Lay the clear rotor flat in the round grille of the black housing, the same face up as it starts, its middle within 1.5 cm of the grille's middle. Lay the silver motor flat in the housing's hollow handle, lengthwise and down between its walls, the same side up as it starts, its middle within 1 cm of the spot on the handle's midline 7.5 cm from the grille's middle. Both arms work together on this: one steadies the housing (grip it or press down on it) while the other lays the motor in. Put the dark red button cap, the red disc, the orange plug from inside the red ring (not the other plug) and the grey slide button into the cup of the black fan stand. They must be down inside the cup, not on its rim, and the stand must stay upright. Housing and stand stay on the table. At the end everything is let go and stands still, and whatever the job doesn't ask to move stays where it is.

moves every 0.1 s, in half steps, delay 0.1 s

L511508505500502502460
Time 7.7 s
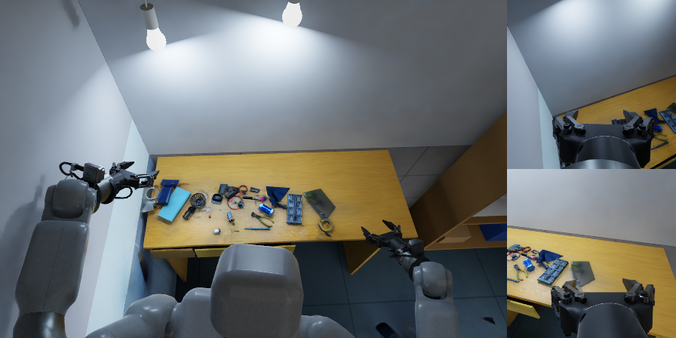C558 R618779360476558578595499530090e617740210 L421707379527560575594501465090e413652239

L524516511499506504460
L547536519497512508460
L563548527495516511463
L580574533492528517475
L586586538491536523486e477482596
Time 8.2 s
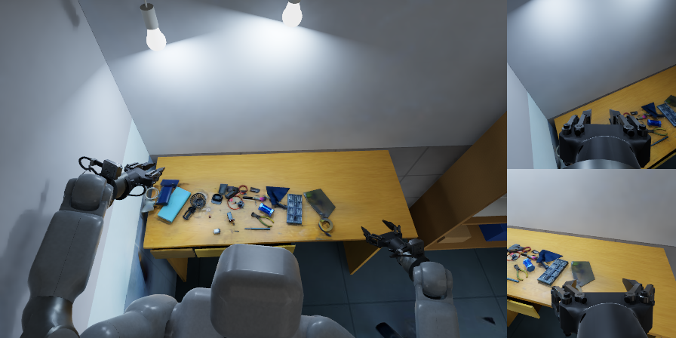C558 R618779360476558578595499530090e617740210 L433716385530564571588509454027e413649249

L582598535490542528500e476486613
L576596536490546532500
L565598531489550534500
L557600528489552534500
L544598524489554536500e514506623
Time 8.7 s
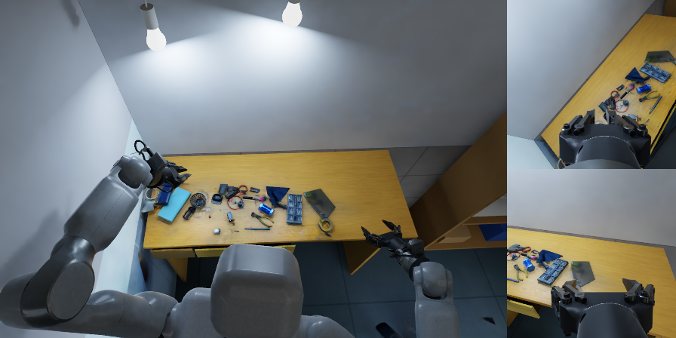C558 R618779360476558578595499530090e617740210 L449739393535578552560524424024e412646274

L537600521489554538500e519514620
L533596521489556536500
L527598518487558538500
L519596518488558540500
L516596514488558540500e537540604
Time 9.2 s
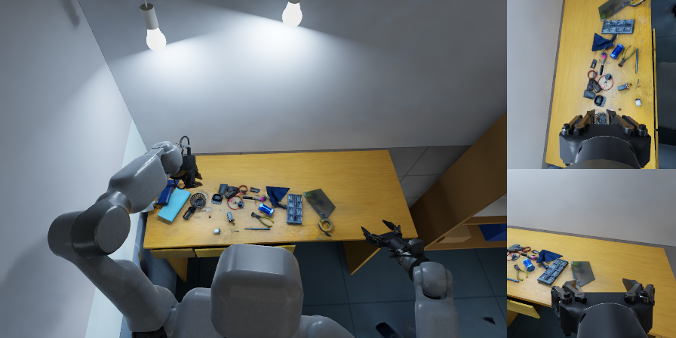C558 R618779360476558578595499530090e617740210 L457767397522594525498526404024e423650305

L514594514489556538500e528546597
L518590514489554536500
L518578510490548532500
L514568510492540527500e529546564
L507554509493530523500e504544554
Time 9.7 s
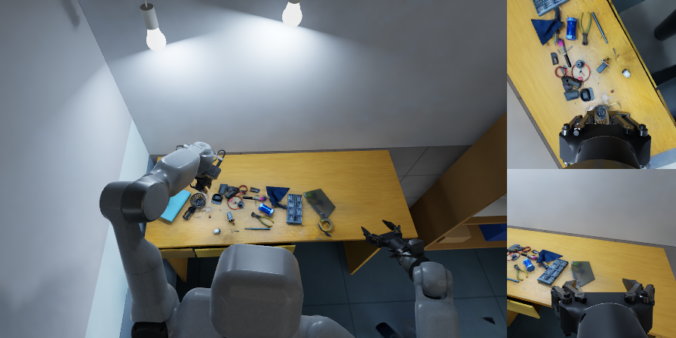C558 R618779360476558578595499530090e617740210 L459787400500599512452511413024e435659324

L515544506494524515500
L511528505495518511500
L504520501497512508500e485524522
L502510502499506504500e474518516
L508506499
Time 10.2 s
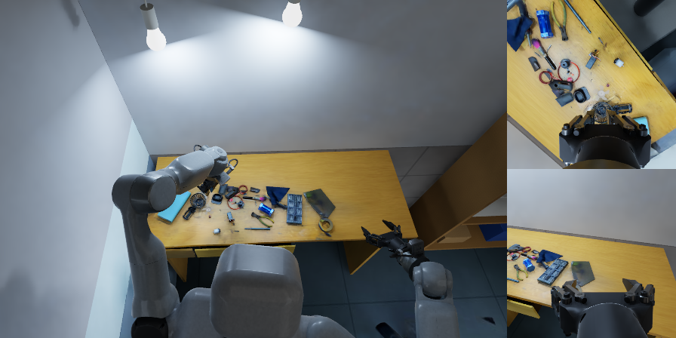C558 R618779360476558578595499530090e617740210 L460795401489599509437500422024e436666333

L504500501
hold
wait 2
L509510505
L518520510
L533542519e494546539
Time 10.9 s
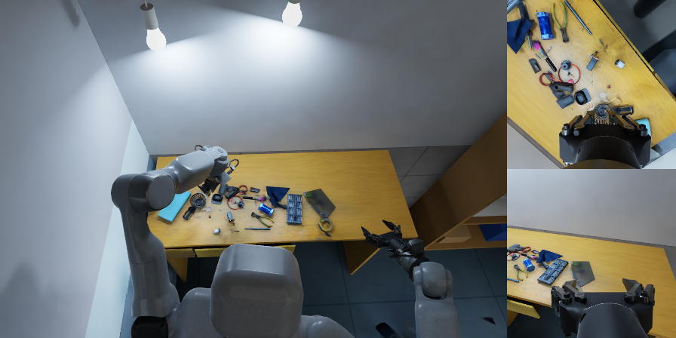C558 R618779360476558578595499530090e617740210 L461797401490599509437500423024e435669335

L546556528e493564551
L563578533499502496500
L573586542
L566584541
L560576540e527592547
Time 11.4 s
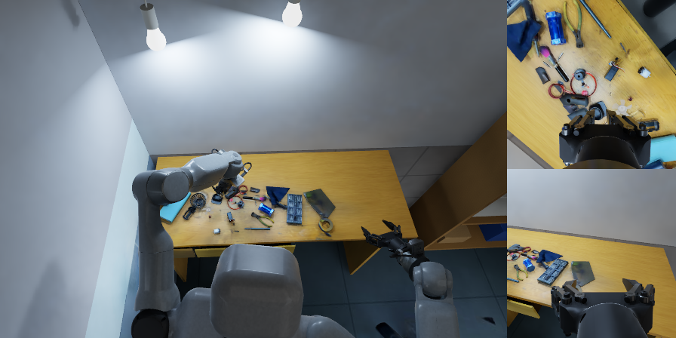C558 R618779360476558578595499530090e617740210 L475814409490599509435500424024e440685347

L539564533e503584538
L527562518
L510542511
L503528508
L499512506e479526509
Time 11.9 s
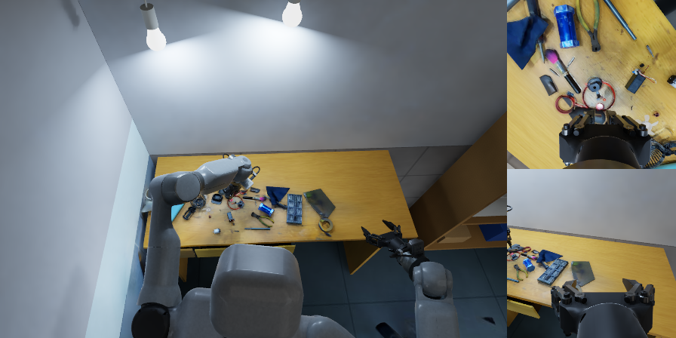C558 R618779360476558578595499530090e617740210 L482828414491599509436501423024e444701354

L498506502e477520507
L504502497
hold
hold
hold
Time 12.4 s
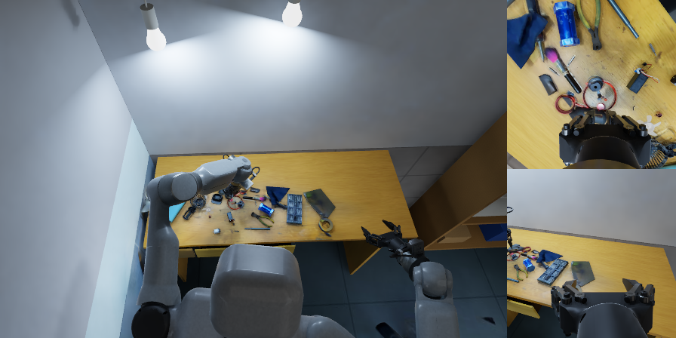C558 R618779360476558578595499530090e617740210 L482829415490599509436501423024e441705356

L498506500
L498512502
L498512500
L498512500e475528508
L496514503e471534508
L501516496
L504512499
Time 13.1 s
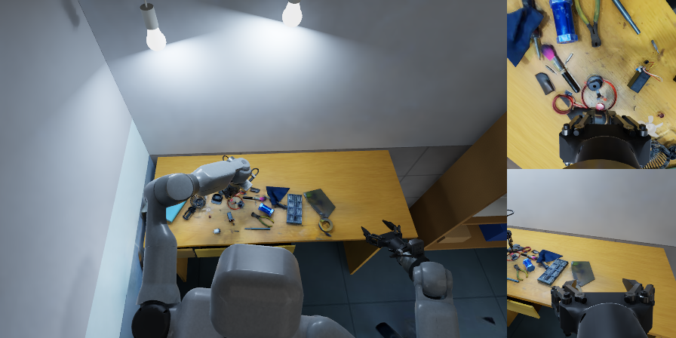C558 R618779360476558578595499530090e617740210 L481832415490599509436501423024e438709357

L500512502
L500512500e482526505
L500512500e479528505
L504514497
L502510500
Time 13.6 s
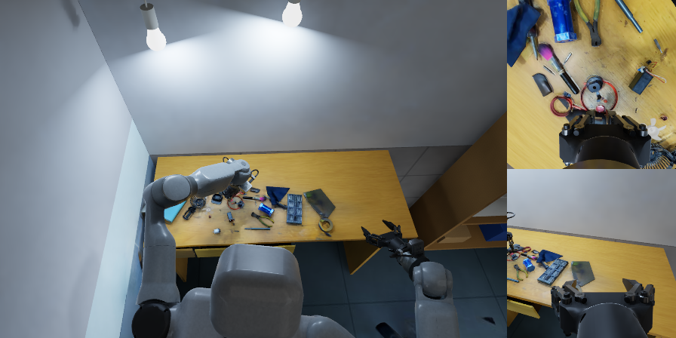C558 R618779360476558578595499530090e617740210 L481836415490599509436501423024e435714357

L500508502
L500508502e488520502
L500508500e484524502
L502510498
L502508500
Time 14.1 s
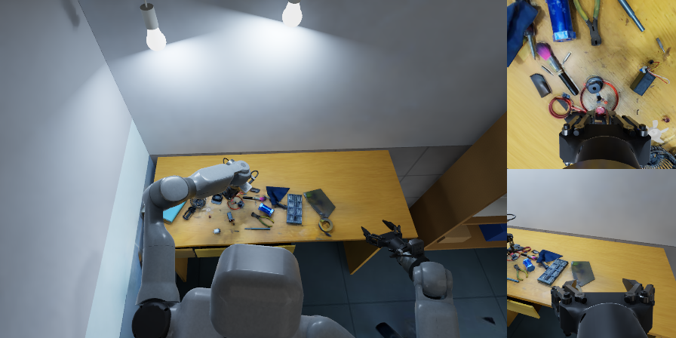C558 R618779360476558578595499530090e617740210 L481837415490599509436501423024e433717358

L500500500
hold
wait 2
L500502500500500500486
L500502500500500500486
L500502500500500500490
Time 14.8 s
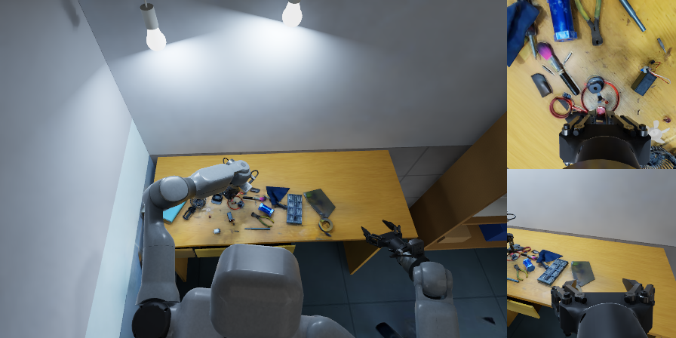C558 R618779360476558578595499530090e617740210 L481837416491599509436501423013e433717358

hold
hold
hold
R487502506500496500460 L502488500500500500506
R473506510500492500460 L504472497
R440512521500484502460e520470523 L502456498500504500500
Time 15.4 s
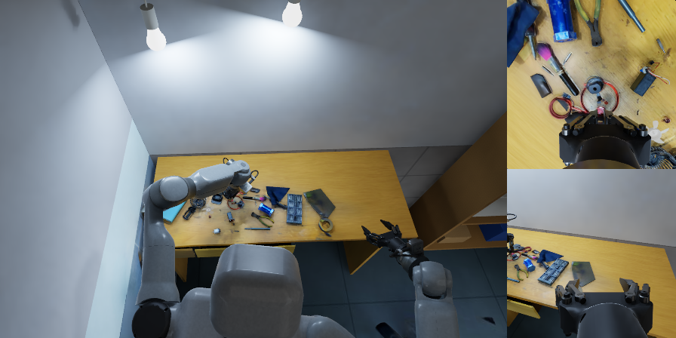C558 R616779361475558578595498532060e619739213 L481835415490599509436500423014e432716357

R417518530500478502460e527462534 L500448502502510500500
R388530538500468502465 L486462504502530500500
R369532547501462504478 L475476506500546500500e456480490
R357536549499460504492 L458490506500556500500e450484489
R356534553500460502500 L460494506500562500500
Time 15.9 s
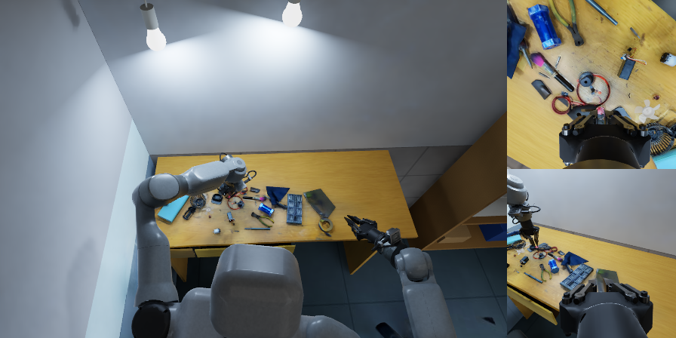C558 R589784371454555570583500555015e626734227 L476828416494599512415501447014e426710355

R352534552500458502500 L456496506500564500500
R352536552501458504500 L458498506500562500500
R356534551501460504500 L460500506500550502500
R357536549500462502500 L470504502500542500500
R373530543500464502500 L482518503500526500500
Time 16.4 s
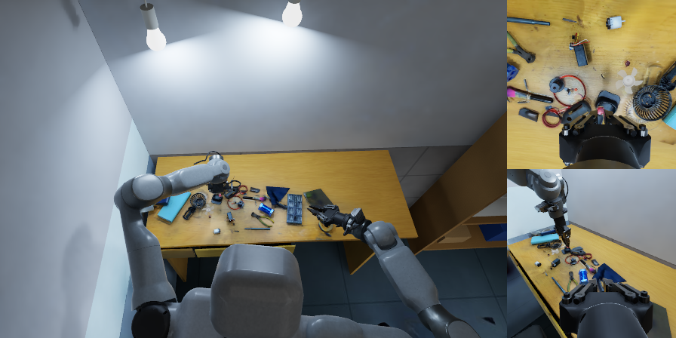C558 R555791384432552552560500580015e634730257 L467829417500599513400501497014e417707353

R388528536498468502500 L486530502500512500500e507504503
R413524529498476502500 L498530500500506500500e515504506
R428520522500480500500 L494522501
R452516515500486500500 L499512504
R465510511500490500500 L500508502
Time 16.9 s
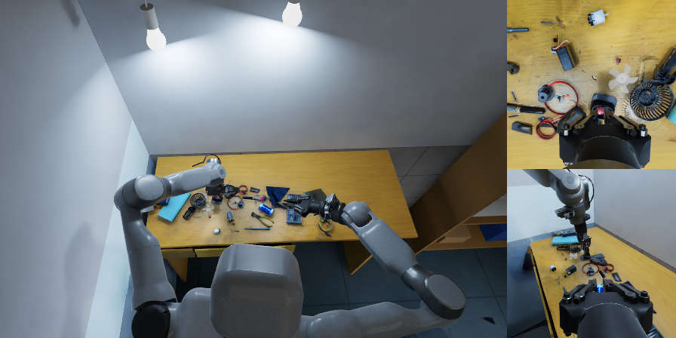C558 R535795391422551537543500590015e632729281 L465835417501599513400501502014e417708353

R484506504 L500502502500500500514
R494502501
hold
L502500502500500500494
L502500502500500500491
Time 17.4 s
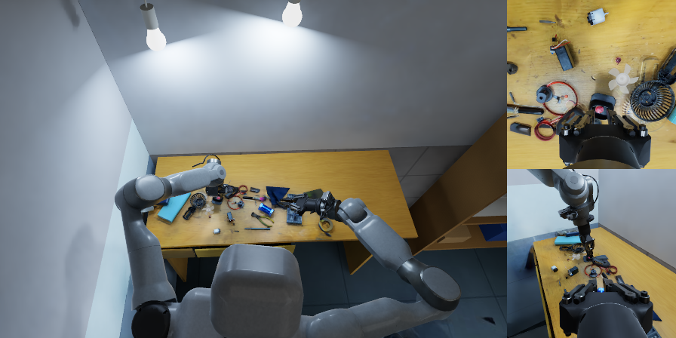C558 R534796392421551535541501591015e631729285 L465835418501599513400501502025e417708353

L500500500500500500493
hold
hold
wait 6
R489506508 L500484502
R476510516 L500468502
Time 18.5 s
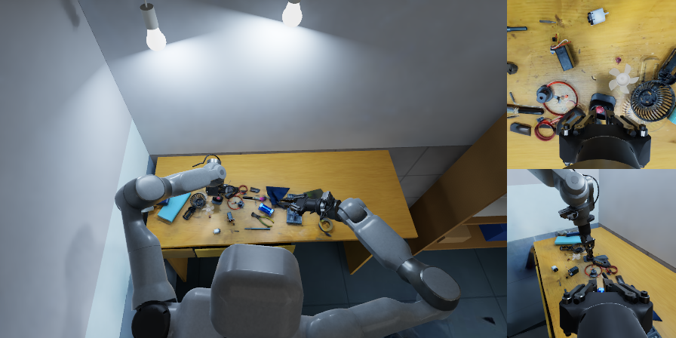C558 R533797392421551535541501591015e630730288 L465835417501599513400501502018e417707353

R452518531500502498500 L502454498502492500512
R436524544 L503454490502484500512
R407532556498500498500 L504470471500466500509
R391542568497500496500 L504484459500450500500
R375546574 L504496447500440500500e509478495
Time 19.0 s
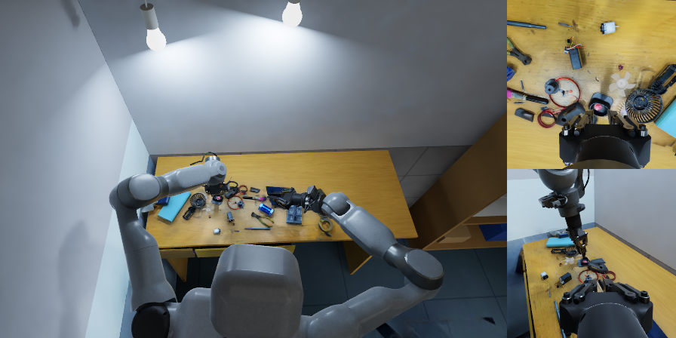C558 R517803405423552537544500590015e622732304 L465827413497599513403501477029e416702351

R370548577497498496500 L504498443500436500500e512478496
R373548575497500496500 L500498443500436502500
R375542571497500496500 L500498441500434500500
R392538562 L504498443500434500500
R405532556500500498500 L504498443500434500500
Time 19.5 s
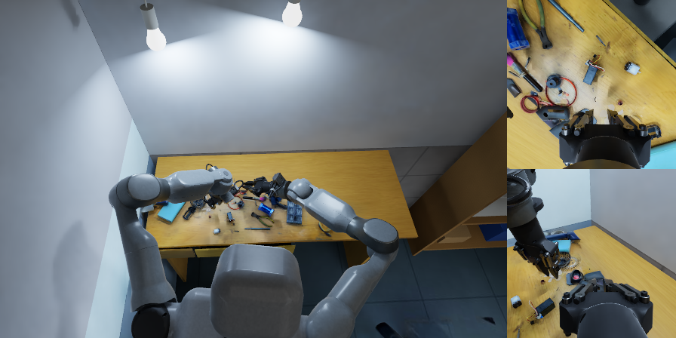C558 R489813424425555536544501590015e602738328 L465827399490599510435501424029e417699350

R428528545 L506500441498436498500
R440522535498500498500 L506502441498436498500e506490499
R461516524 L506502443500434500500e548448495
R472508516 L499498448502434502500
R487506506 L490496455503440504500
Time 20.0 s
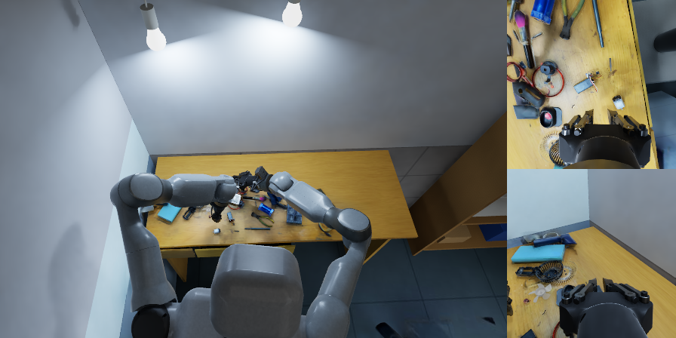C558 R476818432426556536544501590015e588742337 L468827383489599501491500400029e422694349

R494502503 L484496460501442506500e592426477
L485502468501456506500e568456484
L489508479503468504500
L494518487500484502500
L497522494e531504504
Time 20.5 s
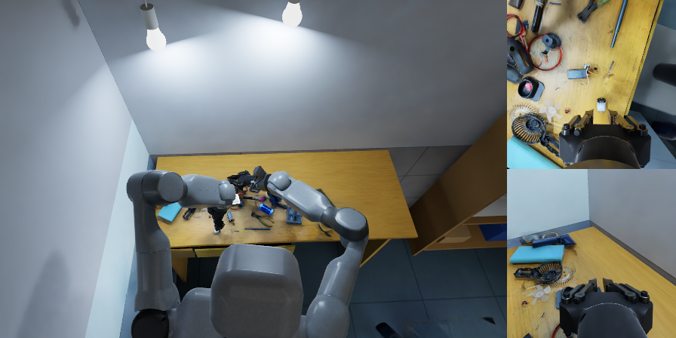C558 R476819432426556536544501590015e587743338 L466829376487599498527501404029e436684346

L500518498e531500502
L496504503
hold
hold
hold
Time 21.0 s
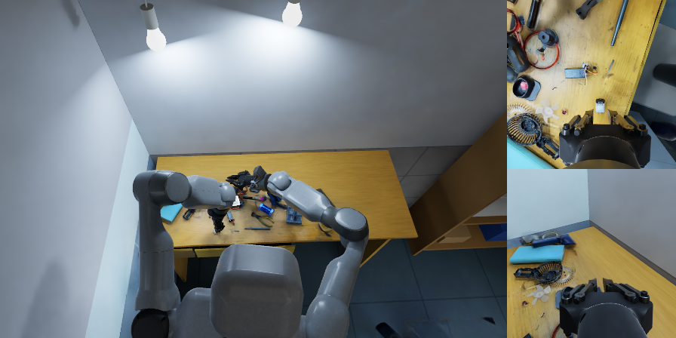C558 R476819432426556536544501590015e587743338 L465831376486599497527501404029e440684347

L502514502
L502528502500504498500
L502528498
L500520498e515510506
L500510502e514504502
L498504500
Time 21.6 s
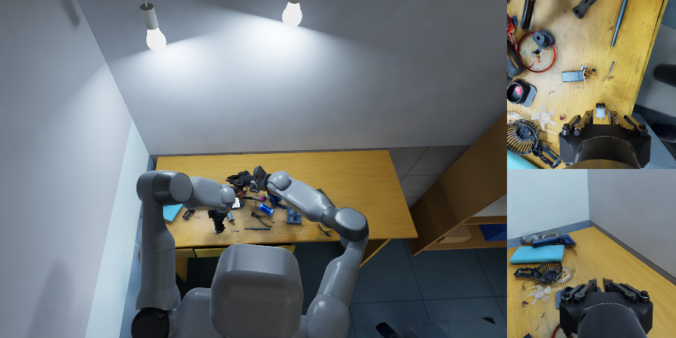C558 R476819432426556536544501590015e587743338 L466835376488599497526501403029e441687348

L500502500500500502484
L502502500500500500484
L502502500500500500488
L500500500500500500494
L500500500500500500494
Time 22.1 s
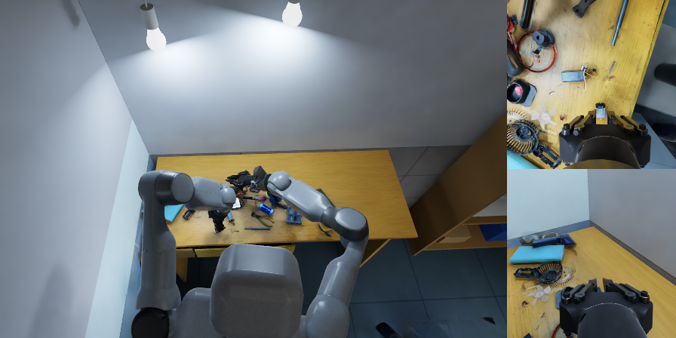C558 R476819432426556536544501590015e586743338 L466836376487599497526501403019e442686348

L500500500500500500494
L500500500500500500504
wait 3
L495484497
L489470495
R487504494 L482460501500510500500
R474508490 L477462505500522500500
R446518475 L471474510502544500500
R426524466 L466486515502562500500
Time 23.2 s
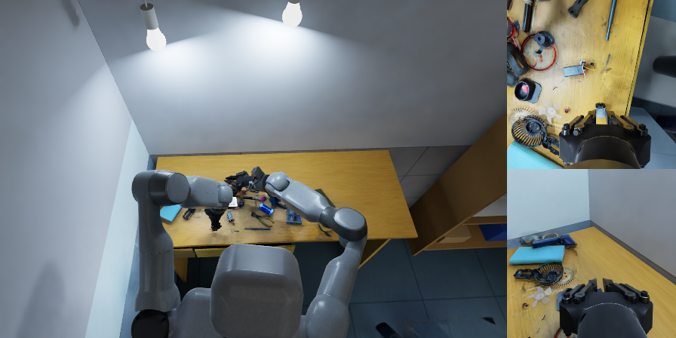C558 R473819432426556537545501589015e585744338 L462829377487599499512501401019e439681345

R404532453 L464494513498570502500
R394534451 L462496516498572502500e471492492
R402532451 L462496518500572502500e455494494
R413528458 L468498515500570500500
R446530473 L468496515500572500500
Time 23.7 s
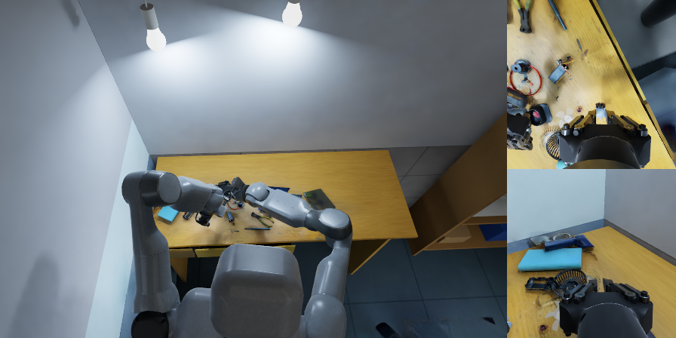C558 R450827422426556537545501589015e575750341 L453828382490599509443501418019e434678342

R467536482 L462496518500572500500e456494490
R490530497 L460496518500572502500e440498490
R498522498 L466498517500572500500
R500510500 L468498517500572500500
R500506500 L462498518500572500500e454500488
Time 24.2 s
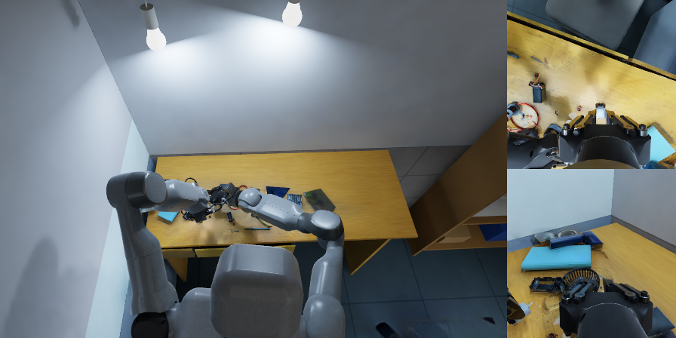C558 R446832420426556536544501590015e570754342 L445828387498599514403501474019e425677340

R500502500500500498490 L460496518498572500500e446504488
R500502500500500498490e503514495 L463496522500570500500
R500500500502500500495e503514493 L465494525502566500500
L465496521500562500500
R504504499 L467500521502550502500
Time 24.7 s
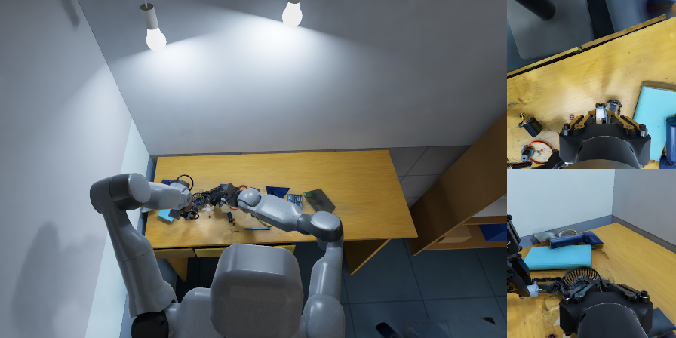C558 R445833420426556536544501590006e570755341 L438828390506599512406502534019e417678338

L469504521502538502500
R502500502500500500505 L478514513500520500500
L478518513500506500500
L489512506
L494504503
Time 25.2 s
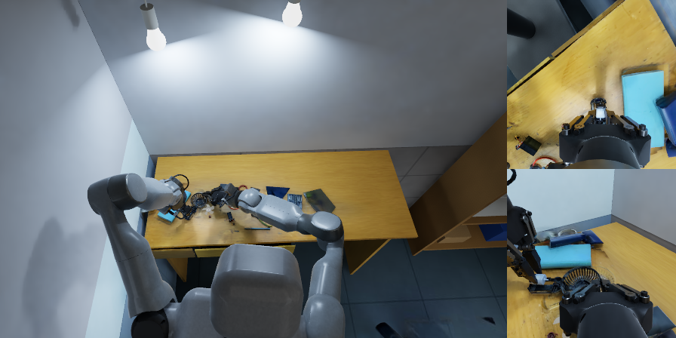C558 R446833420426556536544501590006e570756341 L431831394508599511417501555019e414680339

hold
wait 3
L504500499500496500500
L508500501500494500500
L512502500500492500500
L514504498500492500500
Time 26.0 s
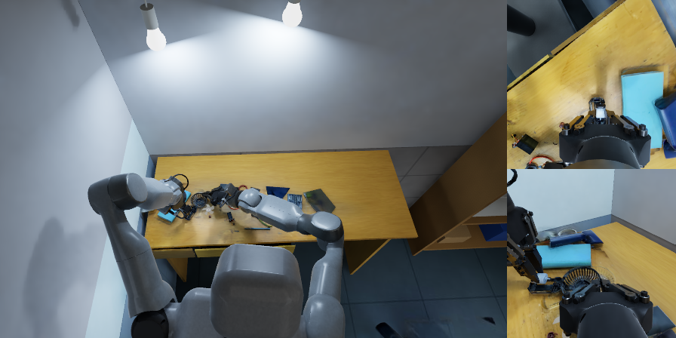C558 R446833420426556536544501590005e570756341 L432831395508599511415501552019e414681340

L510508497
L508510497
L504512497
L502512502
L502512500
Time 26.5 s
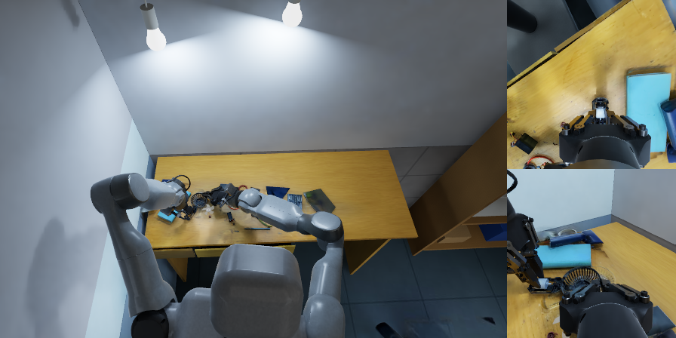C558 R446833420426556536544501590005e570756341 L433833394507599511413501550019e415682341

L502512502
L502508502500500500514
hold
hold
L502500500500500500496
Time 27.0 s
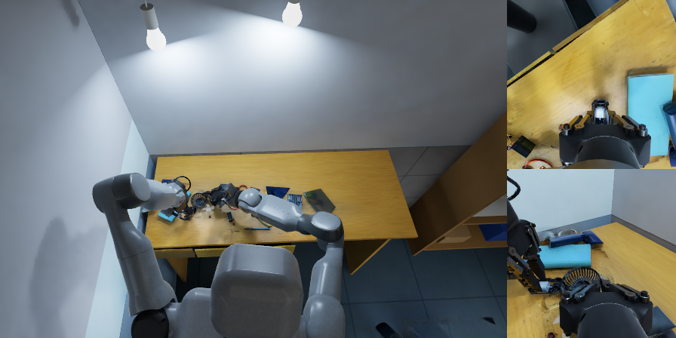C558 R446833420426556536544501590005e570756341 L433835394507599511413501550023e415684342

hold
hold
hold
hold
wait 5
R500500500500500500514 L500492500
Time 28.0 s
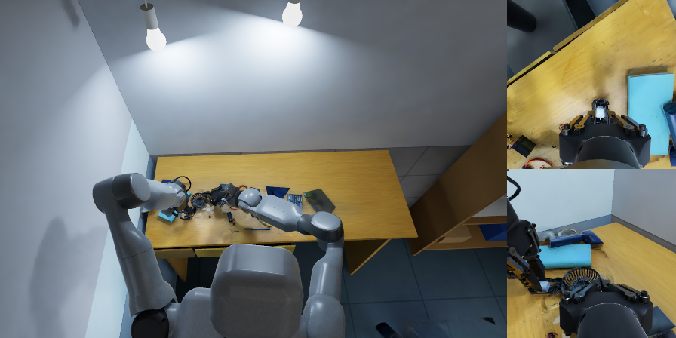C558 R446833420426556536544501590005e570756341 L433835394507599511413501550021e415683342

R500500500500500500507 L500484500
R500484500 L502470502
R500466500 L502462502500498500500
R521452503 L508466501498490500500
R541450506 L516474502498484500500
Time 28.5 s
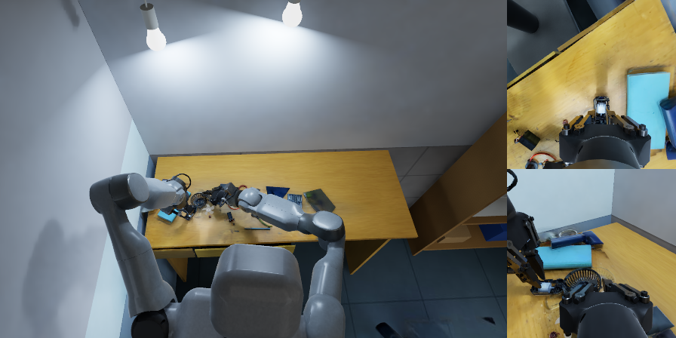C558 R447829419426556536544501590013e575753340 L434829394507599510412501547021e416680340

R584456510 L531484502496478501500
R610456508 L538492501494474501500
R641452500502502500527 L547496503494470501500
R654448486502502500527 L549500501492466501500
R655446468500502500519 L549500501492466503500e520512513
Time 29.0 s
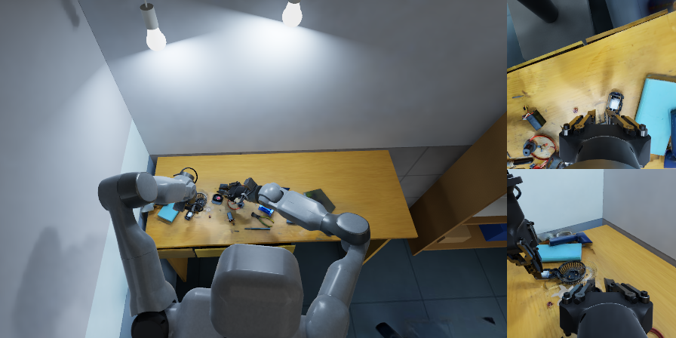C558 R473819418425557535544501590035e594745331 L444827393504600506402503521021e422679341

R653448454500502500505 L547498503494468503500e512514512
R646450447e609468400 L547498501494470499500
R642452449e598472393 L539498503494474501500
R623456456 L529502504496478503500
R610460462 L525506505498482500500e484524512
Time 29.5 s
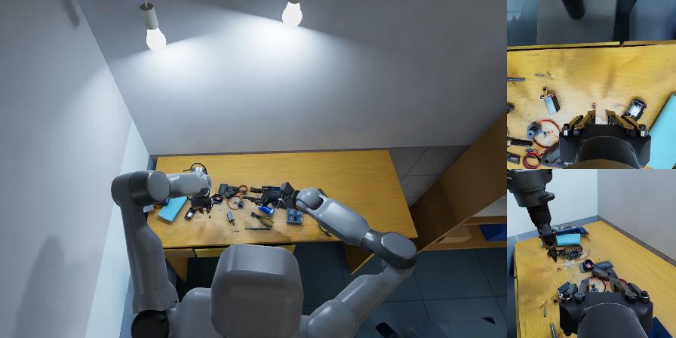C558 R504809406426557535544502590039e617738313 L454827393501600501400501496021e427681344

R585466470 L515516504498490500500e464532513
R570472478 L510522503500494498500
R544480484 L507520503
R531484490 L500514502
R513490494 L501506504e480516505
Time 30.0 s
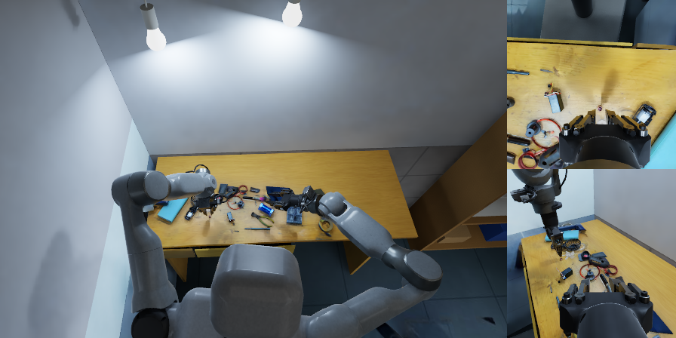C558 R522804399426557536545502589039e626734298 L457832393501600500401501489021e425687347

R504492497 Le480512501
R496494499
R496494499
R496494499
R496494499
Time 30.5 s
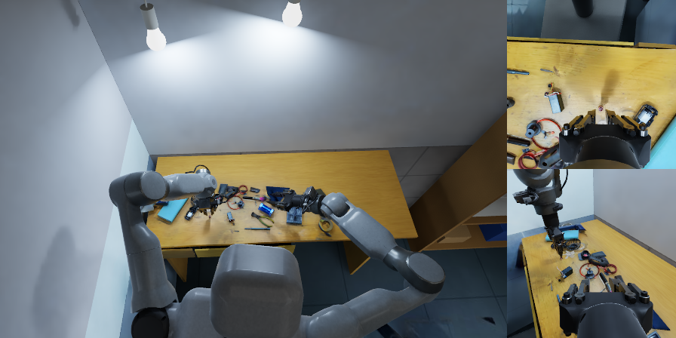C558 R523803399426557536545501589039e627733297 L457832393501600500401501490021e423688347

R498496500
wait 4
L500512500
L500524500
L500526498
L500518498e485522506
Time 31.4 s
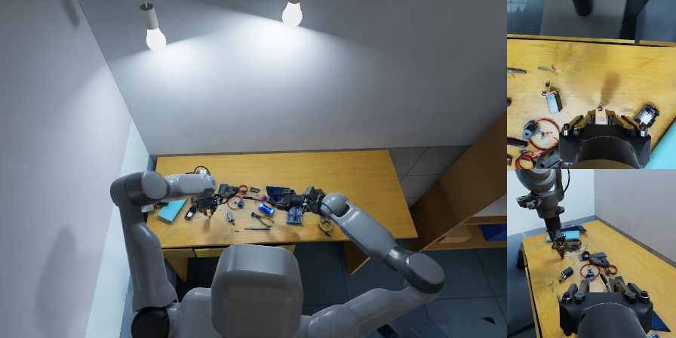C558 R523803399426557536544501590039e627733297 L457834393501600500401501489021e422690348

L500508500e484516504
L504502499
L504500499498500500486
L504500499498500500486
L504500499500502498491
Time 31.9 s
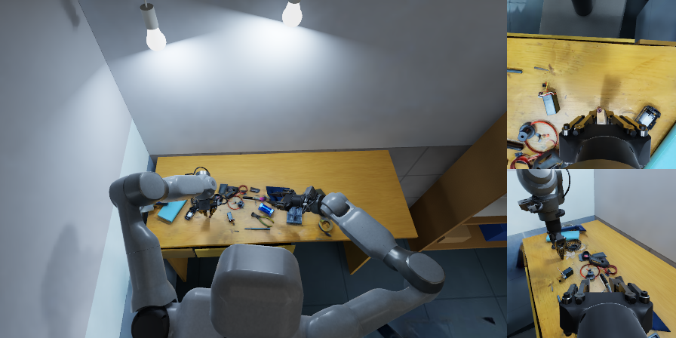C558 R523803399426557536544501590039e627733297 L456836393500600500401500489009e421692349

L504500497
hold
hold
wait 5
L500482502
L500464502
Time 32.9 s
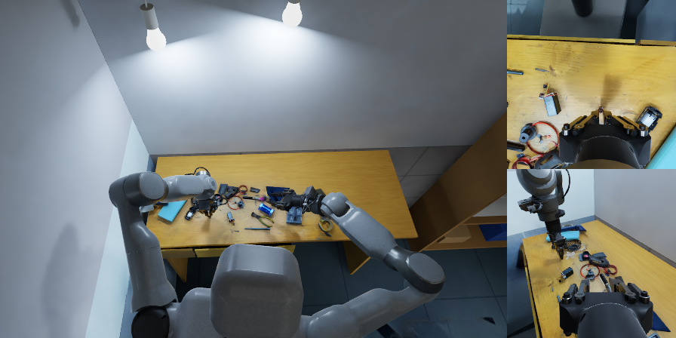C558 R523803399426557536544501590039e627733297 L457835393501600499400501490009e421692348

L503454520502502502500
L507458533500506502500
L516474570502514500500e510518511
L520488600502520500500e518542526
L521500602502518500500
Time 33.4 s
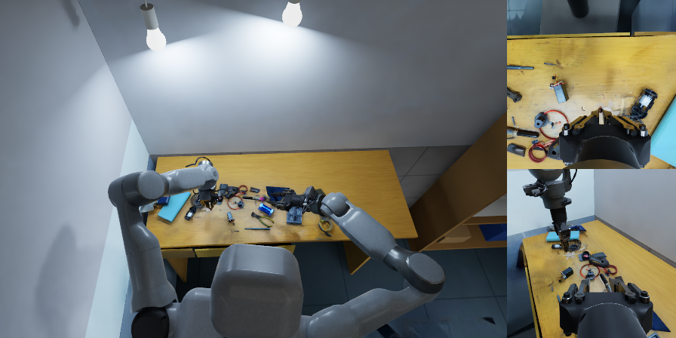C558 R523803399426557536544501590039e627733297 L459827404501600498400501501009e423692349

L520502596504516499500
L512516569502512500500
L506532544502506500500
L503534520
L501528506
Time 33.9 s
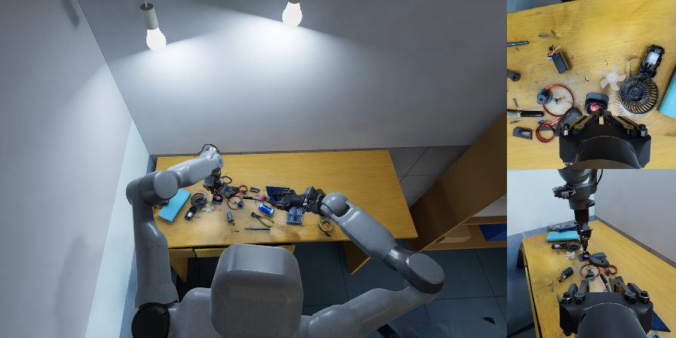C558 R523803399426557536544501590039e627733297 L463831417501600499401501510009e428702354

L501516504e491522505
L498512502e486520504
L498506502500500500504
hold
hold
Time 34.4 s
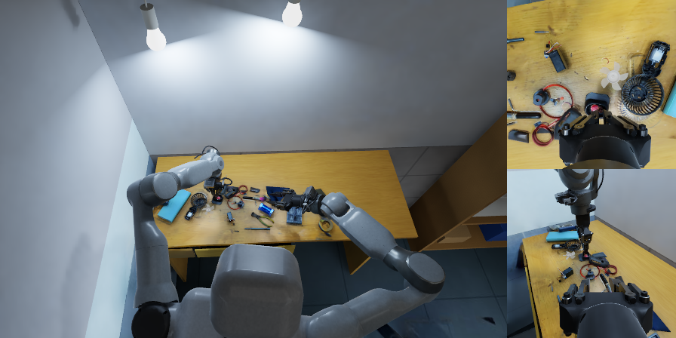C558 R523803399426557536544501590039e627733297 L463834418501600500401501511012e427705355

hold
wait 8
L500482500
L500466500500498500500
L494462487500482498523
L486470472500468498523
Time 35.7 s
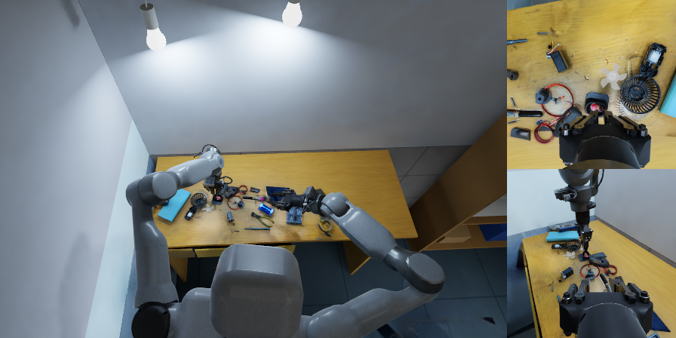C558 R523803399426557536544501590039e627733297 L463831418501600499400501508015e426703354

L473488449500454500516
L469496440500446502500
L471504438498452502500
L476506447498462500500e462490485
L482512462498480500500e468500490
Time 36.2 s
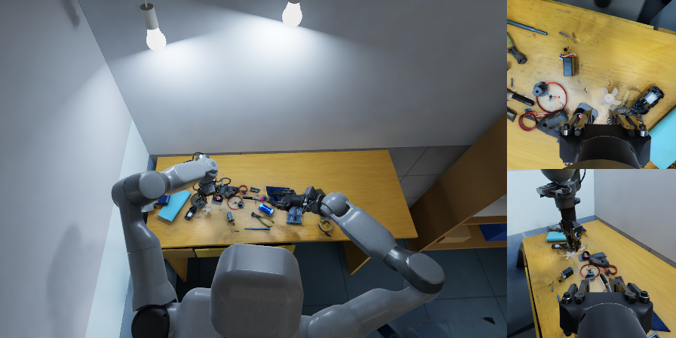C558 R523803399426557536544501590039e627733297 L456829405500600500407501464034e420696350

L490516473498492498500
L500510486
L499506492
hold
hold
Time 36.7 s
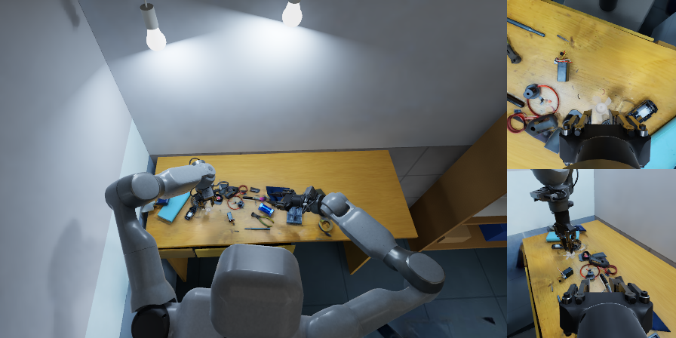C558 R523803399426557536544501590039e627733297 L455831402501600500408501461034e416696349

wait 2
L496510499
L496520499
L496520499
L498514502
L499506504
hold
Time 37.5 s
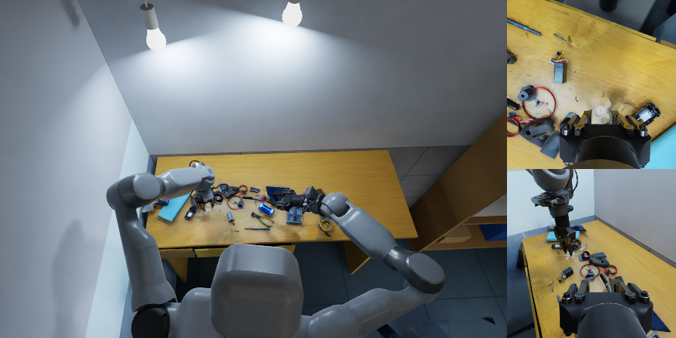C558 R523803399426557536544501590039e627733297 L455835401501600499408501460034e416698350

L498500502502498502484
L500500502502498502484
L502500500500500500489
L500498500500500500495
L500498502500500500495
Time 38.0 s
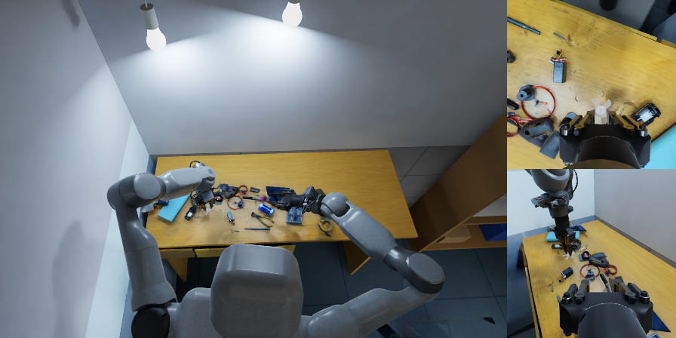C558 R523803399426557536544501590039e627733297 L455835402501600500408501460024e417698350

L500498502500500500495
L500498502500500500505
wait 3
L507488495
L514476488
L513454492
L506440497
L488450514
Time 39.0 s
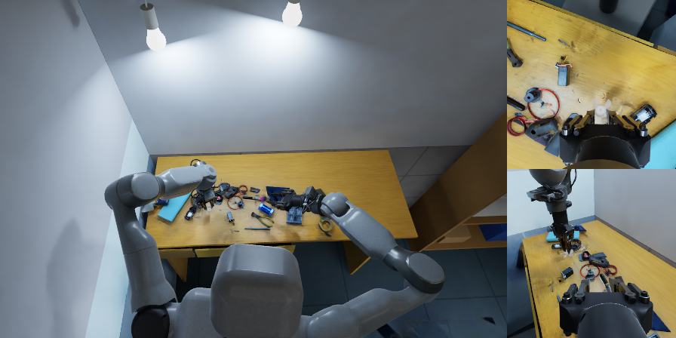C558 R523803399426557536544501590039e627733297 L456829400501600499408500460024e416695348

L473468524
L451486539
L437494554
L442512547
L456528533
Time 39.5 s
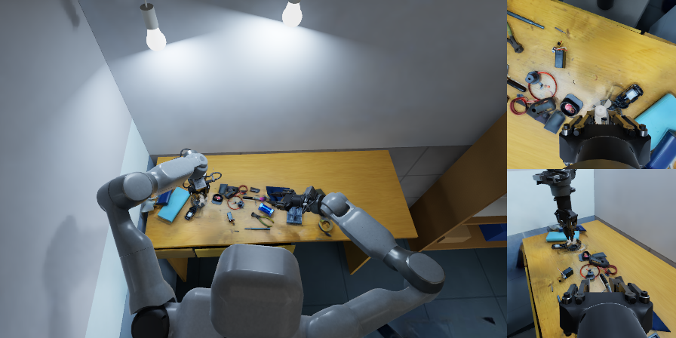C558 R523803399426557536544501590039e627733297 L446823410501600500408501460024e413694347

L478540513
L490548503
L498540498
L498528498
L498512500500500500514
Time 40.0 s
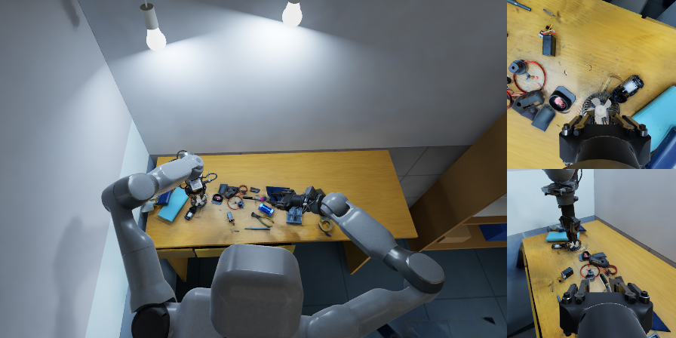C558 R523803399426557536544501590039e627733297 L443831412501600500408501460024e413700349

L498506498500500500507
L498504498
L498504498
L498504498
L498504498
L498504498
hold
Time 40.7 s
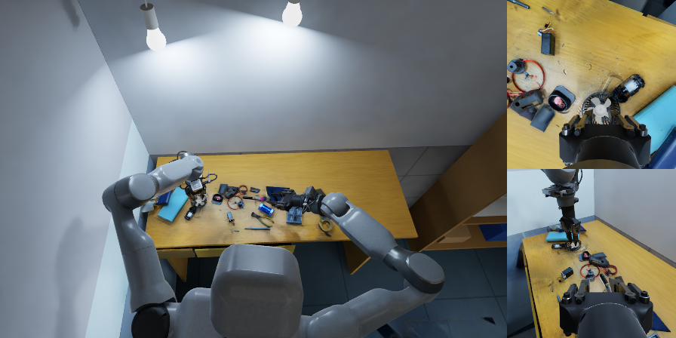C558 R523803399426557536544501590039e627733297 L443832412501600500408501460031e413700349

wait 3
L504484499500500500493
L506470501500500500493
L538472511504500501495
L569486516507502503500
L612494518508504503500
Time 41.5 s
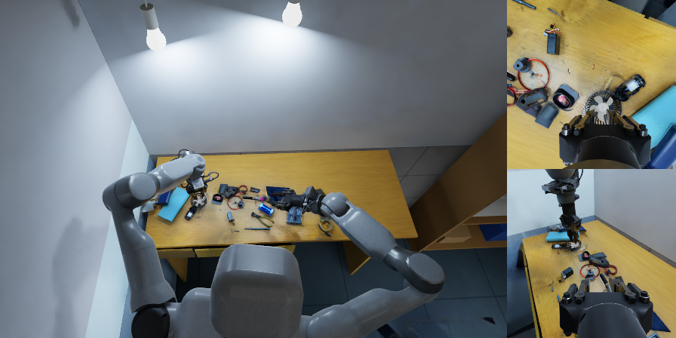C558 R523803399426557536544501590039e627733297 L449828413500600502408501460025e418699350

L626498522510502503500
L639498525510504503500
L637500525511504505500
L629498526511504505500
L621498523508502503500
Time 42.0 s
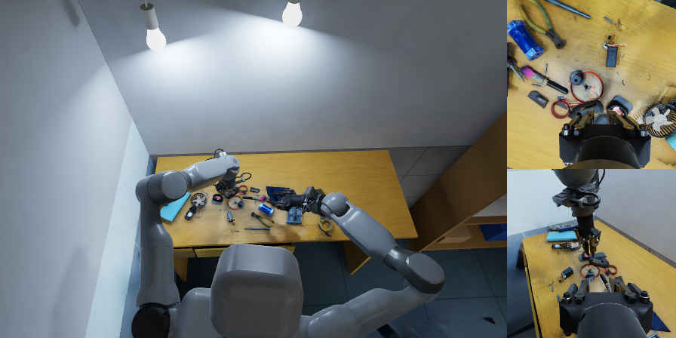C558 R523803399426557536544501590039e627733297 L482829419496599511407500462025e437703355

L596500523508500503500e548546511
L577504517506502501500e532548512
L546516508
L521522503
L504516501e491526505
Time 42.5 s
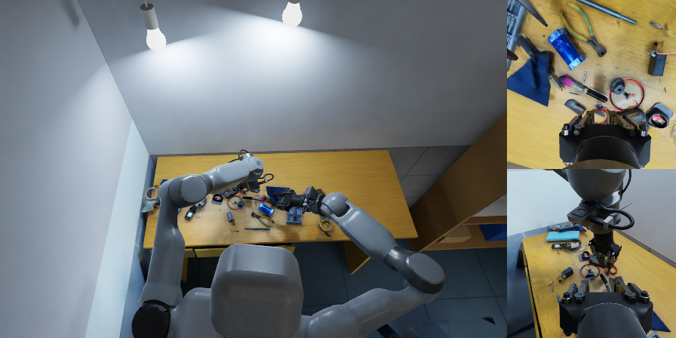C558 R523803399426557536544501590039e627733297 L497830422495599515407501463025e448710357

L502506500e488518504
L506498499
L504496501
L502498502
L502498500
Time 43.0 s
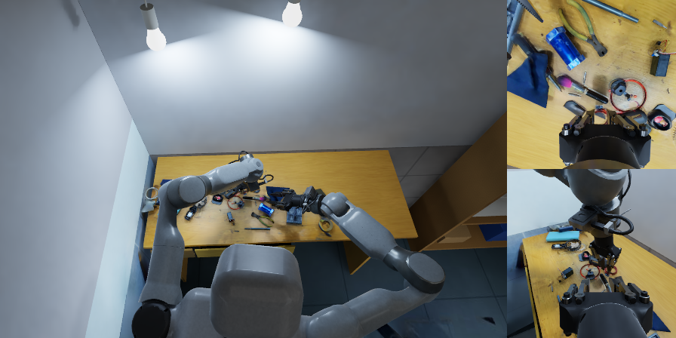C558 R523803399426557536544501590039e627733297 L497832422495599516407501463025e447714357

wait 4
L500514502
L501528504
L500530502
L498522502e485538506
L499510504e477536505
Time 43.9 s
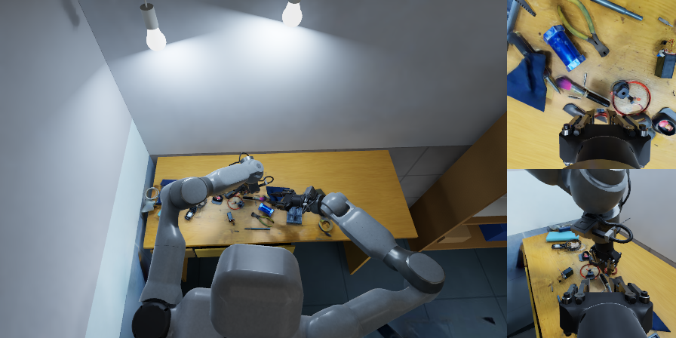C558 R523803399426557536544501590039e627733297 L497836423494598516407500464025e447717358

L502508500
L502504502502498500485
L500504500502500500485
L502504498500500500490e488518502
Le488518502
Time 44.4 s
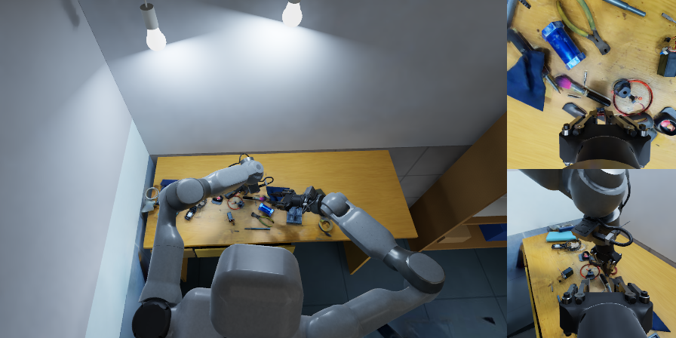C558 R523803399426557536544501590039e627733297 L497837423494598517407501463015e445721358

L502504498
hold
L500502498500502500506
hold
hold
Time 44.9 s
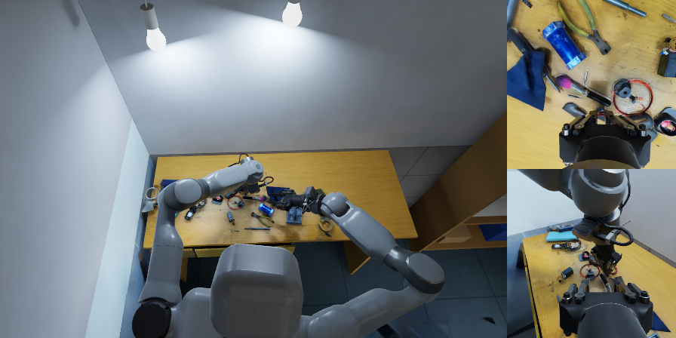C558 R523803399426557536544501590039e627733297 L497837423495599516407501463015e443722359

hold
hold
hold
hold
hold
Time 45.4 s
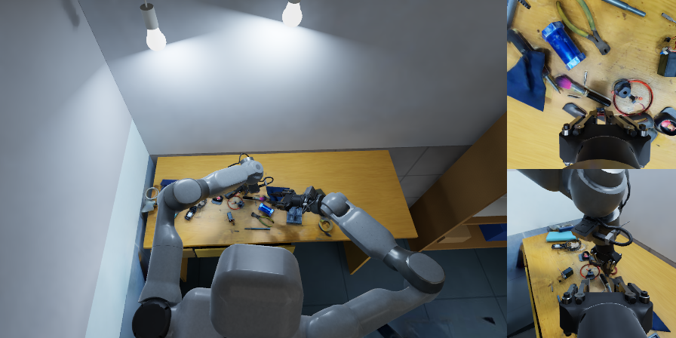C558 R523803399426557536544501590039e627733297 L497837423495598517407501463015e442721358

L499486496
L501470494
L497450494
L492436501502504500500
L460456500502512500500e439474495
L435478495502520500500e418480492
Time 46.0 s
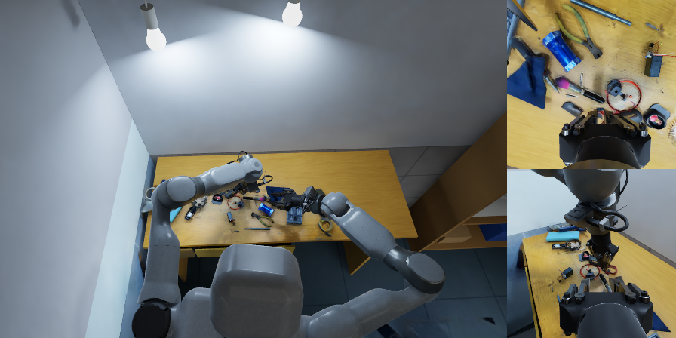C558 R523803399426557536544501590039e627733297 L495829421494599516406500466015e437717358

L408492489500524498500
L403490488502530498500
L404492492502526500500
L420494489500522500500
L449504493500514500500e467478484
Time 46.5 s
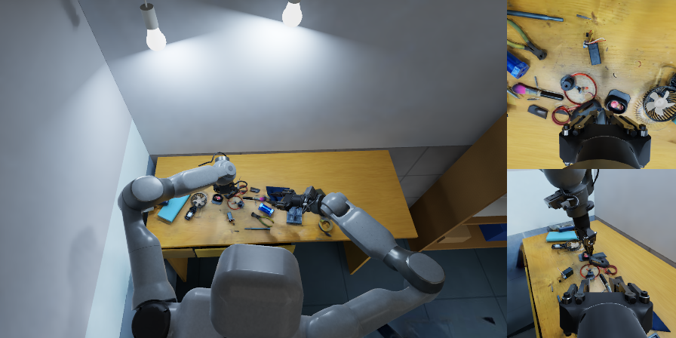C558 R523803399426557536544501590039e627733297 L472829418499599516401501488015e416712354

L465516499502508500500e487488492
L486518502
L493516505
L499510506
L499504508
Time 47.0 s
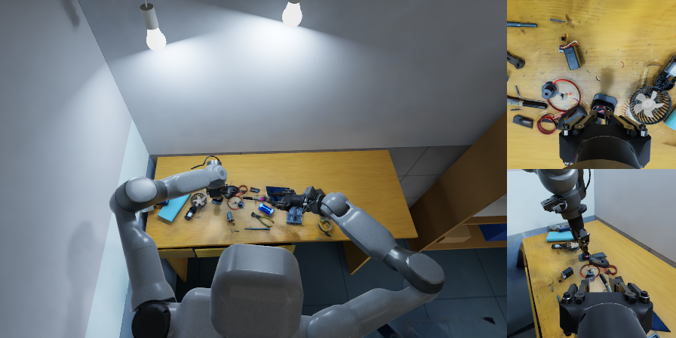C558 R523803399426557536544501590039e627733297 L466833416500599516400501494015e412711352

L501498508502500500514
L501496508
L501496508
L501496506502500500493
L501496506502500500491
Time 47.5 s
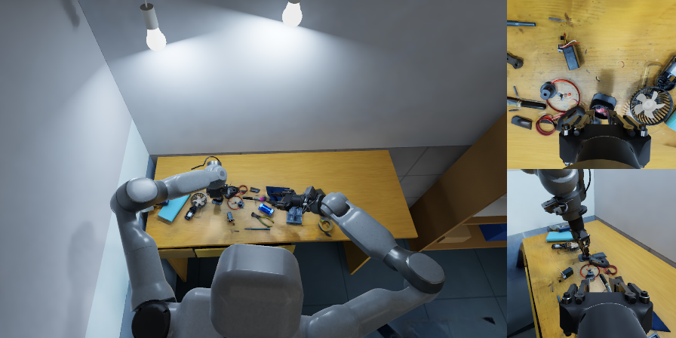C558 R523803399426557536544501590039e627733297 L466834417500599516400501494025e412712352

L499496506500500500493
L501496504
L501496504
hold
hold
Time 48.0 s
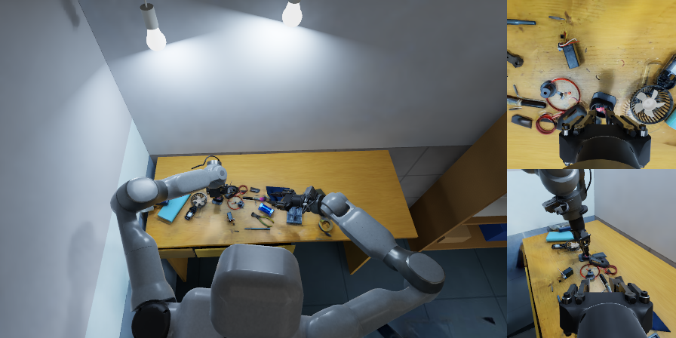C558 R523803399426557536544501590039e627733297 L466833417500599516400501494019e412711352

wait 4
L500486500500498500500
L500470500
L510470497500478498494
L517480493497460494493
L529492488493444493495
L529498490491430493500e534506513
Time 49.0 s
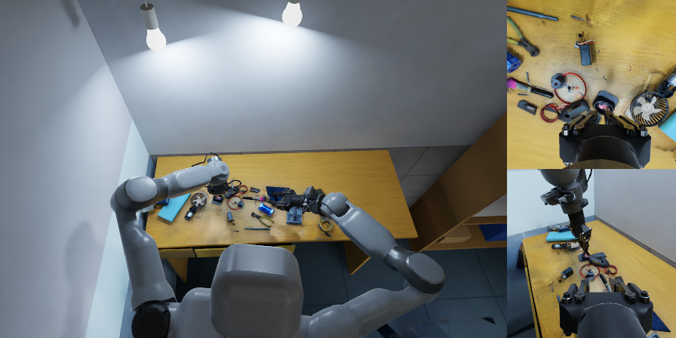C558 R523803399426557536544501590039e627733297 L468828416499599515404503472014e414710352

L533504487491428491500e536508513
L529502490493426493500
L527504488491424493500
L534504487491426491500
L531504490493430491500
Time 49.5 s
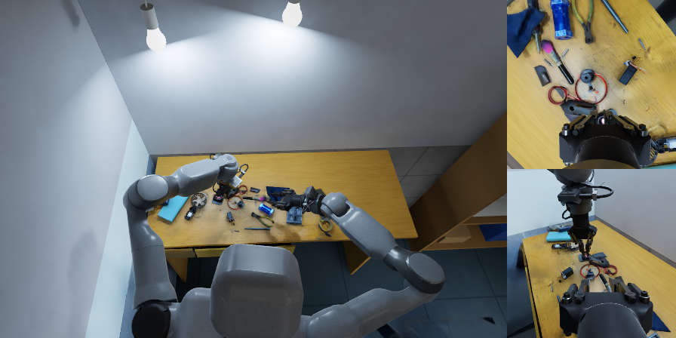C558 R523803399426557536544501590039e627733297 L477828413500600505450504414013e421713355

L527504488493436491500
L523508491493448493500e513508504
L519512493495458495500e515502504
L506520499498476500500
L498526500500492500500
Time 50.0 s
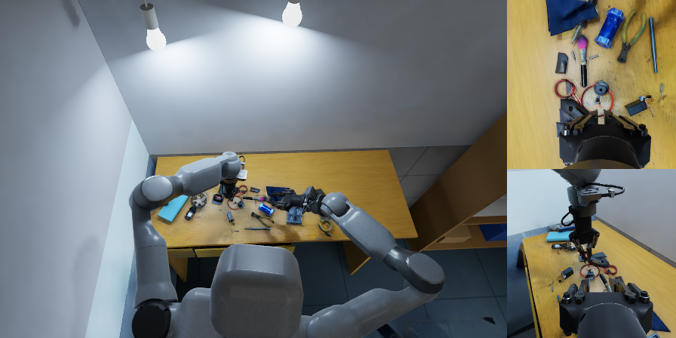C558 R523803399426557536544501590039e627733297 L482829411504600501490501400013e423716356

L497522496
L497510496e504498501
L500504498e506494501
hold
hold
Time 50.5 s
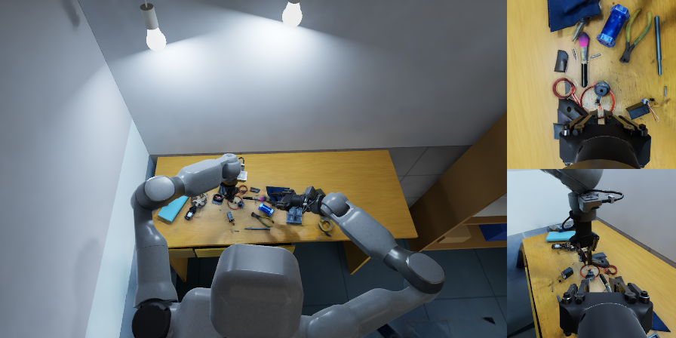C558 R523803399426557536544501590039e627733297 L482832411504600501491501400013e424717356

hold
L498516500
L496530499
L497532494
L499524494e515502504
L500514500e516494502
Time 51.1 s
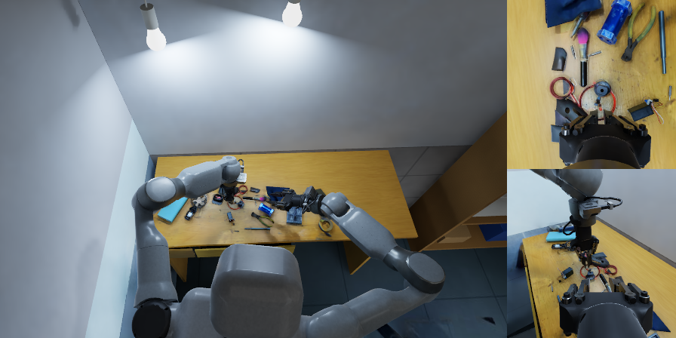C558 R523803399426557536544501590039e627733297 L482837411505600501491501400013e425719357

L496508501
L496506503500500500493
L498506500500500500493
L498506498
L499504496e508494501
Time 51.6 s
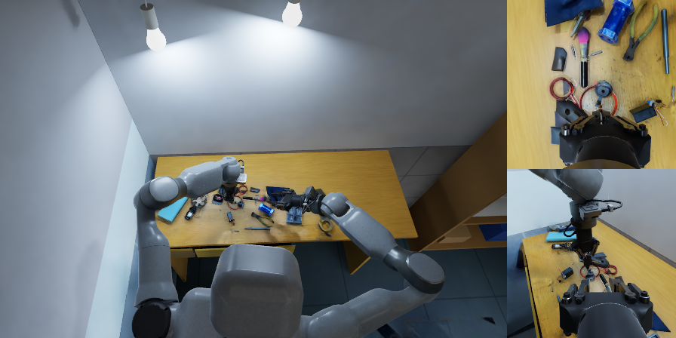C558 R523803399426557536544501590039e627733297 L482837411504600501491502400005e426718357

L499504496e508494501
L497504496
L499504496498500500506
L499504496
L499504496
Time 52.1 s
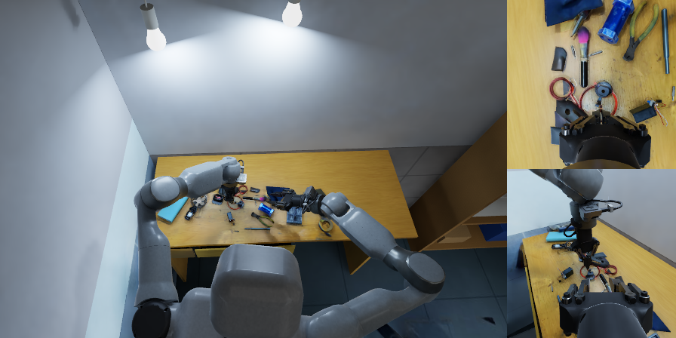C558 R523803399426557536544501590039e627733297 L482837411504600501491501400005e427717357

L499504496
L499502496
L499488496
L499472496
L498454502500504500500
L495446511502508500500
L486458514504530501500e509452493
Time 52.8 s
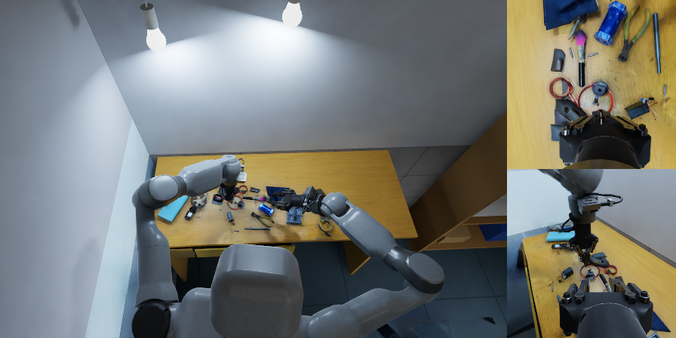C558 R523803399426557536544501590039e627733297 L482832410504600500489500401005e427714356

L478474515505548503500e511458492
L470484516505560505500
L468492519505566503500
L466494519505570503500
L464494519505570505500
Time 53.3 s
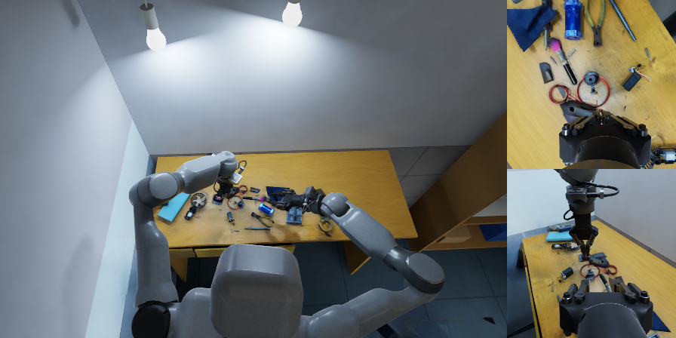C558 R523803399426557536544501590039e627733297 L475829414502600502436502423006e427707355

L466492519505568503500
L468494519503568504500
L470494518503558504500
L476496516505550503500
L482506513504536501500
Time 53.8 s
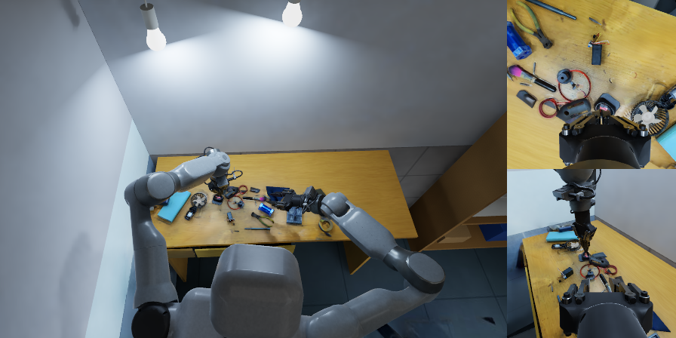C558 R523803399426557536544501590039e627733297 L467829418500600505404501471006e425705354

L487518506500524500500
L494522503500510500500e488524504
L496520503e488524504
L505510503
L505504505
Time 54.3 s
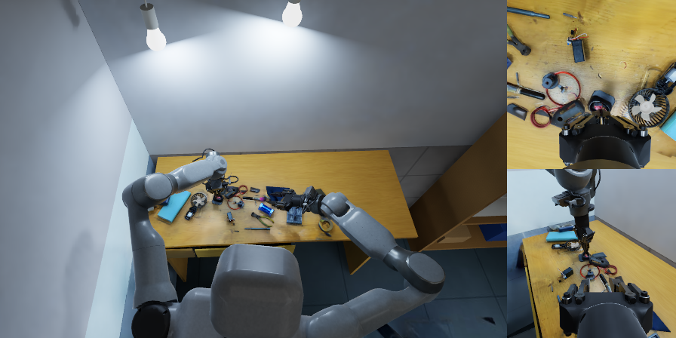C558 R523803399426557536544501590039e627733297 L465834418499600505402500481006e423708354

L503498506500500498514
L505496503500500498505
L505496503
L505496503
L505496503
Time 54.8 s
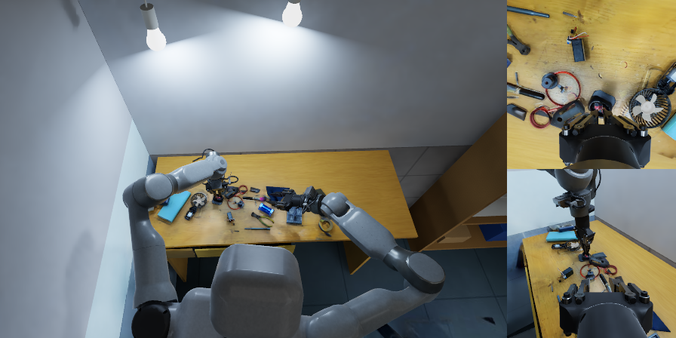C558 R523803399426557536544501590039e627733297 L465834418500600505402501481011e423708354

L503496504
L503496504
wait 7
L500486500
L500472500
L499446496502500502540
L497428492504500501540
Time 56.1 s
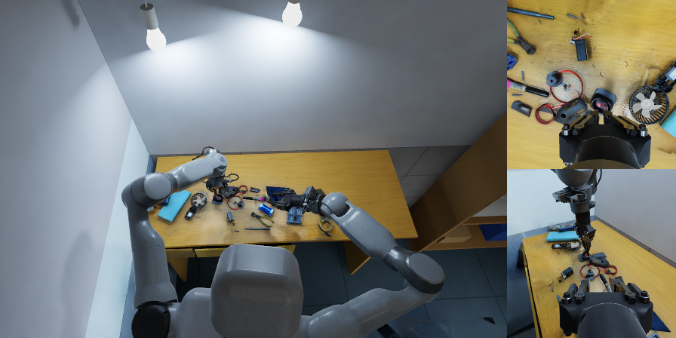C558 R523803399426557536544501590039e627733297 L465828418500600505402501481021e421704353

L498420484512502502540
L496422474519502503540
L499438466515502504538
L498452470510502503525
L495470480507500503511
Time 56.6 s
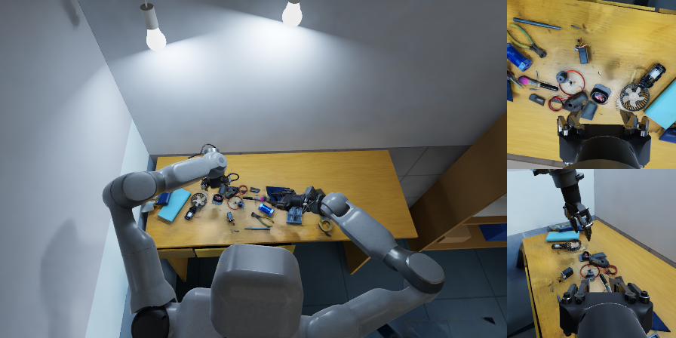C558 R523803399426557536544501590039e627733297 L465811415498599517402501481083e416691347

L494480487505500503500
L497492490
L495500495
L496502499
L496502499
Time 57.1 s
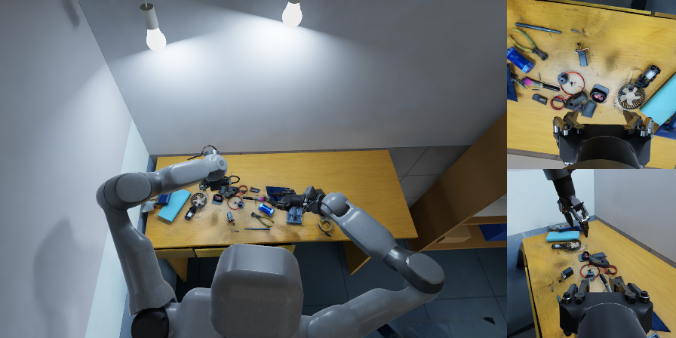C558 R523803399426557536544501590039e627733297 L465807413497598520402500481089e414687344

L496502499
L496502499
L496502499
hold
hold
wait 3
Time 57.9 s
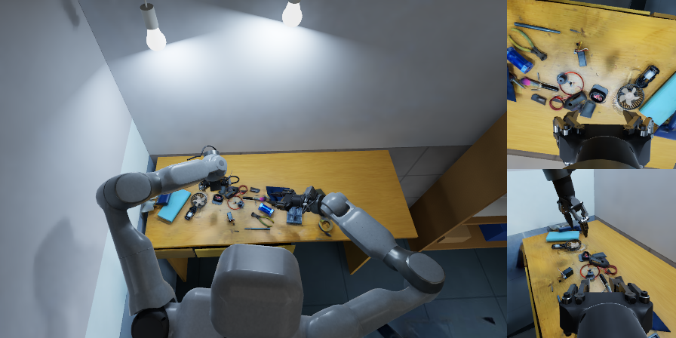C558 R523803399426557536544501590039e627733297 L465807413497598520402500481089e414687344

hold
hold
hold
hold
hold
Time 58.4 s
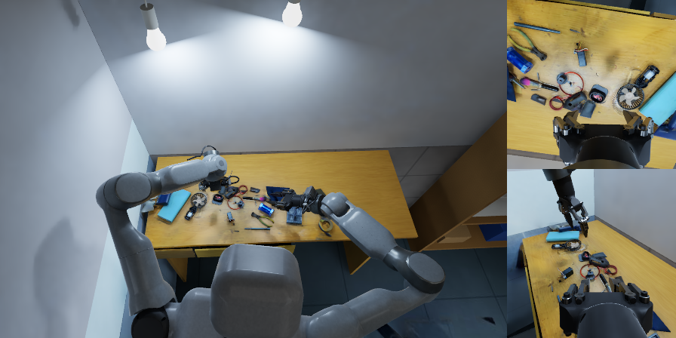C558 R523803399426557536544501590039e627733297 L465807413497598520402500481089e414687344

hold
hold
hold
hold
hold
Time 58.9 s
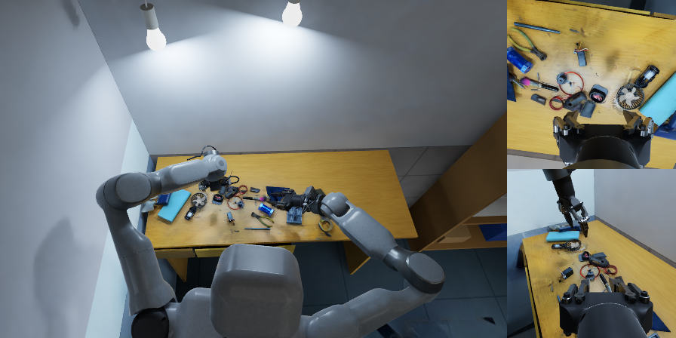C558 R523803399426557536544501590039e627733297 L465807413497598520402500481089e414687344

done
